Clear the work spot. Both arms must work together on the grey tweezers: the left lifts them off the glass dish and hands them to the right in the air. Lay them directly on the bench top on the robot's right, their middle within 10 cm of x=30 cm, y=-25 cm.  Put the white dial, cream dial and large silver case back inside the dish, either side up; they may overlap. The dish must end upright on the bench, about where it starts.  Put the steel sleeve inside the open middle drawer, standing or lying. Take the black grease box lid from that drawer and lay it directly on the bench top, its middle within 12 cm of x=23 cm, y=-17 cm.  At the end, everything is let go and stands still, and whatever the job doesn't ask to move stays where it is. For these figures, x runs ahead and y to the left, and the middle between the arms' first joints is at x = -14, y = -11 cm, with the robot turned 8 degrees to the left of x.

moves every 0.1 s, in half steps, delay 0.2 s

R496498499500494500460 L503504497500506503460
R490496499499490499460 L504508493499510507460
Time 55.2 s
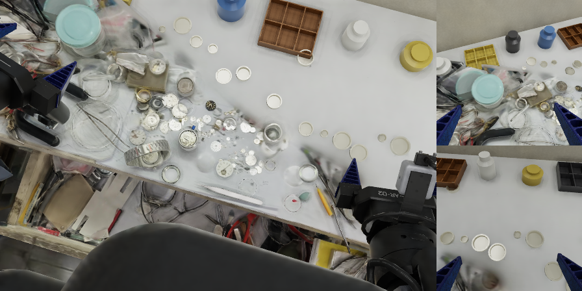C579 R567695281512560579599499486104e544650163 L440666320543560568584501445103e386637215

R483488498499480499460 L507518487497518514460
R474482498497470500470e596478490 L511526483496528518466
R474480495494466497482e607472495 L512528481496530518479
R467480496494464497494 L512528481498530520492
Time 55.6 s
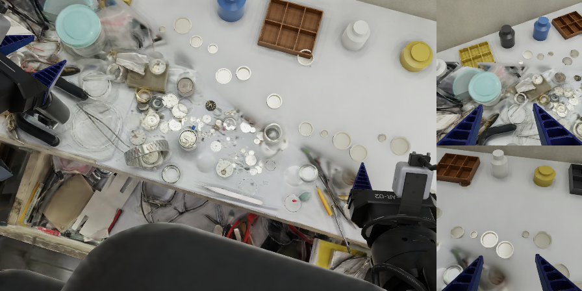C579 R564694280501561579600499500046e554648162 L442669317547564561575508434044e383634218

R466480495496464499500 L514528480496532521500
R470480496496464499500 L512528481495530520500
R473480496497464497500 L512526481495530520500
R473480496497464497500 L512528481496532521500
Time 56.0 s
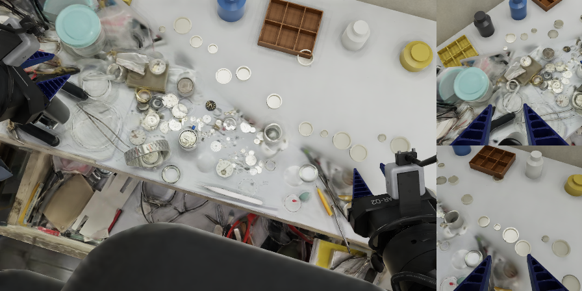C579 R556690279480564574596499527040e573642164 L444674314549573549557516419036e379629224

R472482495496466499500 L512526481498532520500
R473482496496464499500 L514528480498530520500
R474484495496466499500 L512528481498530520500
R474486495494468497500 L512526481496532521500
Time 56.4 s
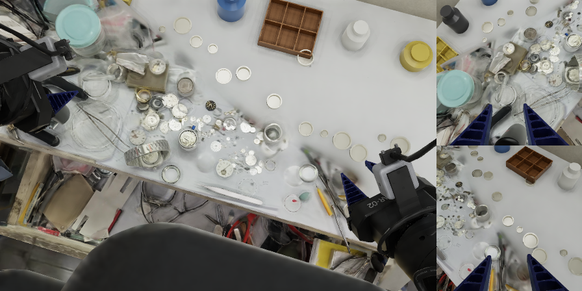C579 R549686278462566564586499551040e587635170 L447680309547581536534521408036e376625233

R480490495496476499500 L511526480496532521500
R490492499499486499500 L512526481498532520500
R496500499 L511528483496530521500
L511526483496530521500
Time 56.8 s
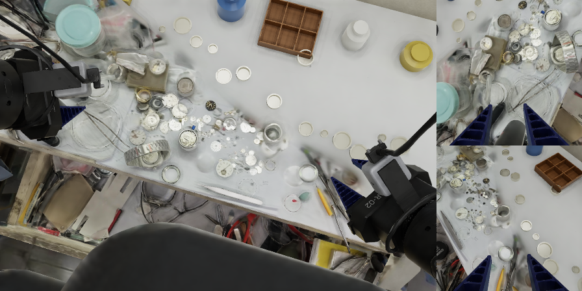C579 R546683277452568555576500565040e594631176 L449686305541588524509522403036e377623243

L511524483498532520500
L511526483498532520500
L511526483498530520500
L512526484498530520500
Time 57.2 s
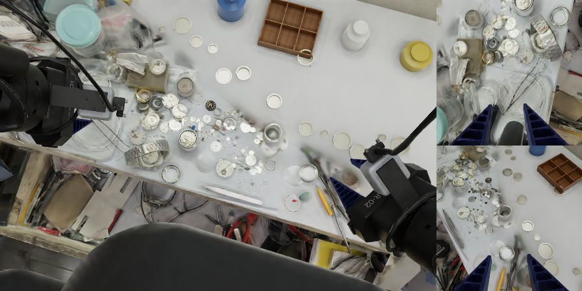C579 R545683277452568555575500566040e595631176 L451692301531594513483519403036e380624253

L514526483496532521500
L514526483496532521500
L514526483498530520500
L512522484498526517500
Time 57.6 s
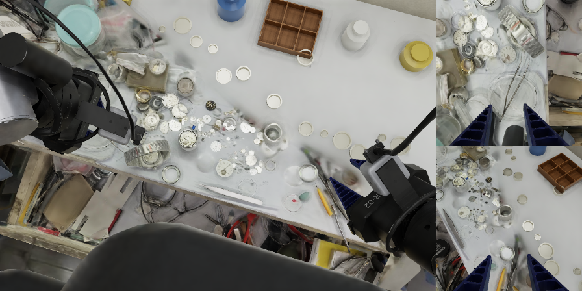C579 R545683277452568555575500566040e595631176 L453697298518598505459512410036e386626261

L508514489497518511500e518490534
L505512491499516510500e513484532
L501512493499516510500
L504512493500512508500
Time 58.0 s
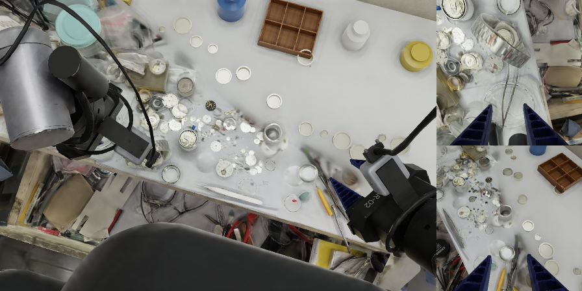C579 R545683277452568555575500566040e595631176 L455701295509600502445506417036e391628268

L504508496499510507500
L506508494497510506500e512484525
L503504497500506503500e506476525
L499504499502506504500
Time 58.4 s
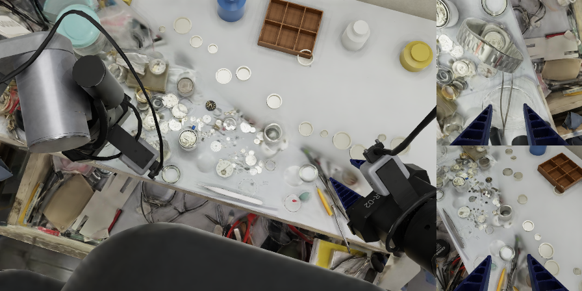C579 R545683277452568555575500566040e595631176 L456703293504600500438502422036e394628271

L501506496500508506500
L504506496499508507500
L501504499e509488517
Le500484511
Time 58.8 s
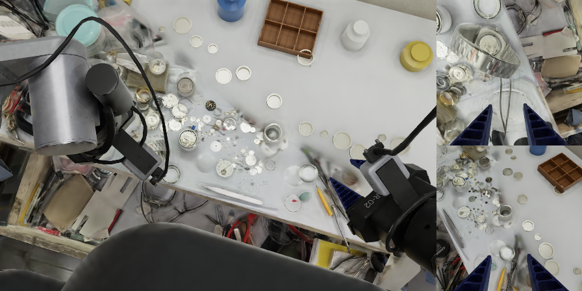C579 R545683277452568555575500566040e595631176 L456704293500600500434500425036e396626274

L497498503
hold
hold
L499530501
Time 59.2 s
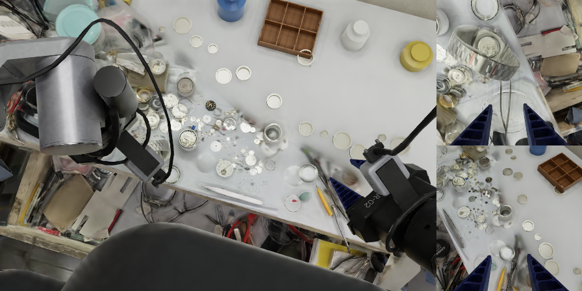C579 R545683277452568555575500566040e595631176 L456704293500600500434500425036e397625276

L499560504500502500500
L499554499
L499530499
L501522499e503492508
L500518497e502486513
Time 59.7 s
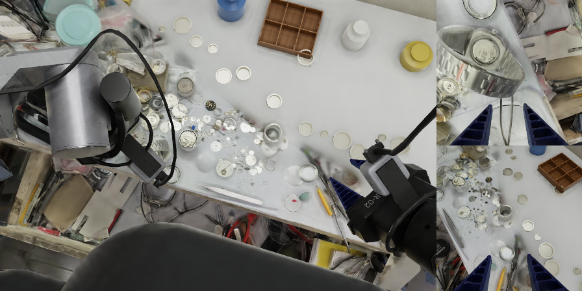C579 R545683277452568555575500566040e595631176 L456713294500600500433500426036e398627275

L496510502
L499504501500500500492
L499500501500500500492
L499500501500500500484
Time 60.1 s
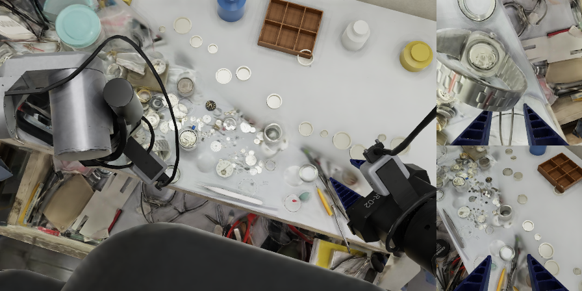C579 R545683277452568555575500566040e595631176 L456716293500600500433500426033e398627276

L499500501500500500484
L500500500500500500485
L500500500500500500488
L500500500500500500493
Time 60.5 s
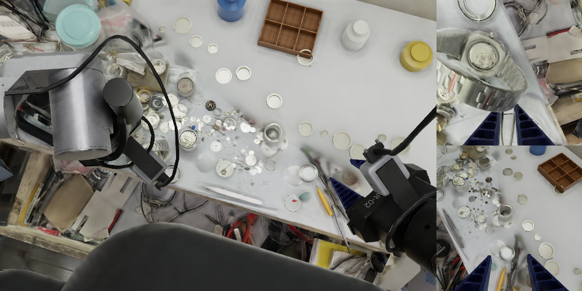C579 R545683277452568555575500566040e595631176 L456716293500600500433500426017e398627276

L500500500500500500493
L502474507500500500493
L502450513
L502438521
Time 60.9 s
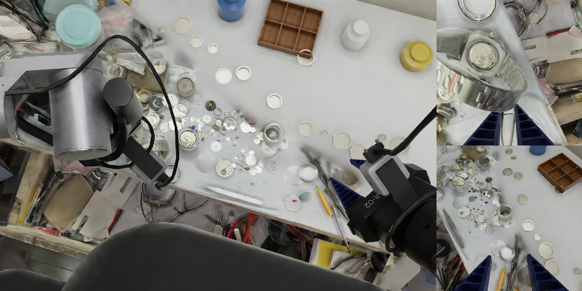C579 R545683277452568555575500566040e595631176 L456714293499600499433499426017e398625277

L502438518
L502462513e496470516
L503486506e499482510
hold
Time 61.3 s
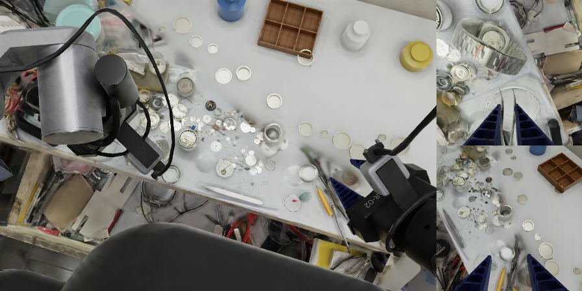C579 R545683277452568555575500566040e595631176 L457703296500600500433500425017e397621279

hold
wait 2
L511496508500492500490
L524490515500484500490
L544482526501474499490
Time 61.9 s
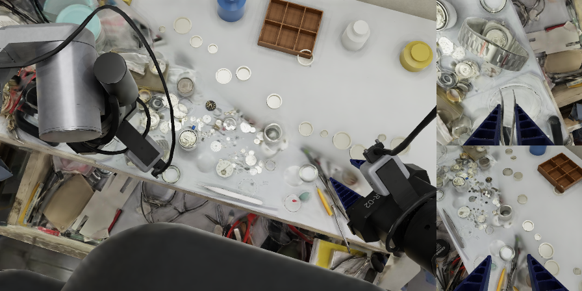C579 R545683277452568555575500566040e595631176 L457703296499600500435499424017e399620281

L556478531501466499490
L563478533501462499490
L561480531500462500490
L563484519500464500490
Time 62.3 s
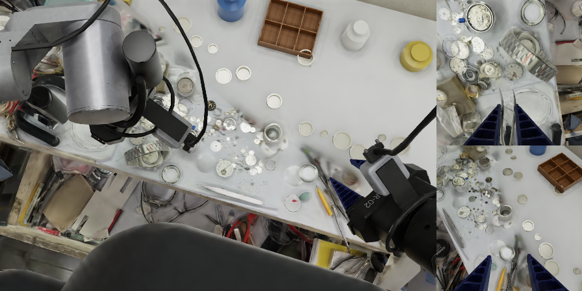C579 R545683277452568555575500566040e595631176 L467699302500600500455500411017e408622285

L565488510500462500490e563498524
L565492504500462500490e563492524
L564494506500464500490
L564496503500464500490
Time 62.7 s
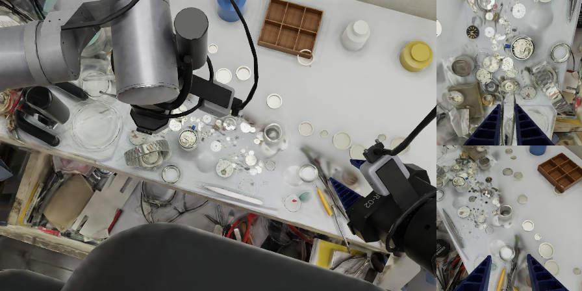C579 R545683277452568555575500566040e595631176 L481696304500600500482500402017e421624289

L564494503500464500490
L565492504500464500490e564486511
L565492504500462500490e564480511
L564494506501462501490
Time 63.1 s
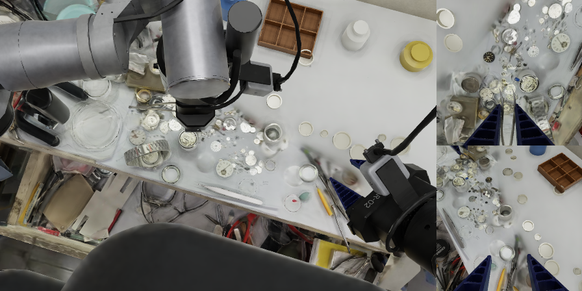C579 R545683277452568555575500566040e595631176 L494695304500600499510499401017e434624291

L565496501500464500490
L550496503500472500490
L535494504500478500490e535480504
L517496502501460501490e517482505
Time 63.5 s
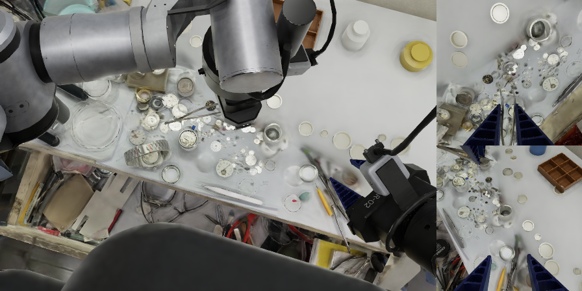C579 R545683277452568555575500566040e595631176 L507694305500600500535499406017e446622292

L506498503501442501490
R489500503 L499502499500424500490
R479502505500502500500 L501502499500410500490
R451500511501506501500 L501502496500404500490
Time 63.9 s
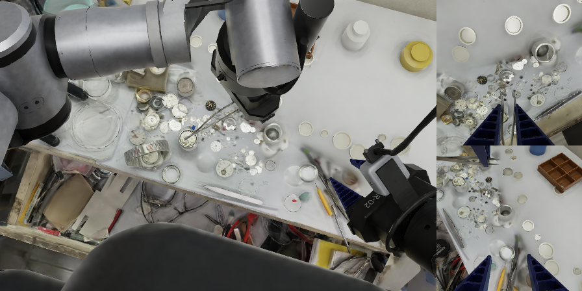C579 R545684277452569555575500566040e593632177 L509694305500600500571500430017e449621292

R438502513501508501500 L501502499499410499490e493504499
R445498508 L500502497499440499490e493494504
R459500508499504501500 L499498501500452500490
R463500509 L501498499500452500490
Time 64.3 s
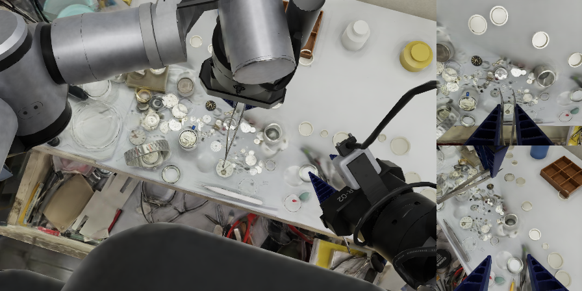C579 R536684280455568557578500562040e589639180 L509694305500600500599500484017e447623291

R463498506501502501500 L499500501500458500490
R473500505 L501502499500466500490
R477500503500502500500 L501502499500472500490e497488506
R482498505 L501500496500478500490e497484509
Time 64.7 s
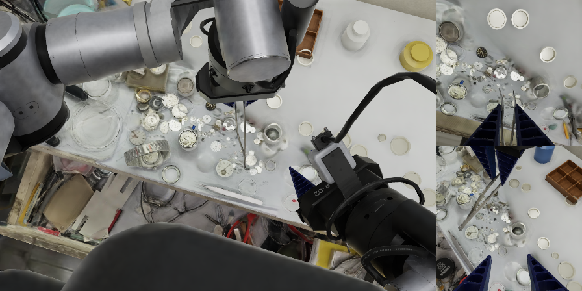C579 R530685281456568558580500560040e585643183 L509694306500600500599500517017e446623292

R487498502 L497498503501490501490
R490498502501502501500 L500500500500482500490
R490500502 L501500501500470500490
R486500500 L500500500499466499490
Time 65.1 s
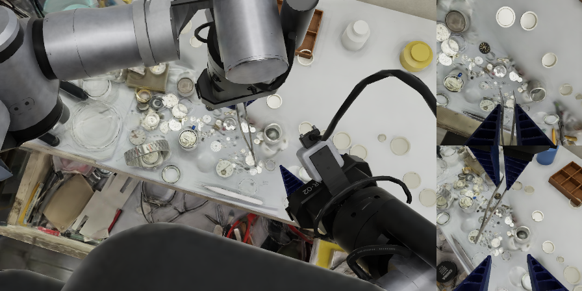C579 R527685282458568559581499559040e582646184 L509694305500600500595500531017e446621292

R489500500 L501500499499468499490e493492504
R489500503 L499502499500468500490e494490506
R490500502499502501500 L499500501501476501490
R494500500 L500500500500490500490
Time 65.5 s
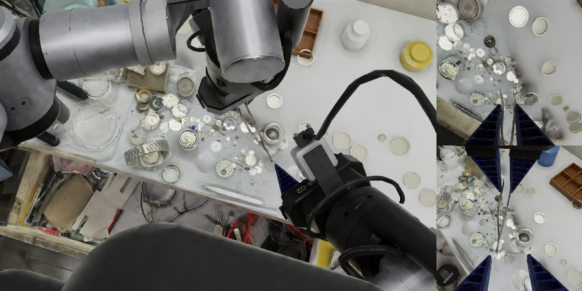C579 R525685282457568560581499559040e581647184 L509694305500600500584500554017e445621292

hold
hold
hold
R492512511500500500492
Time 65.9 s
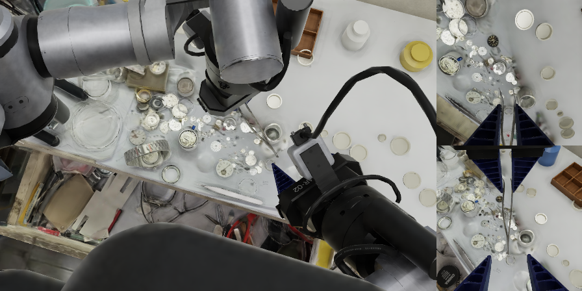C579 R525685282458568559582500558040e579648185 L509694305500600500582500558017e444621293

R486524520500500500492
R485526519500500500486
R492514511500500500490
R493512510500500500494
R493514510
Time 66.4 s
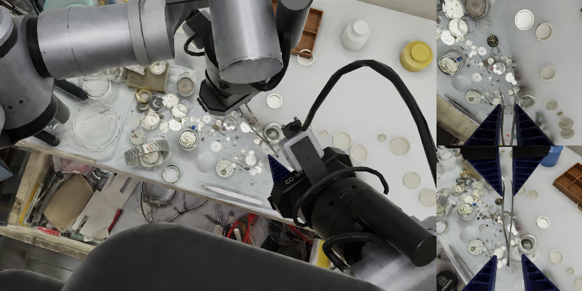C579 R522689286458568560582500558024e577650187 L509694305500600500581500558017e444621293

R492514509
R495512509
R495510509
R496510507
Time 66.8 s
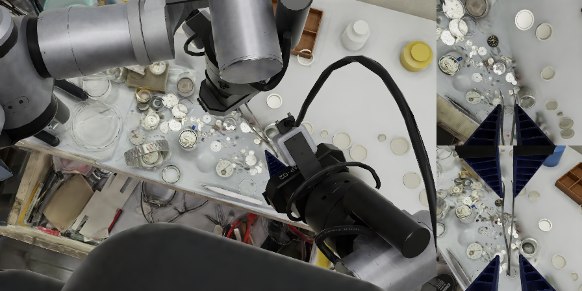C579 R521691288458568560582500558023e575651189 L509694305500600500581500558017e444621293

R496508507
R496508507
R497506506500502500492
R499504501500502500492
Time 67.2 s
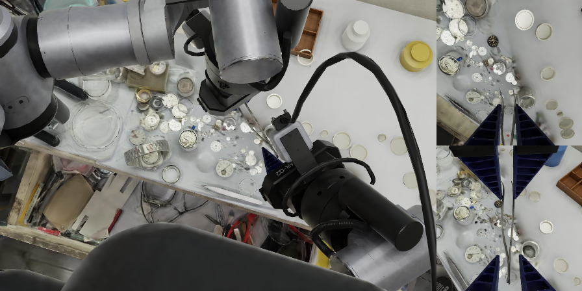C579 R520693289458568560582500558023e574652190 L509694305500600500581500558017e444621293

R499502499500500500487
R500502497500500500489
R501500499500500500492
R503502500500500500493
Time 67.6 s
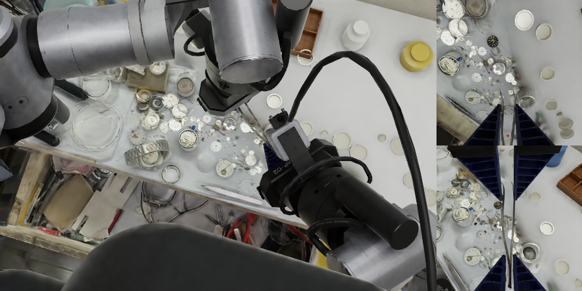C579 R519693289458568560582500557009e574652190 L509694305500600500581500558017e444621293

R503502500500500500495
R503502500500500500495
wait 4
L500500500500500500528
L500500500500500500528
L500500500500500500519
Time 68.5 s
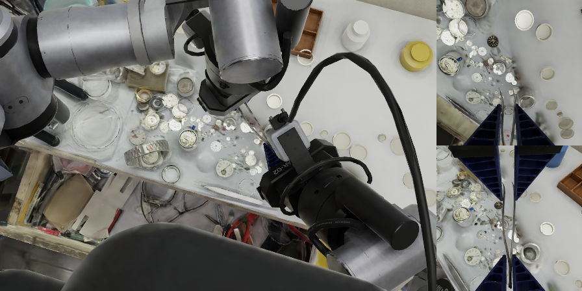C579 R519693289458568560582500557008e574652190 L509694305500600500581500558025e444621293

hold
hold
hold
hold
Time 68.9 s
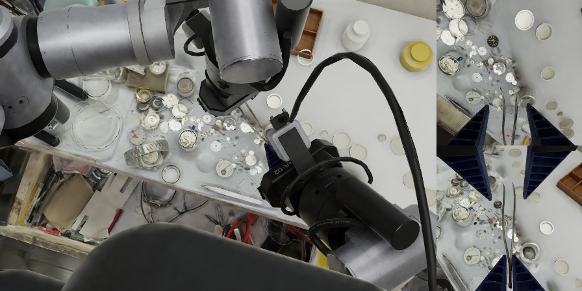C579 R520693289458568560582500557008e575651189 L509694305500600500581500558043e444621293

R511498488
R521498478
R542504477500504500492
R559510476500508500492
R542508485 Le500486506
R537512511500508500492 Le500482508
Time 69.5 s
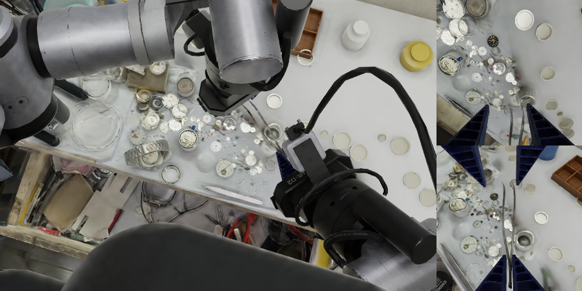C579 R528694285460568561583500555008e577649184 L509694305500600500581500558043e444620293

R547518532501512501492 L499498504
R556524531500512500492 L500500503
R553522531500512500492 L499500501500504500500
R556524537500514500492 L499502499500508500500
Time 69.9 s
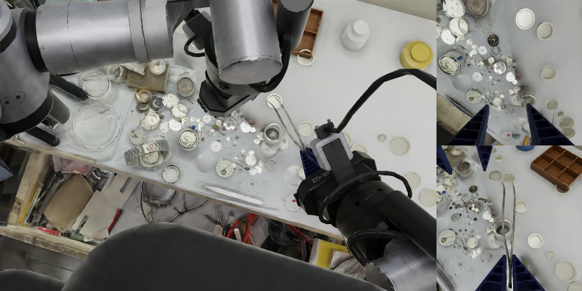C579 R537698288464568564587500549008e579647183 L509694305500600500581500558043e444619294

R553524540500514500492 L499502499500510500500
R552522539500514500492 L500504497500516500500
R555522538500514500492 L498504496500522500500
R553522537500514500492 L497506494500522500500
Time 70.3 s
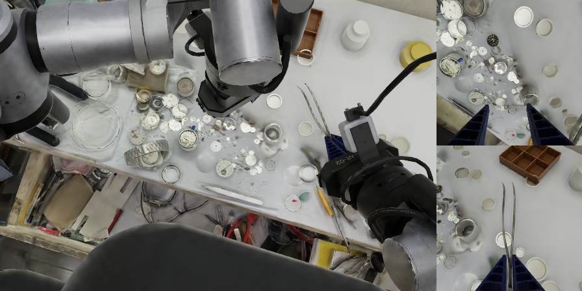C579 R548703296470568567592500540008e580648186 L509695304500600499586500550043e444619294

R552526539500514500492 L498506493500524500500
R552528539500514500492 L497506492500528500500e504490504
R545524532500512500492 L498506493501522501500e504488504
R530530523500508500492 L497506494501526501500
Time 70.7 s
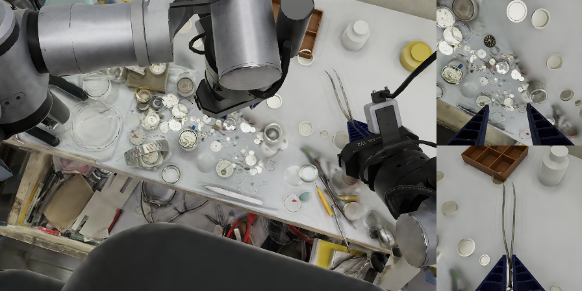C579 R559709303478568569595500531008e580649191 L508696302500600498594501533043e445619294

R522540518 L498508490499534501500
R509538508 L498508487499536501500
R499528501 L500510489499536501500
R494516500 L498510487500536500500
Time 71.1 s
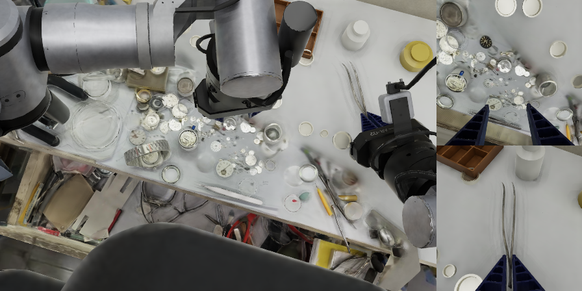C579 R565715307481568570596500527008e579650194 L507698301498600499599502511043e445617294

R496510502 L498508487500536500500
R494504503500500500528 L497508489499536501500
R493500502501500501528 L498510490499536501500
R496480499501500501521 L500510489500536500500
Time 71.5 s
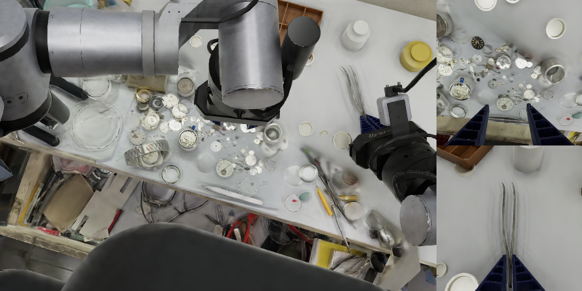C579 R565718307481569570596500527015e579650195 L507700298497600498599503483043e446618294

R500464497 L497510489500536500500
R514446494 L498508490500532500500
R522438485 L500506492500528500500
R522440485 L501504493500524500500
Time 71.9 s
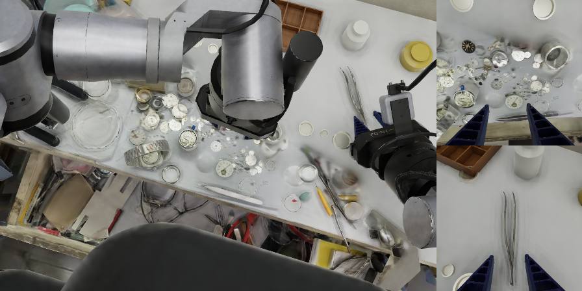C579 R566711306480568570596500527035e580648193 L506702295496600498591503458043e447618294

R525442485 L501506493500524500500e504510496
R529442481 L501506493500526500500e503512494
R532444481 L500506489499524501500
R525454483 L500506489499528501500
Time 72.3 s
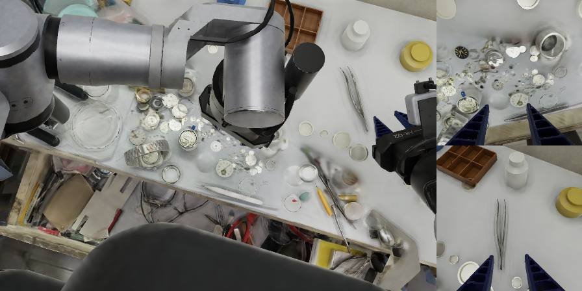C579 R572699302480568571596500527035e586644189 L506703294496600499581503442043e448619293

R522460485 L497510489500534500500
R511478491 L500510489500536500500
R504492498 L497510489499536501500
L500508489500536500500
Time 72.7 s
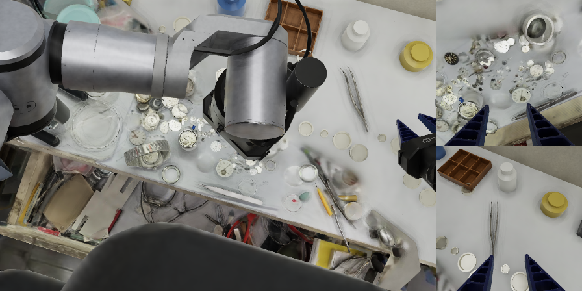C579 R576691299481568571596500527035e590639186 L505705291495600499565502424043e448619293

L500508489500536500500
L500508489500536500500
L500510489500536500500
L498510487500538500500
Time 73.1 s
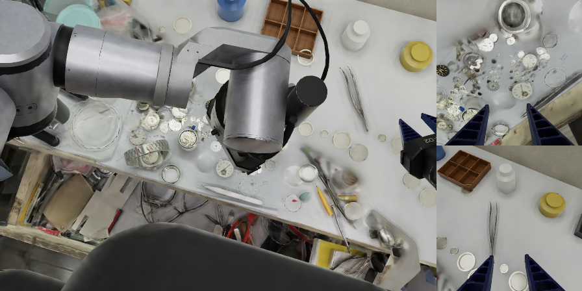C579 R576691299480568571596500527035e591639186 L504707289494600499543502410043e449619293

L498510487499538501500
L498508487499536501500e503510494
L500508489500536500500e500512494
L500510486499536499500
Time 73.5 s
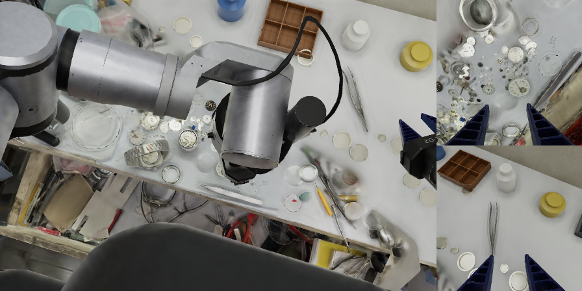C579 R576691299480568571596500527035e591639186 L504709287493600500516502401043e450620292

L498510487500532500500
L497506492500520500500
L501504493500518500500
L501504496500522500500
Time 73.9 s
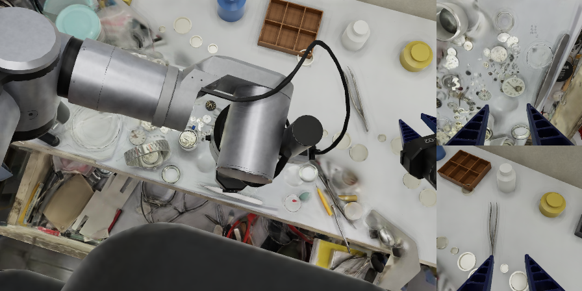C579 R576691299480568571596500527035e591639186 L503711284493600501494501400043e450621292

L501506493500524500500
L501504496500514500500
L501502496500510500500
L501502496500514500500
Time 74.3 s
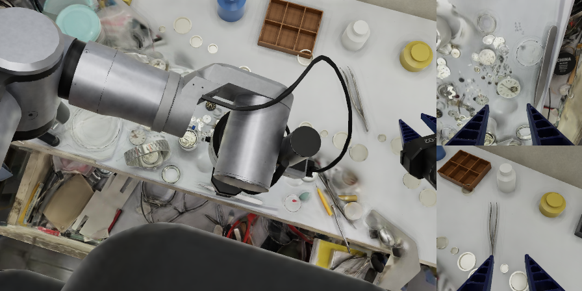C579 R576691299480568571596500527035e591639186 L503712283493600502481500402043e450621292

L503502497500510500500
hold
hold
hold
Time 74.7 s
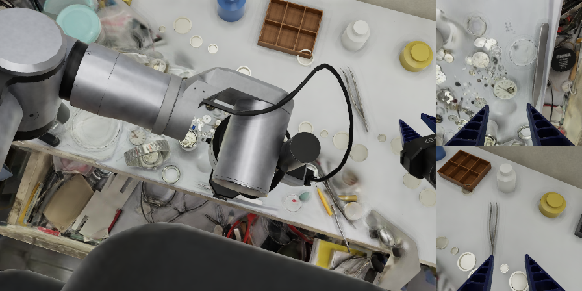C579 R576691299480568571596500527035e591639186 L503712282493600502475500403043e451621292

L502518504
L502536504
L497536500
L497526500
L499516501
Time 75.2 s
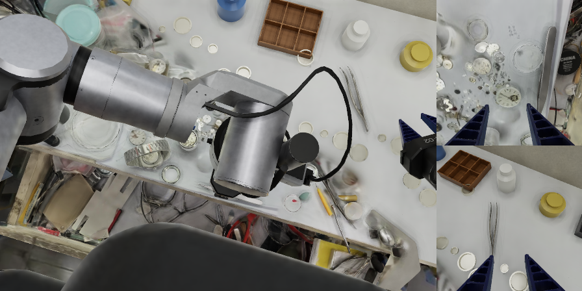C579 R576691299480568571596500527035e591639186 L503717283493600502475500403043e451623291

L500510500
L501504499500500500492
L499502499500500500492
L499502499500500500484
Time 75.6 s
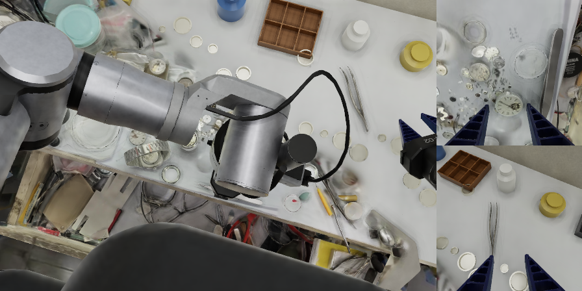C579 R576691299480568571596500527035e591639186 L503719283493600502475500403040e452624290

L499502499500500500484
L500502500500500500484
L500500500500500500484
L500500500500500500492
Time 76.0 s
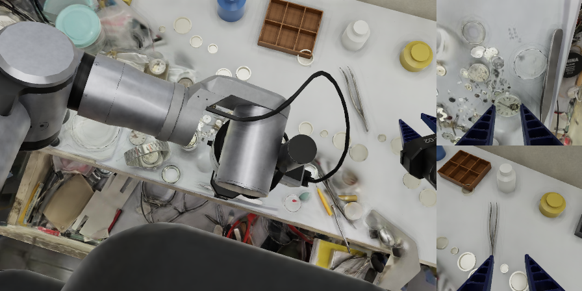C579 R576691299480568571596500527035e591639186 L503719283493600502475500403029e452624290

L500500500500500500492
L500480500500500500492
L500460500
L500448503
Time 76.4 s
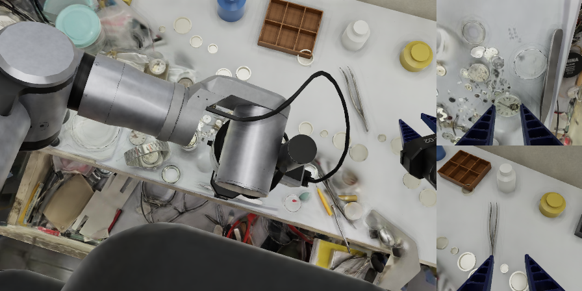C579 R576691299480568571596500527035e591639186 L503718283493600502474500403029e451623290

L501448501
L501468501
L501488501
Le494508497
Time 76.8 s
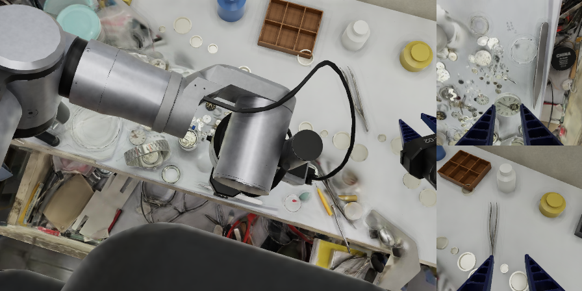C579 R576691299480568571596500527035e591639186 L503709283493600502474500403029e451620292

Le494508497
hold
hold
hold
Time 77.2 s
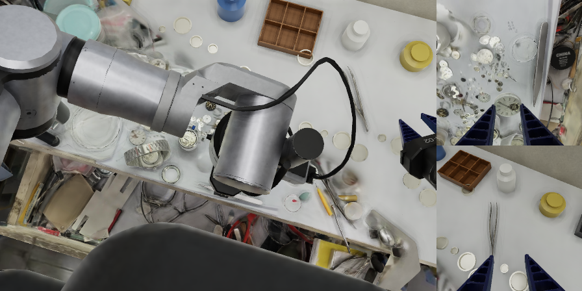C579 R576691299480568571596500527035e591639186 L503709283493600502475500403029e449620292

L486496509
L474492519
L457486531500498503490
L450482535
L451482536
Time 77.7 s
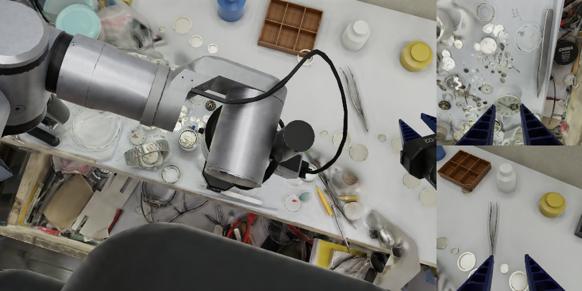C579 R576691299480568571596500527035e591639186 L498707286492600502474500403029e445618294

L451482534500500503490
L447482535
L446480539503498503490
L444484535
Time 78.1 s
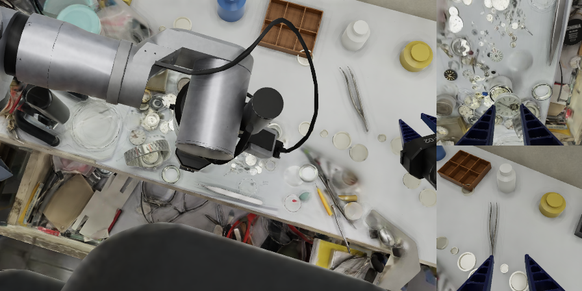C579 R576691299480568571596500527035e591639186 L487704294490599502474499403029e435614296

L440488531500500503490e446494495
L444490527e453498494
L442502517500498503490
L437514508
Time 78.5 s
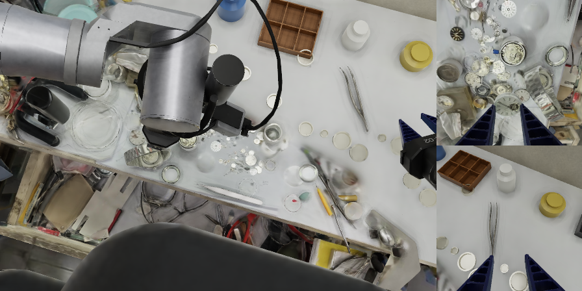C579 R576691299480568571596500527035e591639186 L475701301488599503475500403029e425611295

L435518504502500504490
L435520501
L435524499500500503490
L432524499
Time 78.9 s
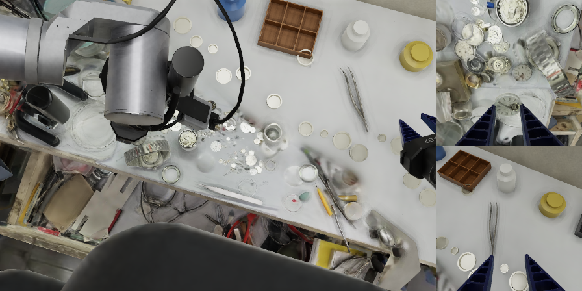C579 R576691299480568571596500527035e591639186 L463704303487599504475501403029e415610293

L435524499499500504490
L438524498
L448522497e464508480
L463516498e474508484
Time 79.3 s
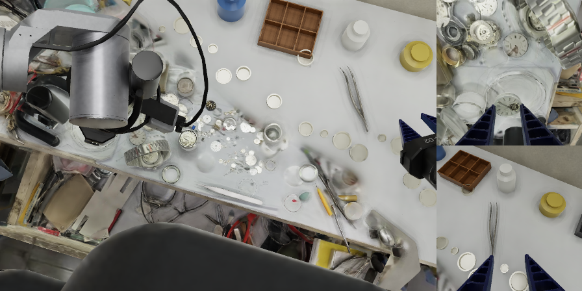C579 R576691299480568571596500527035e591639186 L450709303484599504475500403029e407610290

L477518498501498501490
L484520502
L483522498
L487518499
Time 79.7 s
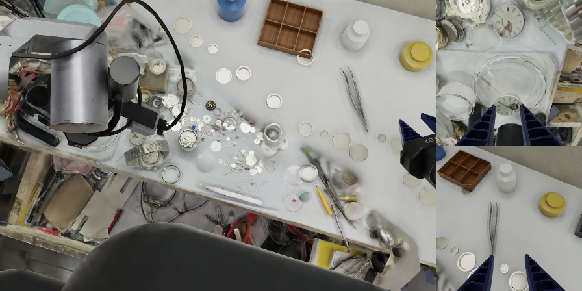C579 R576691299480568571596500527035e591639186 L444712303484599505475501403029e403611287

L489514500
L492510500
L494508500
L497510500
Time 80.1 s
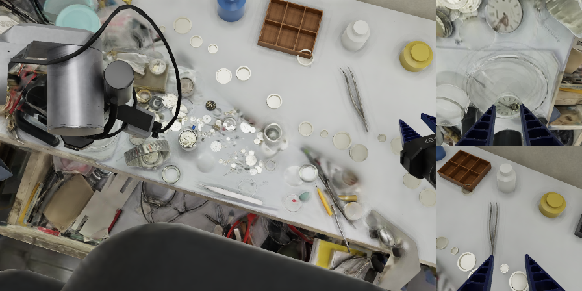C579 R576691299480568571596500527035e591639186 L442715303484599505475500403029e402612287

L500512500
L501512499
L499508499
L499506499
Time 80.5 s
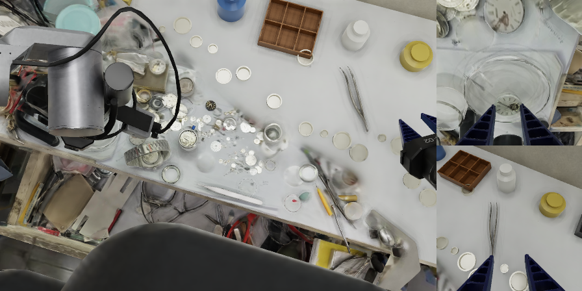C579 R576691299480568571596500527035e591639186 L442717303483599505475501403029e403613287

L499506499
L500504500499500501514
L500502500499500501509
L500500500500500500505
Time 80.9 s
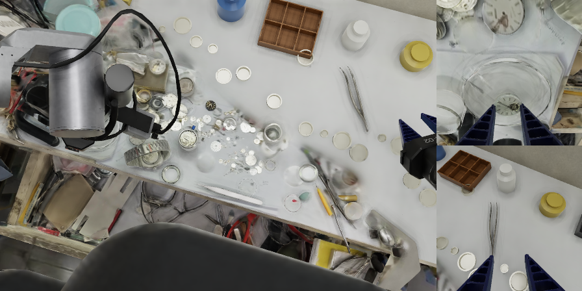C579 R576691299480568571596500527035e591639186 L442718303483598504475500403032e403614286

hold
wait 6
L503486500
L506470500
L537456505498500496510
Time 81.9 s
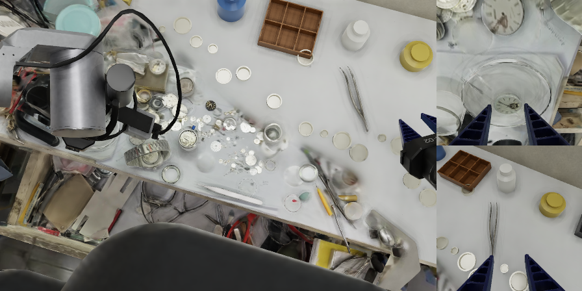C579 R576691299480568571596500527035e591639186 L442717302483598504475500403038e404613287

L568452507498500493510
L581462508500502492506
L577476507500502492500
L572482506498500493500
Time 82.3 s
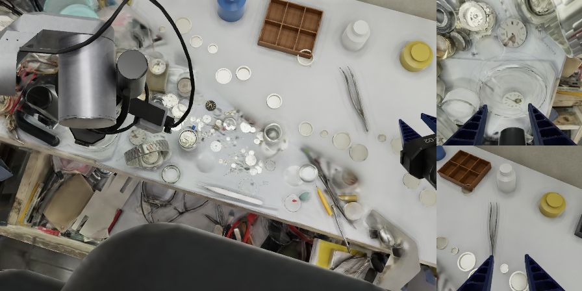C579 R576691299480568571596500527035e591639186 L452709303487599503475500403047e407611289

L547488506
L547488506498500496500e524514504
L560486504498500493500e533518506
L576484501498500490500
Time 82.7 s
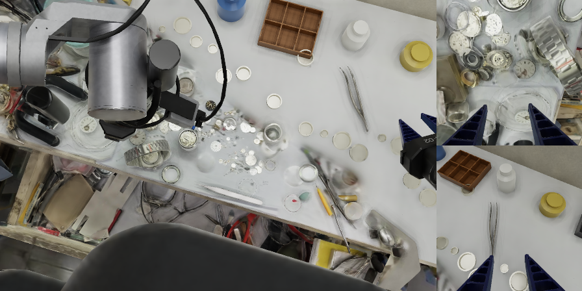C579 R576691299480568571596500527035e591639186 L463706305490599503475500403047e414613292

L544490503
L547492498498500496500
L561494492497500494500
L578492491497500492500
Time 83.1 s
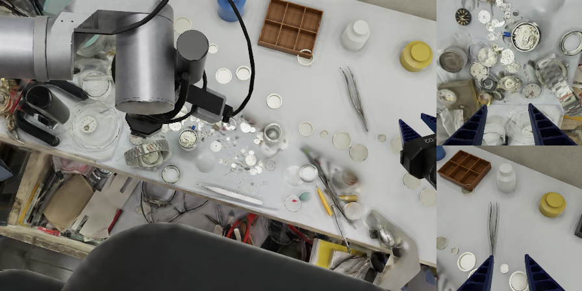C579 R576691299480568571596500527035e591639186 L474704305494600502475500403047e420615293

L544496498
L544498492498500496500
L561498486498500493500
L576498481497500492500
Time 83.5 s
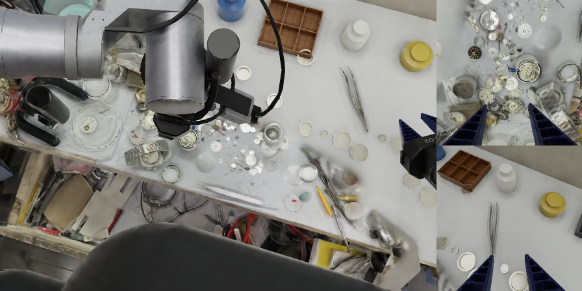C579 R576691299480568571596500527035e591639186 L486703303498600500475500403047e428617294

L545498493
L547498492498500496500e531518494
L561500486498500493500e541522492
L574502477497500492500
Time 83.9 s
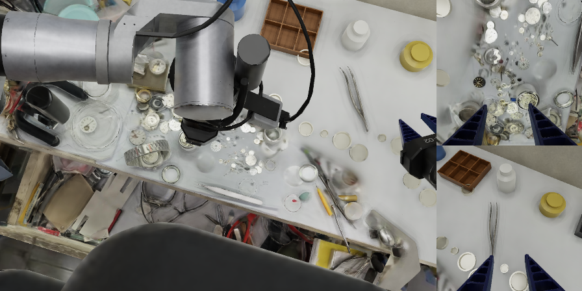C579 R576691299480568571596500527035e591639186 L497703301502600500475500403047e436619294

L544500489
L544502486500500494500
L556510479498500493500
L570512467497502492500
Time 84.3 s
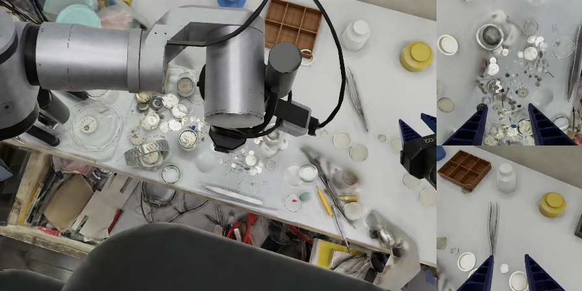C579 R576691299480568571596500527035e591639186 L508704298507600499475500403047e443622292

L539506482
L538510481498500496500
L550516473498498496500
L564518462498500493500
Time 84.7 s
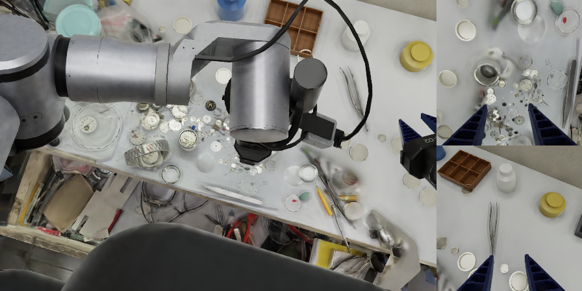C579 R576691299480568571596500527035e591639186 L519706293512599497475500403047e450624290

L539510479
L532510481498500496500
L539512479
L539512474498502496500
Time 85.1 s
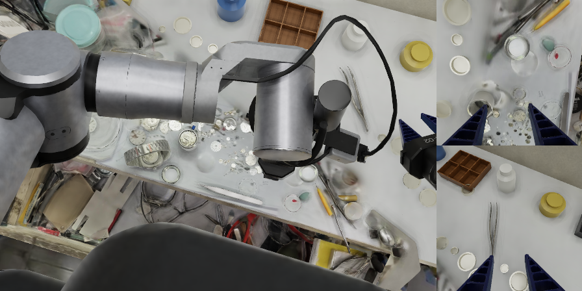C579 R576691299480568571596500527035e591639186 L528709288515599497475501403047e457626287

L531508482498500496500
L524508487
L520506488
L515504490499500499500
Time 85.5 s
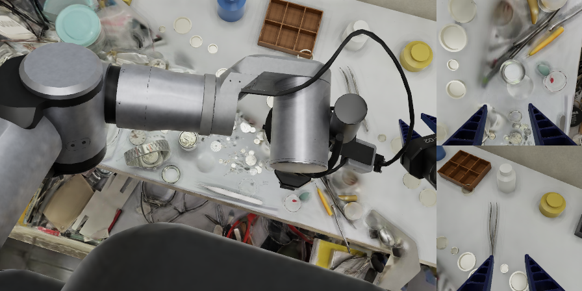C579 R576691299480568571596500527035e591639186 L535711283518598496475500403047e461628284

L515502493
L513502493
L511502494500502497500
L511502494
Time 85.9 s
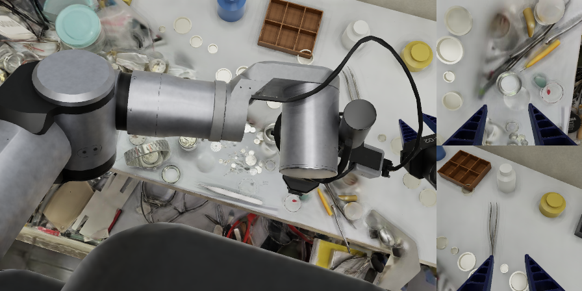C579 R576691299480568571596500527035e591639186 L538711282518598495475500403047e464628283

L508504491e510488504
L510504493e511486503
L506502500
L504500496
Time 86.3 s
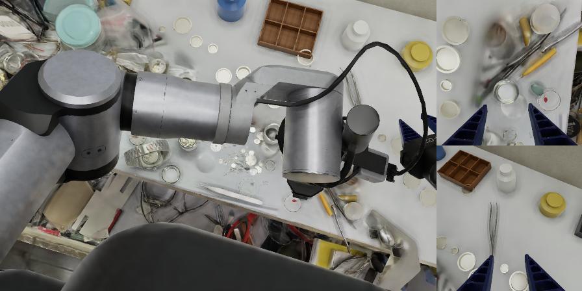C579 R576691299480568571596500527035e591639186 L540712281520598495475500403047e465627283

L504498496
L503498497
L501500496
L501500496
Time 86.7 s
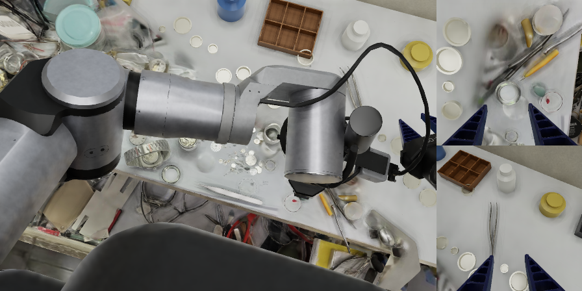C579 R576691299480568571596500527035e591639186 L540712281520598495474500403047e466627282

L501500496
L501500496
L501500496
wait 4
L503518500
L504536498
L500536500
L497526503
L499516504
L499510504
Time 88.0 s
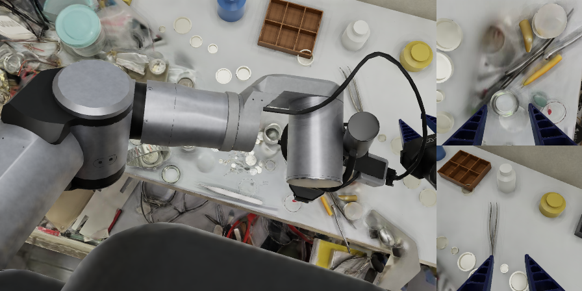C579 R576691299480568571596500527035e591639186 L541718280520598495474500403047e467629280

L500506503500500500492
L500502503500500500492
L500500503501500499484e500492506
L500500503501500499484
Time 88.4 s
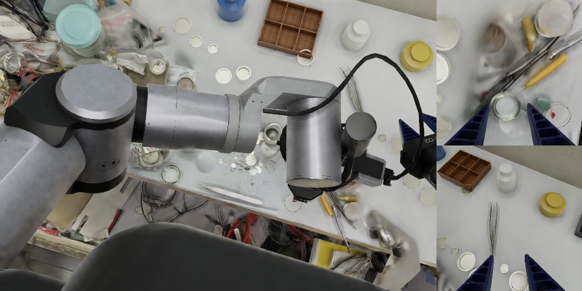C579 R576691299480568571596500527035e591639186 L541720280519598495474500403040e468629280

L497500506501500501484
L499500504500498500484
L499500504500500500492
L499500504500500500492
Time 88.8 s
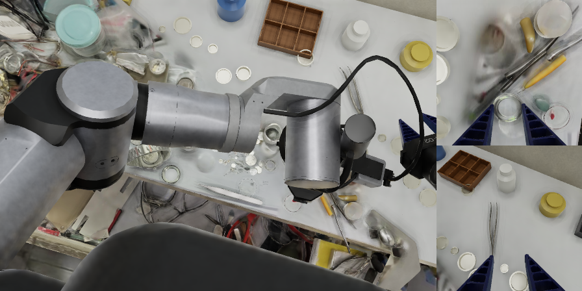C579 R576691299480568571596500527035e591639186 L541720280520598495475500403032e468628281

L499478504500500500492
L500458506
L502446507
L502446504
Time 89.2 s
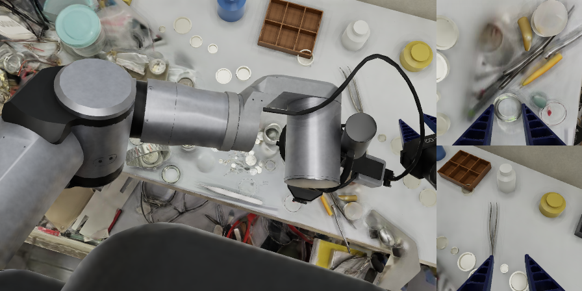C579 R576691299480568571596500527035e591639186 L540716280520598494474499403032e467627282

L502468504
L502488504
L497498506
L499500504
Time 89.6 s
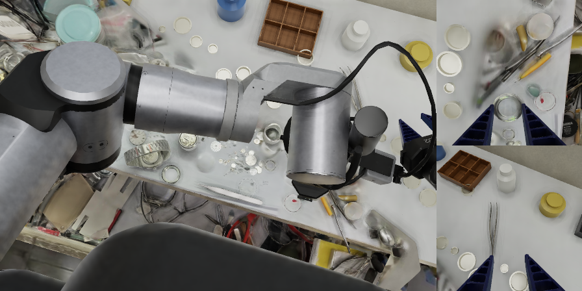C579 R576691299480568571596500527035e591639186 L541709280520598494474500403032e466624284

L499500504
L499500504
L499500504
L499500504
L499500504
L499500504
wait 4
L486498506
L471498513
L449498518
L437496520
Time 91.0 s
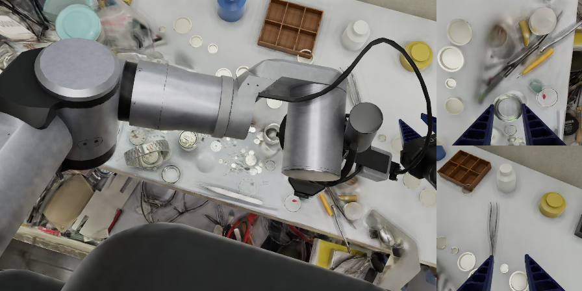C579 R576691299480568571596500527035e591639186 L537709282520598495475500403032e462624286

L437496520
L441496518501500501490
L438496518
L434496520
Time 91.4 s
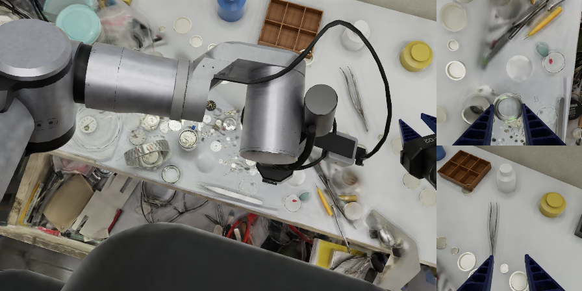C579 R576691299480568571596500527035e591639186 L525708287520598495475500403032e450623290

L434498520
L437496520
L437496520
L437494520499500501490
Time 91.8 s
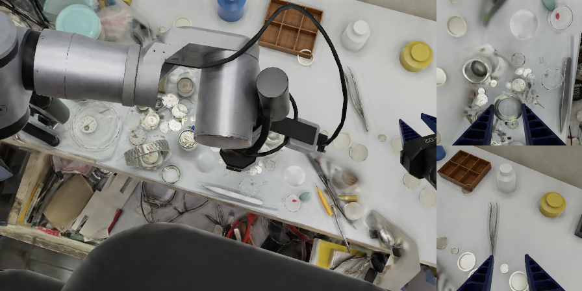C579 R576691299480568571596500527035e591639186 L510708292519598496475501403032e437621293

L437496520e442498494
L437496523e440500490
L434496520
L435494521
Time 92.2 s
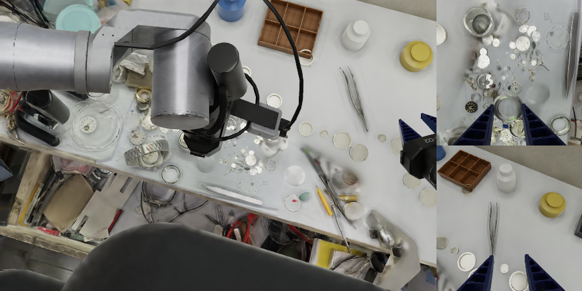C579 R576691299480568571596500527035e591639186 L497707298518598495475500403032e424619292

L438496521
L435498518
L435500515501500501490
L437500514
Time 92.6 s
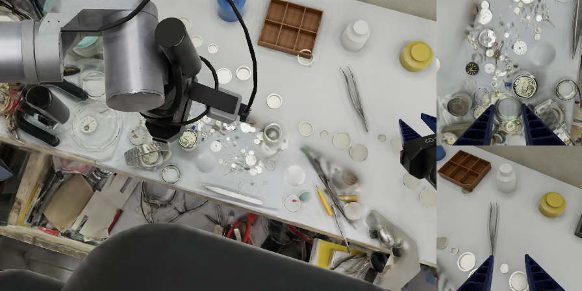C579 R576691299480568571596500527035e591639186 L483706303518598495475500403032e412616290

L436506503
L433512494
L435514487e453496471
L436516483e454498470
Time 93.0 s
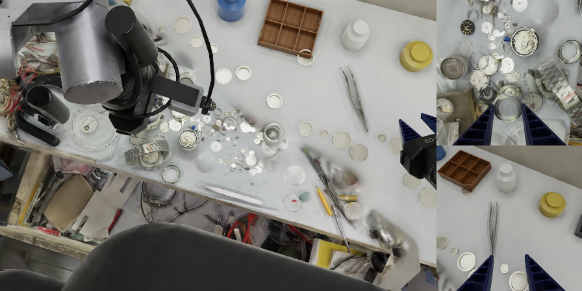C579 R576691299480568571596500527035e591639186 L469707305518598497475501403032e402612286

L440516484
L449516487499500501490
L464510491
L476516491
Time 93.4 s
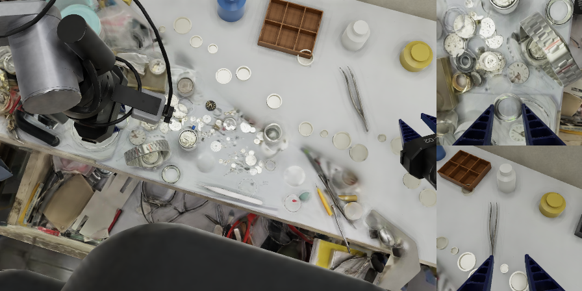C579 R576691299480568571596500527035e591639186 L456710302517598496475501403032e394611281

L483522492
L484522493
L486516495
L487514496
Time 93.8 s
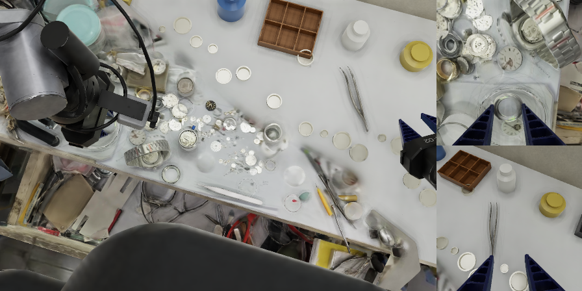C579 R576691299480568571596500527035e591639186 L452714301517598496475500403032e391611279

L491508497
L499508499
L501510499
L501512496
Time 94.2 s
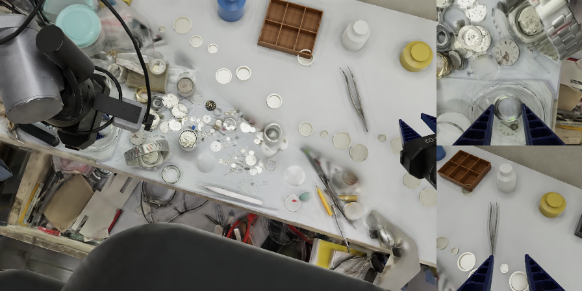C579 R576691299480568571596500527035e591639186 L450715301517598496475500403032e391611278

L501512496
L503510497
L503508497
L503506497
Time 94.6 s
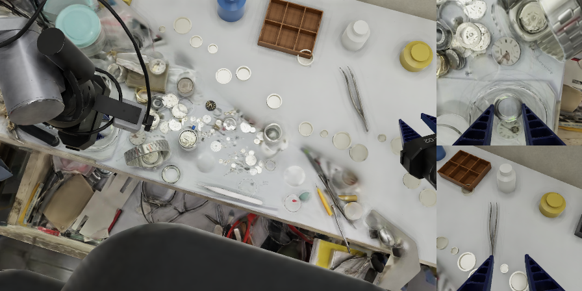C579 R576691299480568571596500527035e591639186 L450717301517598496475500403032e391612278

L503504497500500500514
L503502497500500500509
L503502494500500500505
L503502494
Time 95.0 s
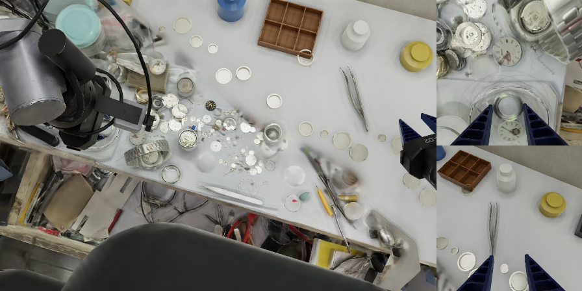C579 R576691299480568571596500527035e591639186 L450718301517599496475501403042e391613278

L503502494
L503502497
L503502497
L503502497
L504502496
L504502496
hold
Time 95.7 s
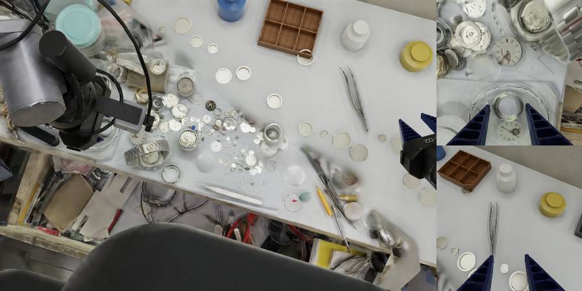C579 R576691299480568571596500527035e591639186 L450718301517599496475501403042e391613278

hold
L501486499
L501470499
L503462506499488501500
L507464507499478501500
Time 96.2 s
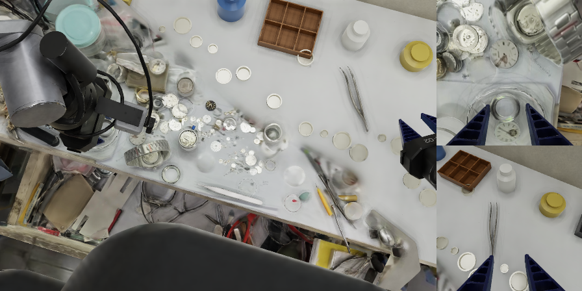C579 R576691299480568571596500527035e591639186 L450716300517599496475500403042e391612278

L510476510499472501500
L511488508497466503500
L513494507497464503500
L513494510499466501500
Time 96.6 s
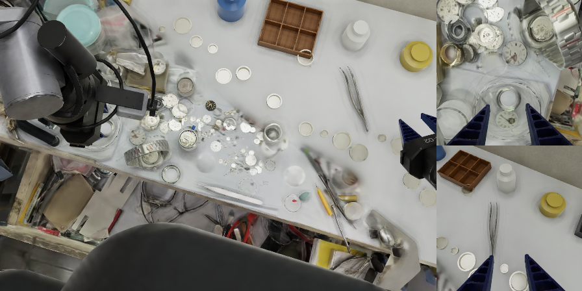C579 R576691299480568571596500527035e591639186 L452711301515599497497498400042e391610279

L512494511499466501500
L512494511499464504500
L513494510499464504500
L513494510499466501500e508520500
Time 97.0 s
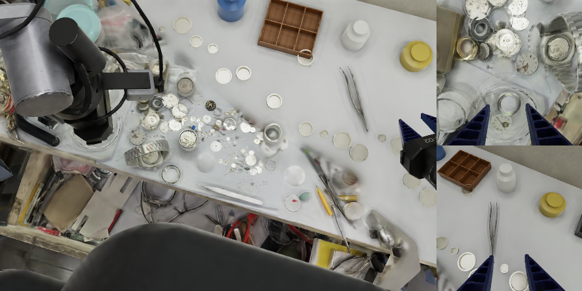C579 R576691299480568571596500527035e591639186 L454710303513599499524496403042e393612280

L511496508499466501500e508520497
L511498503497464503500
L513498501497464503500
L514498500497466503500
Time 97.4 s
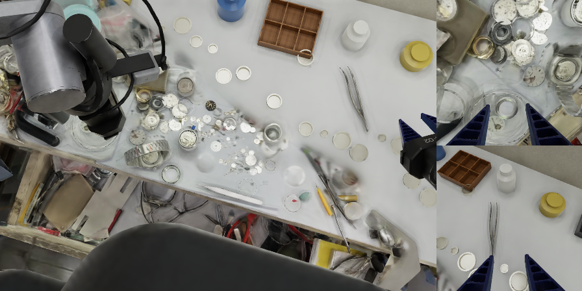C579 R576691299480568571596500527035e591639186 L456709304511599501549495413042e395615280

L514500500499466504500
L514498500500466503500
L513498498499464501500
L513500495497464503500
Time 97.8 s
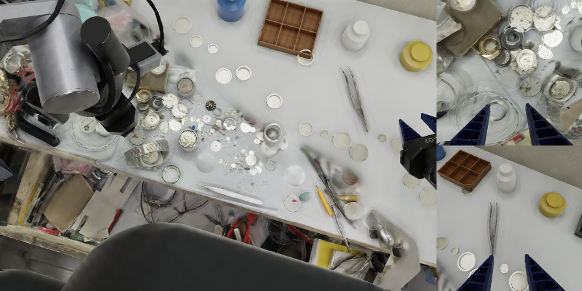C579 R576691299480568571596500527035e591639186 L459709304508600502571496429042e398618281

L511502494497466503500
L508502494499466501500
L505504491497464503500e507524490
L507506487497466503500e510526490
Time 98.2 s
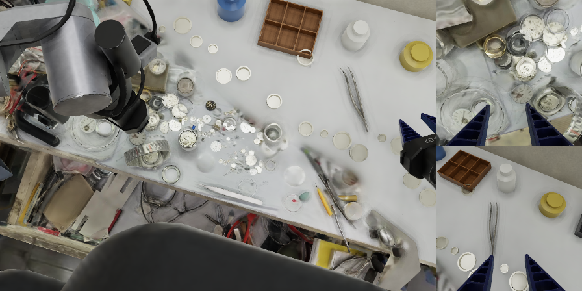C579 R576691299480568571596500527035e591639186 L461710303506600503587496451042e400621281

L508506489497464503500
L505504491497464503500
L505504491497466503500
L503504491499470501500
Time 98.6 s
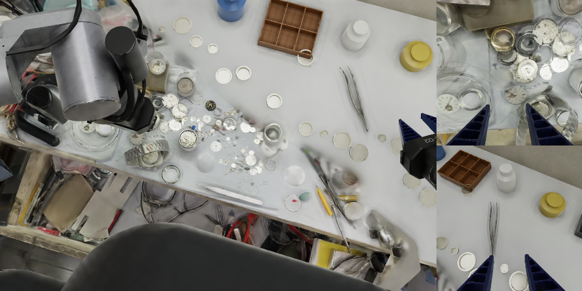C579 R576691299480568571596500527035e591639186 L462711300503600502597498476042e402625280

L504504493499480501500
L504502493499480501500
L506502494499476501500
L503502494499478501500
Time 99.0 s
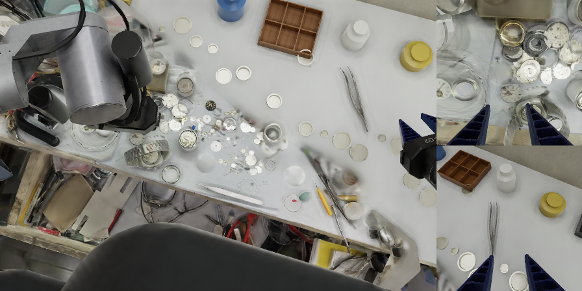C579 R576691299480568571596500527035e591639186 L463712298501600501600499495042e403627279

L504502496499484501500
L503502497499486501500
L501502499500492500500
hold
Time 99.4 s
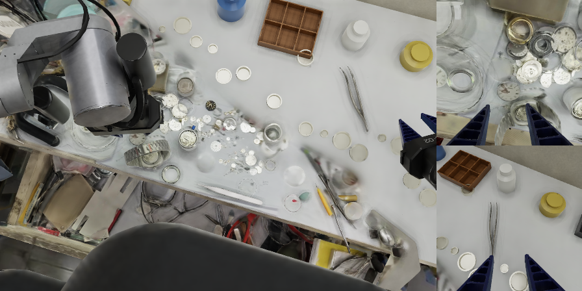C579 R576691299480568571596500527035e591639186 L464712297500600500600500509042e404629279

hold
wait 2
L501516501
L504536501
L504538496
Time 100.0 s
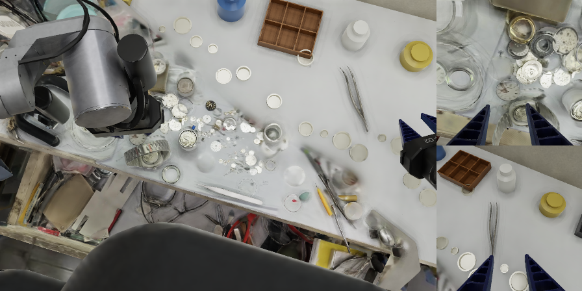C579 R576691299480568571596500527035e591639186 L464713298500600501600499510042e404630278

L500528497
L499516499
L498510496
L500506497499500501492
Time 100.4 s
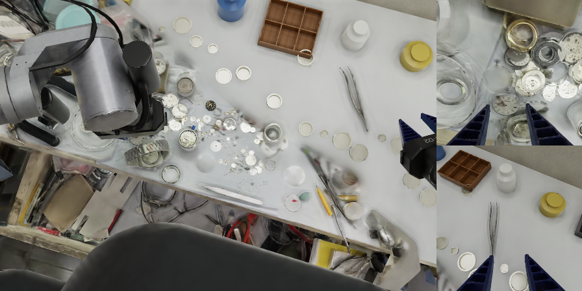C579 R576691299480568571596500527035e591639186 L464719298500600500600500510042e406632278

L501504499499500501492
L501502499500502500484
L501500499500502500484
L500500497500500500484
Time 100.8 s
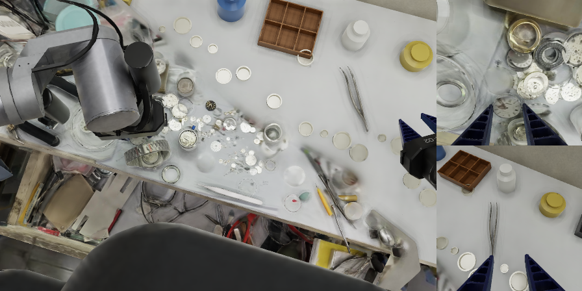C579 R576691299480568571596500527035e591639186 L464720298500600500600500510030e406632278

L499500499500500500492
L499502499500500500492
L499480499500500500492
L499458499
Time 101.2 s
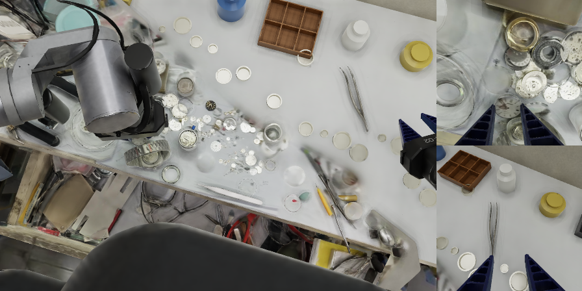C579 R576691299480568571596500527035e591639186 L465720297500600500600500510030e406632278

L500448503
L502448504
L501470501
L501490501
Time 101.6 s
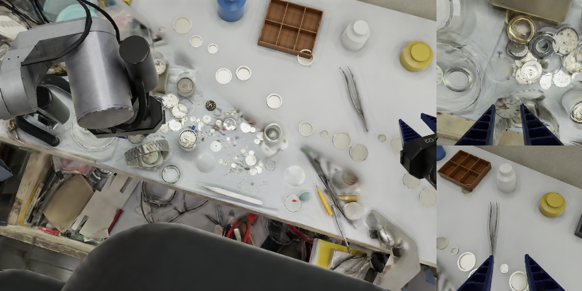C579 R576691299480568571596500527035e591639186 L464711297500600500600500510030e404629279

hold
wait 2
L490500502504500501490
L482498505510500501490
L462500508520502502490
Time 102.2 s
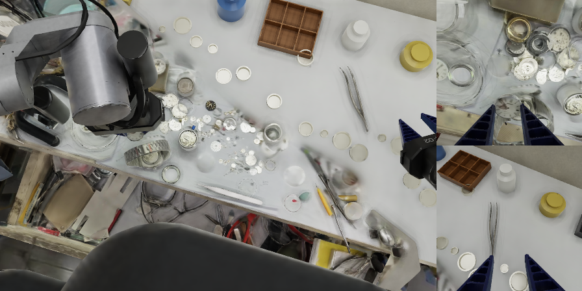C579 R576691299480568571596500527035e591639186 L464709298500600502600500510030e402627278

L448500511527502504490
L446502504527500504490
L459502502523502502490
L467504499516502501490
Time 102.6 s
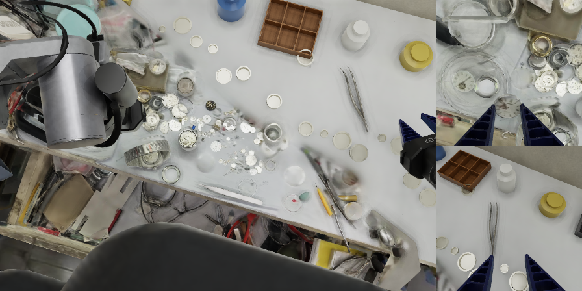C579 R576691299480568571596500527035e591639186 L454709301497598520599500510030e395625275

L479512499511500500490
L487518499506500500490
L491520497503500500490
L492516503504500501490
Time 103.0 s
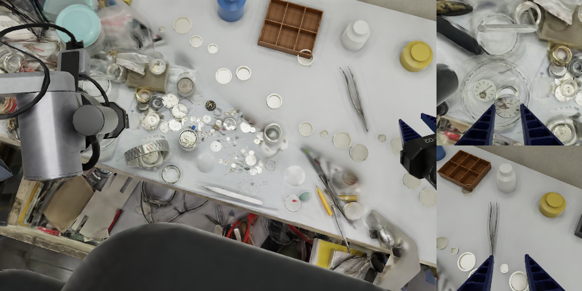C579 R576691299480568571596500527035e591639186 L449711301497596529600500510030e390624270

L494510497
L501508499
L503510500
L501512499
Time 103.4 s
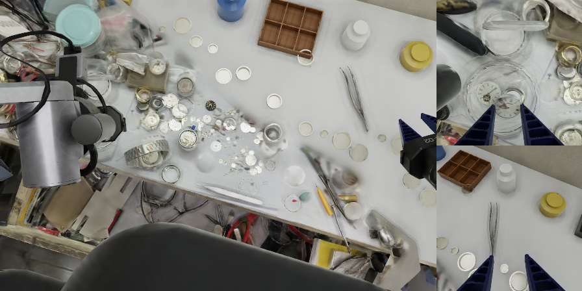C579 R576691299480568571596500527035e591639186 L448713302497595531600500510030e390625269

L501512499e501512490
L501508499e501512490
L500506500
L501506501
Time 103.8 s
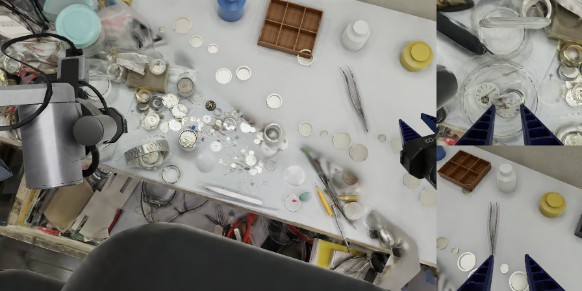C579 R576691299480568571596500527035e591639186 L448715301497595530600500510030e390626268

L503504500501500499514
L503502500501502499508
hold
hold
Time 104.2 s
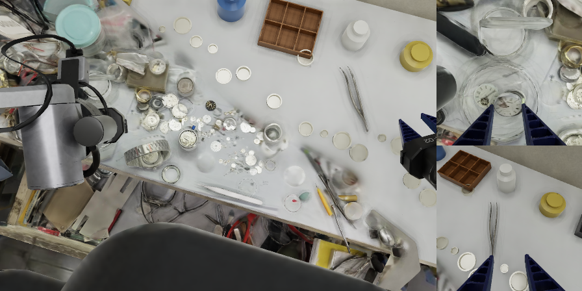C579 R576691299480568571596500527035e591639186 L448715301497595531600500510039e390627268

hold
hold
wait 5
R487504499497496497516 L500486500
R476508499496490496516 L503472500
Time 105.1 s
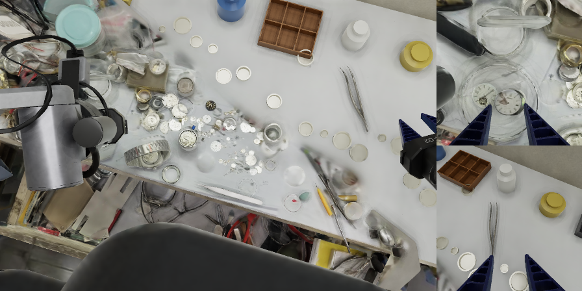C579 R576691299480568571596500527035e591639186 L448715301497595531600500509038e390626268

R455510501494482497509 L511448503
R446516501493478496500 L518432504
R453514500494482494500 L520440505
R452514498493480496500 L524442507
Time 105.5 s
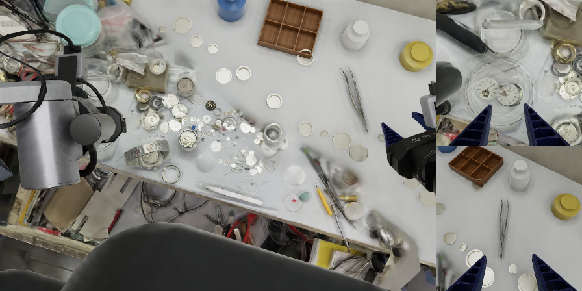C579 R569693299475571565593498537051e591639190 L449706301497595530600500509038e390624270

R442516500491476495500 L527436504
R451516502493480493500 L527442507
R445516500493478493500 L523458502
R435520499490472493500 L518468501
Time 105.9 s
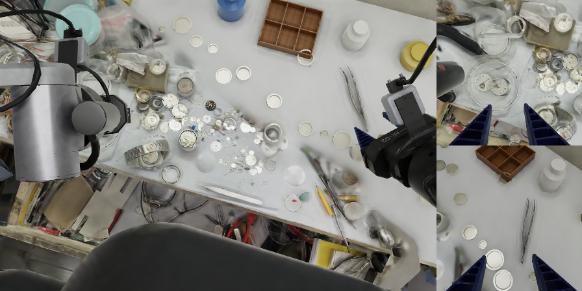C579 R558697299469576557586497550051e591640197 L454695302497595531600500509038e392621274

R452514501493480496500 L514478503
R452514501493480496500 L507490501
R439520497490474493500 L504498498e503480514
R450512500493480496500 Le503478517
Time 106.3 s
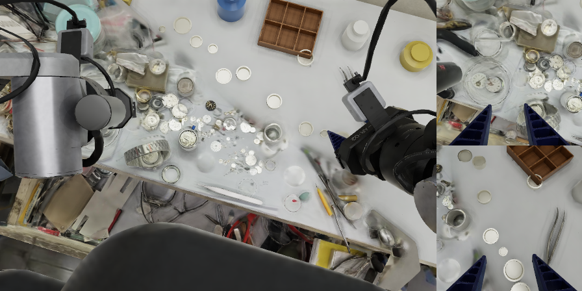C579 R548700299464581547577496564051e590641205 L456691302497595531600500509038e394620277

R453514500494480494500
R446518498491478495500
R450514500493482496500
R463510501496484496500
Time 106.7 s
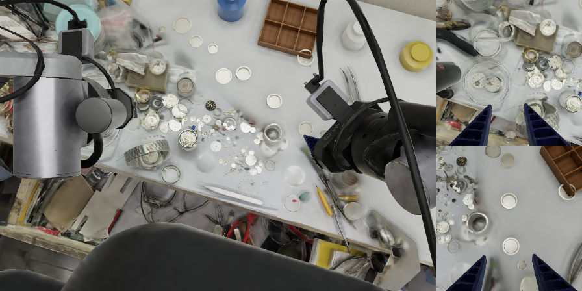C579 R537703298461584536565498576051e587642213 L456691302497595531600500509038e394617278

R465510499496484496500 Le503482511
R467510499494488497500 Le502480513
R474508498496490499500
R482506499497492497500
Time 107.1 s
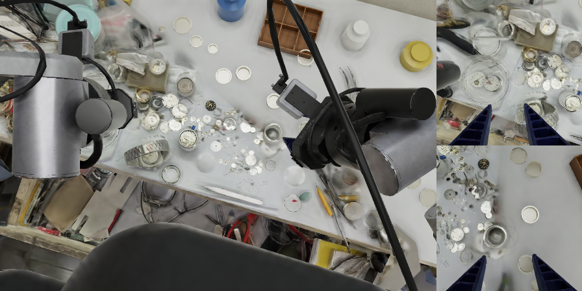C579 R530705299460587529557499582051e584643220 L456690302497595531600500509038e394616279

R484506499497494497500
R486504500499494499500
R489504500
R490504499499496499500 Le503486508
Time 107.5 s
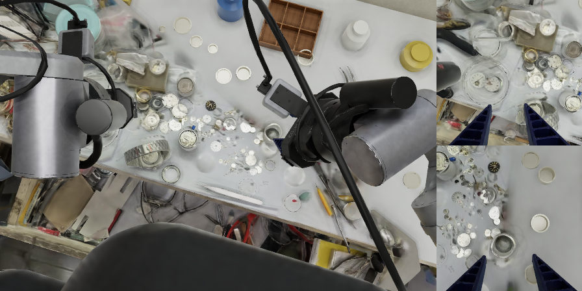C579 R527706299459588526553499585051e582643223 L456690302497595531600500509038e394614280

R490504499499494499500 Le503484508
R489504500
R489504497497496500500
R494502497
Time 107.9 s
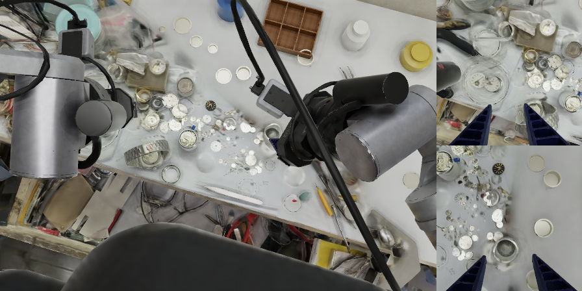C579 R525707299459588525550499586051e581643225 L456690302497595531600500509038e394613280

hold
hold
hold
R499528499
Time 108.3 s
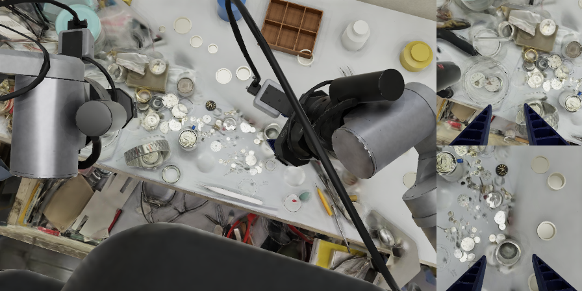C579 R524707298459588523549500587051e580643226 L456690302497595531600500509038e394613280

R499554499
R500550494
R501530496
R500516500
R500512497
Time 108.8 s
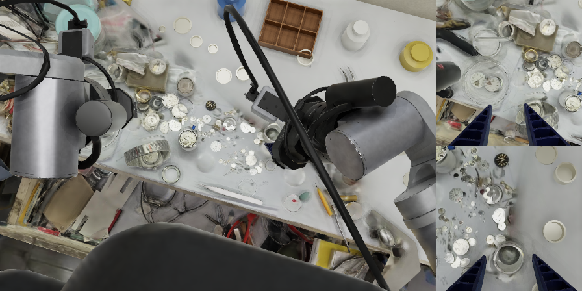C579 R524715298459588523549500587051e578645225 L456690302497595531600500509038e394613280

R499506499500500500492
R499504499500500500492
R500502500500500500484
R500502500500500500484
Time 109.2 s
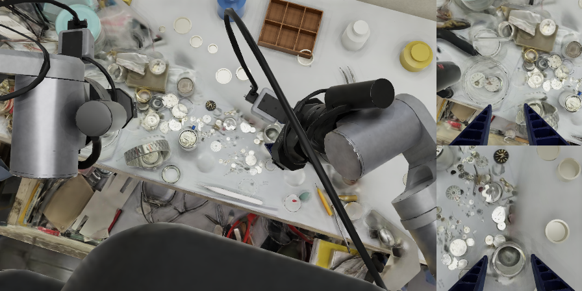C579 R524716298459588523549500587044e578645225 L456690302497595531600500509038e394613280

R500502500500500500484
R500500500500500500484
R500502500500500500492
R500502500500502500492
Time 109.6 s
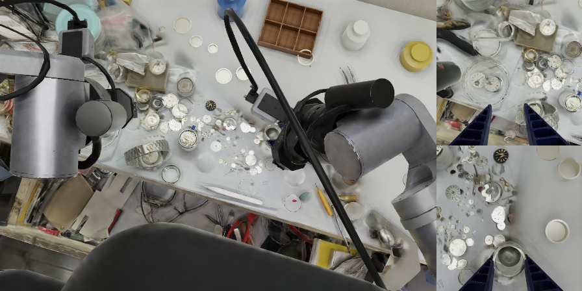C579 R524716298459588523549500587033e578645225 L456690302497595531600500509037e394613280

R500480500500502500492
R499458499
R499446504
R500444506
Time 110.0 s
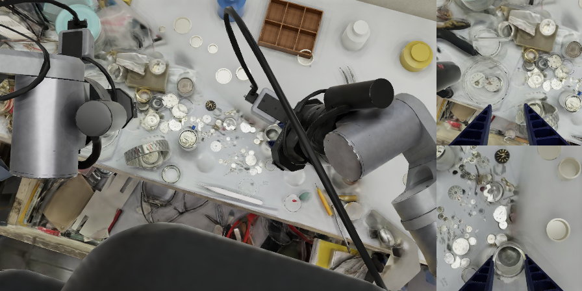C579 R524713298459589522550501587033e578644225 L456690302497595531600500509037e394613280

R502466504
R500486506
hold
hold
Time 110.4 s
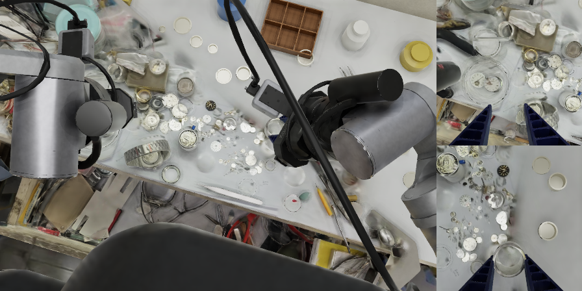C579 R524706298459588523549500587033e580643226 L456690302497595531600500509037e394613280

R489498492500498500490
R478500482500496500490
R460504464497492500490
R449508452496490502490
R451506456497490503490
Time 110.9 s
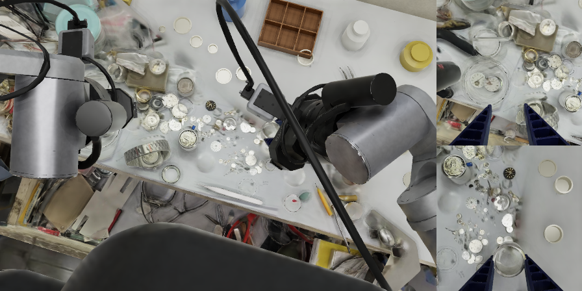C579 R520706295459589521547501588033e579644225 L456690302497595531600500509037e394613280

R454506456496492502490
R449506452497490500490
R444506449497488503490
R467504468499494501490
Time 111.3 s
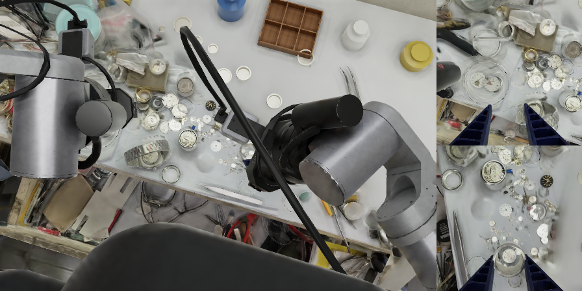C579 R510708285457589516541503591033e576646223 L456690302497595531600500509037e394613280

R468504470499494501490
R454506459496492502490
R442506447496490502490
R467502468499494501490
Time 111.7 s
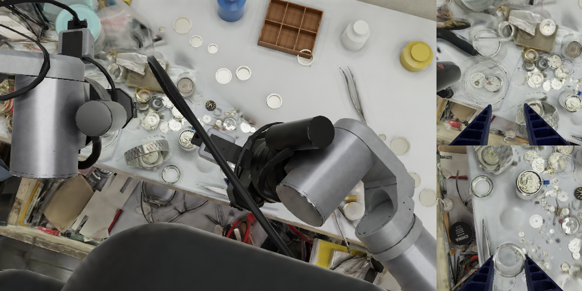C579 R501709278455588512536506593033e573649222 L456690302497595531600500509037e394613280

R465504467499494501490
R455508457497492500490
R444508446494488503490
R448516450497490503490
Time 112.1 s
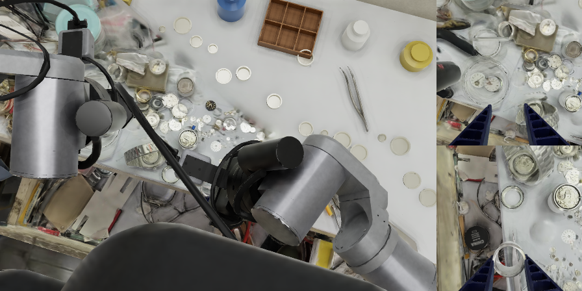C579 R493710270454588508531507595033e569651220 L456690302497595531600500509037e394613280

R449524452497490503490
R447524449496490502490
R454534459497492500490
R457544458496492502490
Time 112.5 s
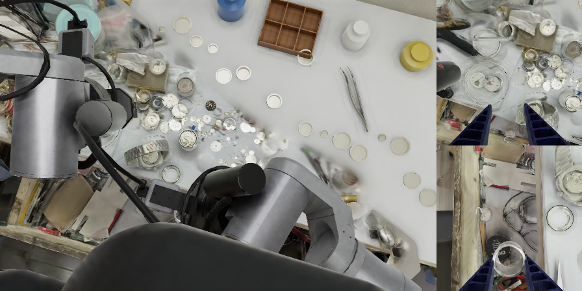C579 R482714260452588503524510596033e563654218 L456690302497595531600500509037e394613280

R465546464496492502490
R474554478
R483566489e487502505
R488568489499498499490e489500509
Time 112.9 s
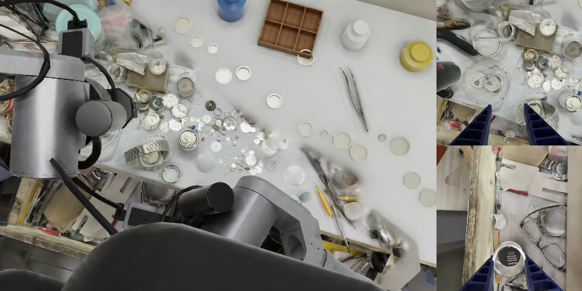C579 R475723254451587499519512597033e558656217 L456690302497595531600500509037e394613280

R491566495
R493568499
R496572499
R496570496
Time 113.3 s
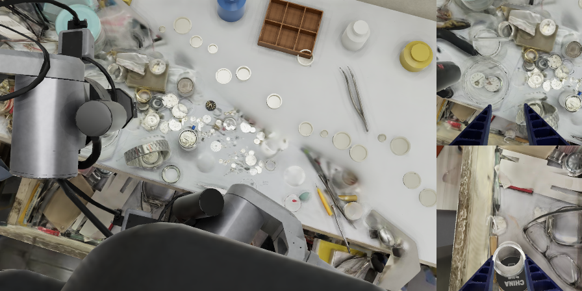C579 R472737254451587499518511598033e555657218 L456690302497595531600500509037e394613280

R496562496
R497552494e481498517
R498530496e492496517
R501524499
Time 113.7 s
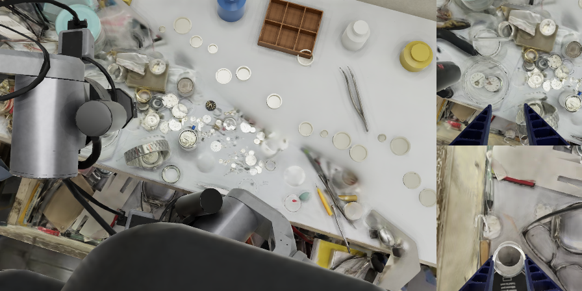C579 R471750253451587498519512597033e550657219 L456690302497595531600500509037e394613280

R496524499
R499526499
R499520499
R499516499
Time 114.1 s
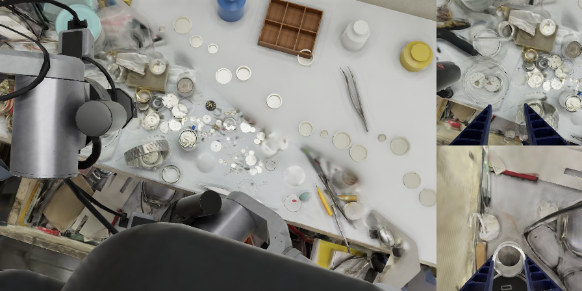C579 R471755253451587498518512598033e548657221 L456690302497595531600500509037e394613280

R499514499e496494516
R499512499e498494517
R501512501
R499508499
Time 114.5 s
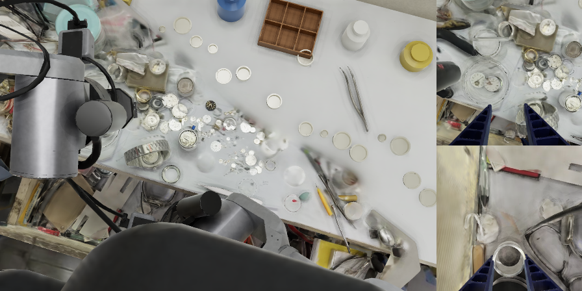C579 R471758253451587499519512597033e546656222 L456690302497595531600500509037e394613280

R499506499
R499506499
R499504499500500500514
R497500500500500500511e500496508
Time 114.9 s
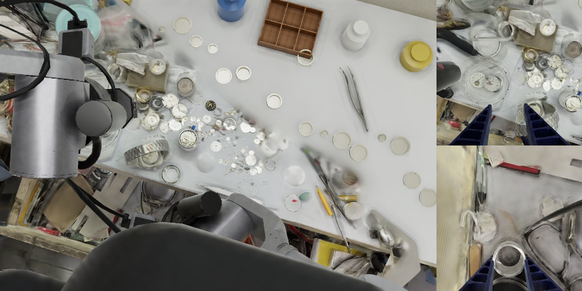C579 R471759253452588498519512598033e545656223 L456690302497595531600500509037e394613280

R497500500500500500507e502496510
hold
hold
hold
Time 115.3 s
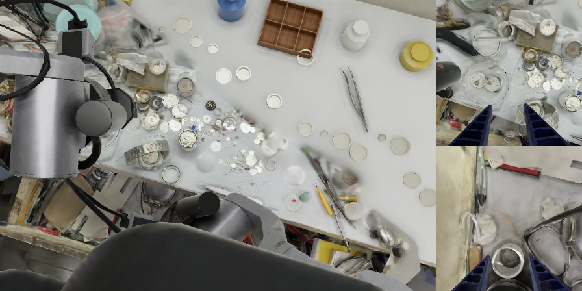C579 R471759253452587498519512598043e545656224 L456690302497595531600500509037e394613280

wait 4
R501480499
R501462499500498500500
R504462498504484498517
R513470498507474496517
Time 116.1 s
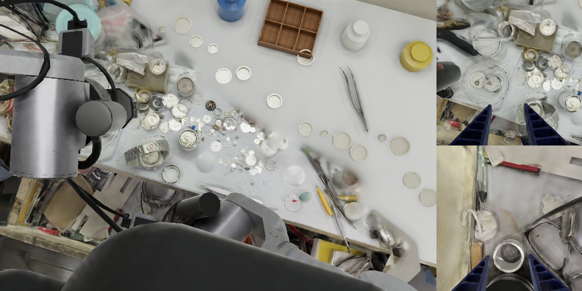C579 R472756253452588498519513597043e548655225 L456690302497595531600500509037e394613280

R521486495510468493509
R521494495510464493500
R525498494508464491500
R525500497511464491500
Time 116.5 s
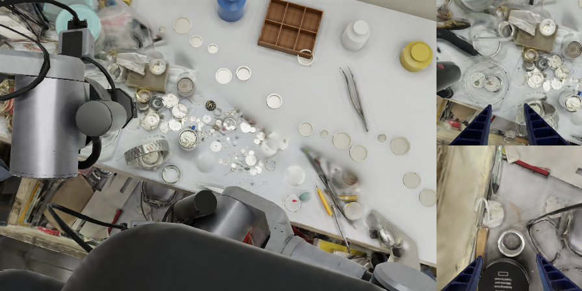C579 R475753252457590493497506600059e552653228 L456690302497595531600500509037e394613280

R525500494511464491500
R524500495508466491500
R513498498506478494500e503486523
R510498498504484496516
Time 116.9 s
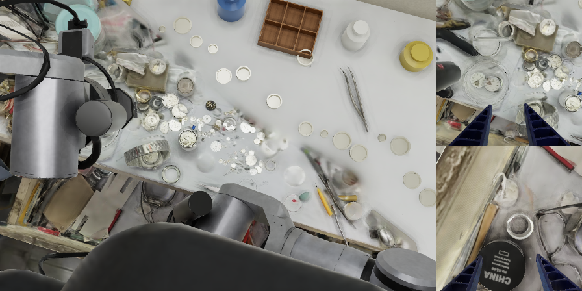C579 R481753251465593489471500596059e553651231 L456690302497595531600500509037e394613280

R511498497506482497516
R514500497504482496509
R511500497504482496500
R504500498503490497500
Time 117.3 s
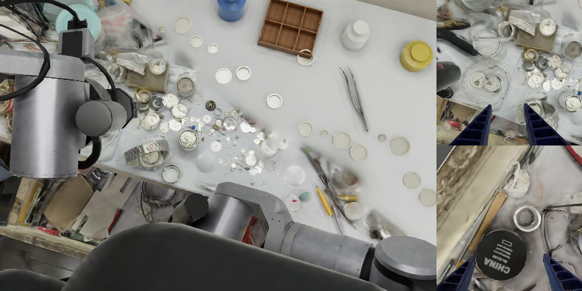C579 R484753251470595489460498592075e554649235 L456690302497595531600500509037e394613280

R504498496503490497500e500486520
R508498497504486498500e502484524
R506498500504488498500
hold
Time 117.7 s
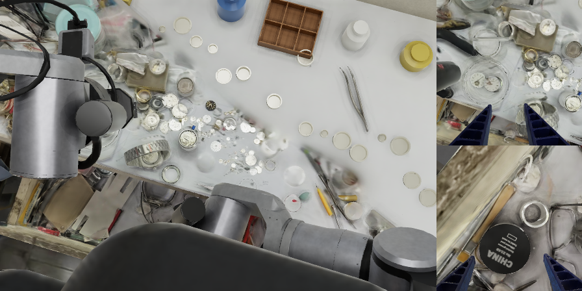C579 R485752250472595488452497588075e554648237 L456690302497595531600500509037e394613280

hold
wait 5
R498518496
R497536492
R503538491
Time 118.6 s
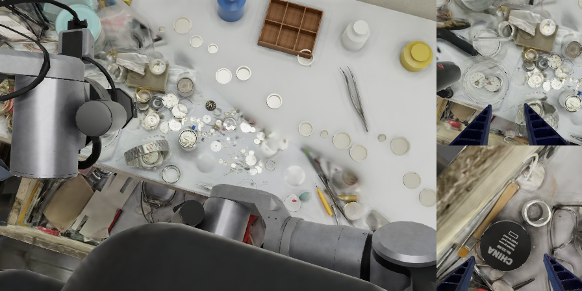C579 R485753250473596489450496587075e553647238 L456690302497595531600500509037e394613280

R503528497
R501518499e487496507
R501512499e492494511
R506506503500498500492
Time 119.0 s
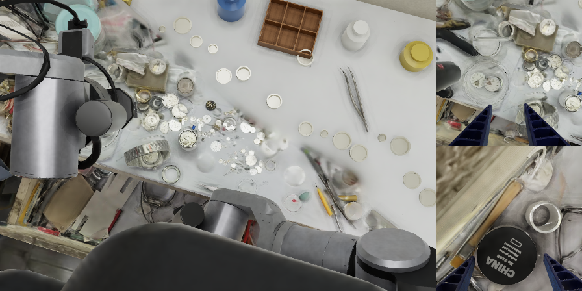C579 R485759249473595488451497587075e550649237 L456690302497595531600500509037e394613280

R503502500500500500492
R501500501500500500484
R501500499500500500484
R503500500500500500484
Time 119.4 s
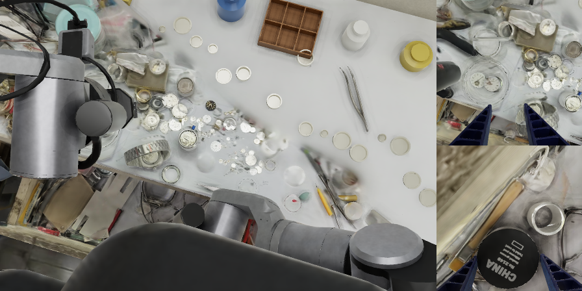C579 R485760249473596488450496587064e549648238 L456690302497595531600500509037e394613280

R503502500500500500492
R503502500499500499492
R501480499499502499492
R501458499
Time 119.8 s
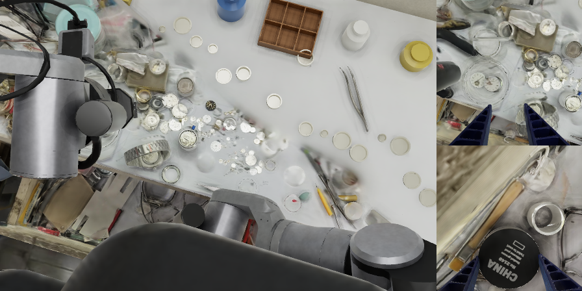C579 R485760249473596488450497586064e550648238 L456690302497595531600500509037e394613280

R497448503
R496448504
R497468503
R497488503
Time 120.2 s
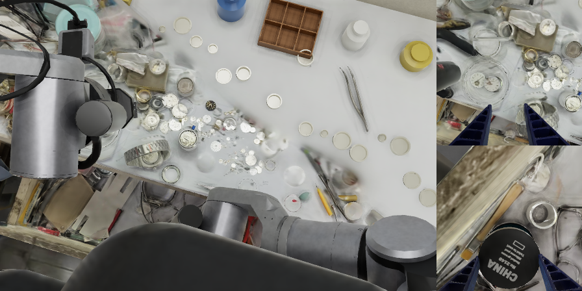C579 R486751249474596488451498587064e553646240 L456690302497595531600500509037e394613280

hold
hold
hold
hold
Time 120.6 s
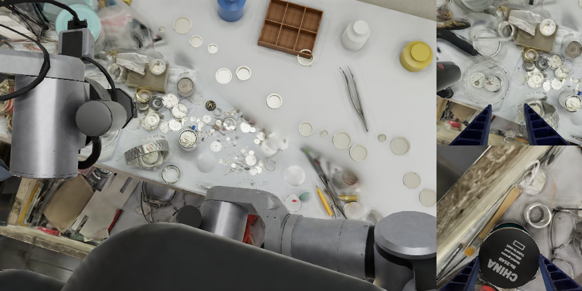C579 R485749249473596488451497587064e556644242 L456690302497595531600500509037e394613280

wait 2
R500486500
R500470500
R496436502
R496410502
R497396506
R503396508500502503490
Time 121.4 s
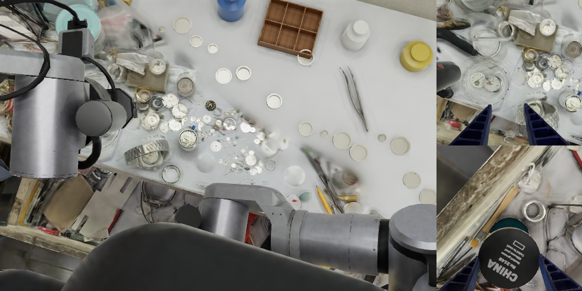C579 R486738249474596488451498587064e560641244 L456690302497595531600500509037e394613280

R520408531501514501490e545472505
R535420547501524501490e552474498
R548432560500532503490
R552438570500532503490
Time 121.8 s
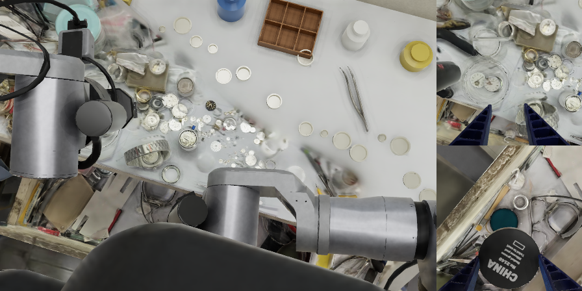C579 R491719255473596491460497592064e569633247 L456690302497595531600500509037e394613280

R551458565500530500490
R544476559500526500490
R542486551500522500490
R545492557500522500490
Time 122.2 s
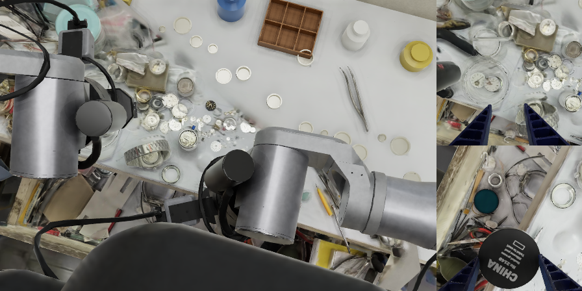C579 R501710268471596497481497598064e578627246 L456690302497595531600500509037e394613280

R546498556500524500490
R548502557500524500490e514502486
R529502533500514500490e507508487
R529504533500516500490
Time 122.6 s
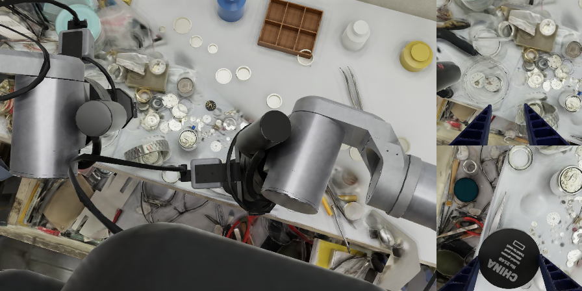C579 R511708280471596503497496600064e582625245 L456690302497595531600500509037e394613280

R538504544499520501490
R549504556499524501490
R530504535500516500490
R529502533500516500490
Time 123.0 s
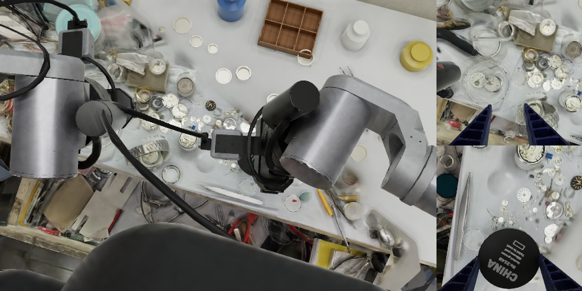C579 R518709289471595506510497599064e583625244 L456690302497595531600500509037e394613280

R536502546500520500490
R549502558500524500490
R529502536500514500490
R529502536500514500490
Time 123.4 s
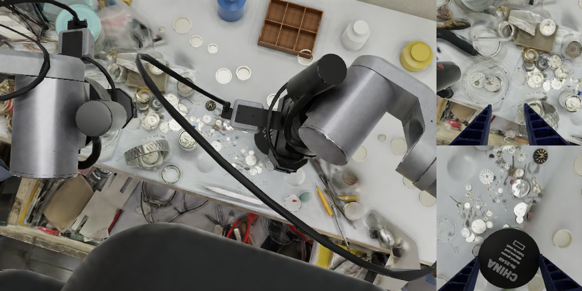C579 R526709298472596510523497597064e584624244 L456690302497595531600500509037e394613280

R536502546500520500490
R548502557500524500490
R526502536499514501490
R528506535500514500490e487510505
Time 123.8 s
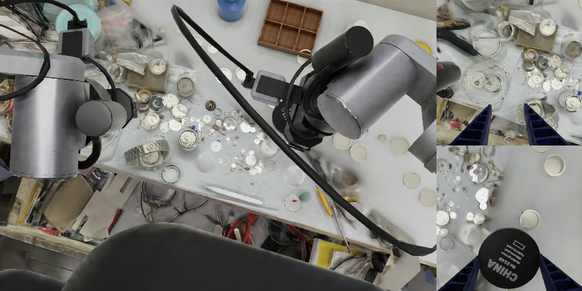C579 R533710306474596513536497593064e583624245 L456690302497595531600500509037e394613280

R529508539500516500490e483510506
R533510538500518500490
R523506528499512501490
R513512518499508501490
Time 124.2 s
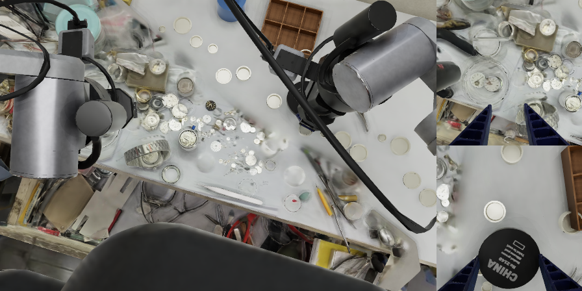C579 R539711314476596516545496589064e580624247 L456690302497595531600500509037e394613280

R510520513500506500490
R507522510500504500490
R506520506
R504514501500502500490
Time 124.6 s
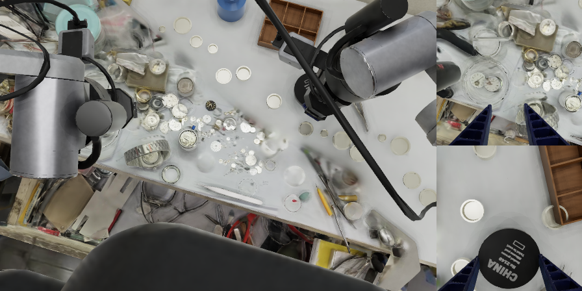C579 R542713318476596517549496587064e578625248 L456690302497595531600500509037e394613280

R501512499
R500516497
R500518497
R500514497
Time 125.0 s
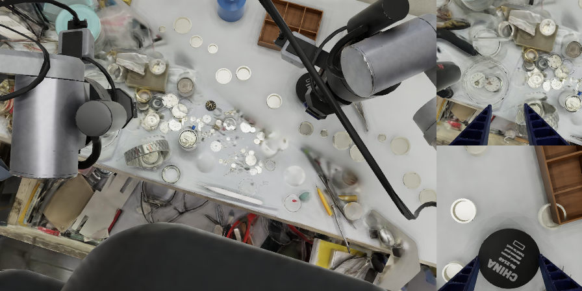C579 R542716318476596518550496587064e576626248 L456690302497595531600500509037e394613280

R500512497
R498510496
R500508494499500501517
R500506497500500500517
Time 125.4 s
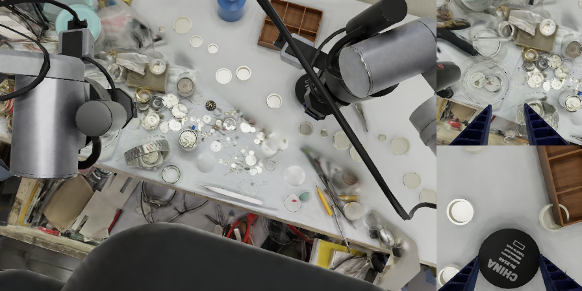C579 R542717318476596518550496586064e576626249 L456690302497595531600500509037e394613280

R500504497500502500512
R497504497
R500504497
R500504497
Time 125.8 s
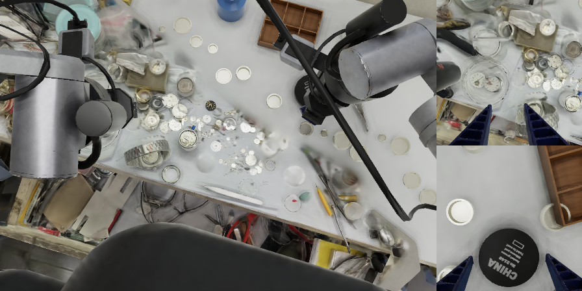C579 R542718318476595518551496586080e576627248 L456690302497595531600500509037e394613280

R500504497
R500504497
R500504497
R500504497
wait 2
R499486499
R499470499
R508442494
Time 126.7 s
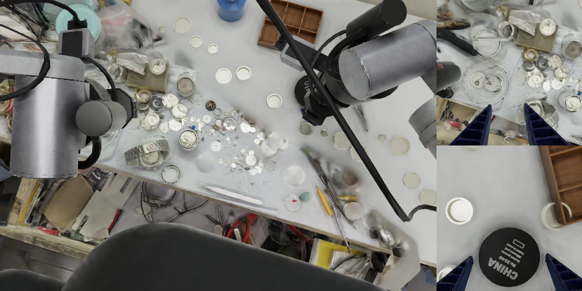C579 R542717318476596518551497586080e577626248 L456690302497595531600500509037e394613280

R517424488
R525420480
R529422473
R524442478
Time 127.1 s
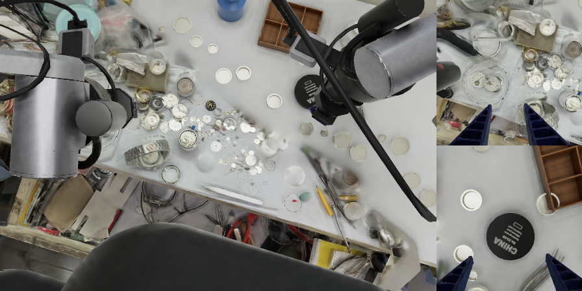C579 R546705314477596517551497586080e584621245 L456690302497595531600500509037e394613280

R517460486
R505480491
R501492499
hold
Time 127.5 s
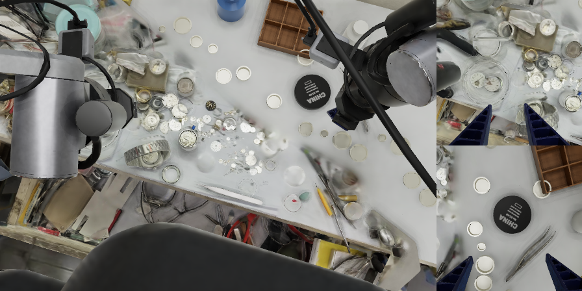C579 R550696311477596518551496586080e590617242 L456690302497595531600500509037e394613280

hold
hold
hold
hold
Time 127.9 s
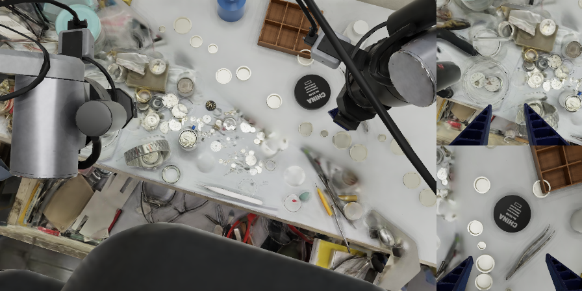C579 R550696311476596518550496586080e591617242 L456690302497595531600500509037e394613280

hold
hold
hold
hold
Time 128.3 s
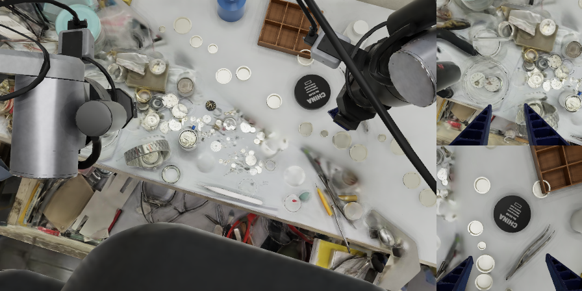C579 R550696311476596518551496586080e591617242 L456690302497595531600500509037e394613280

hold
hold
hold
hold
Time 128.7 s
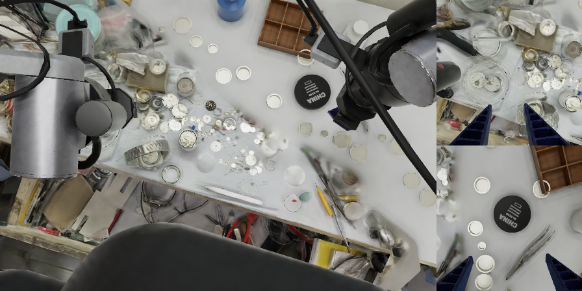C579 R550696311476596518551496586080e591617242 L456690302497595531600500509037e394613280

done
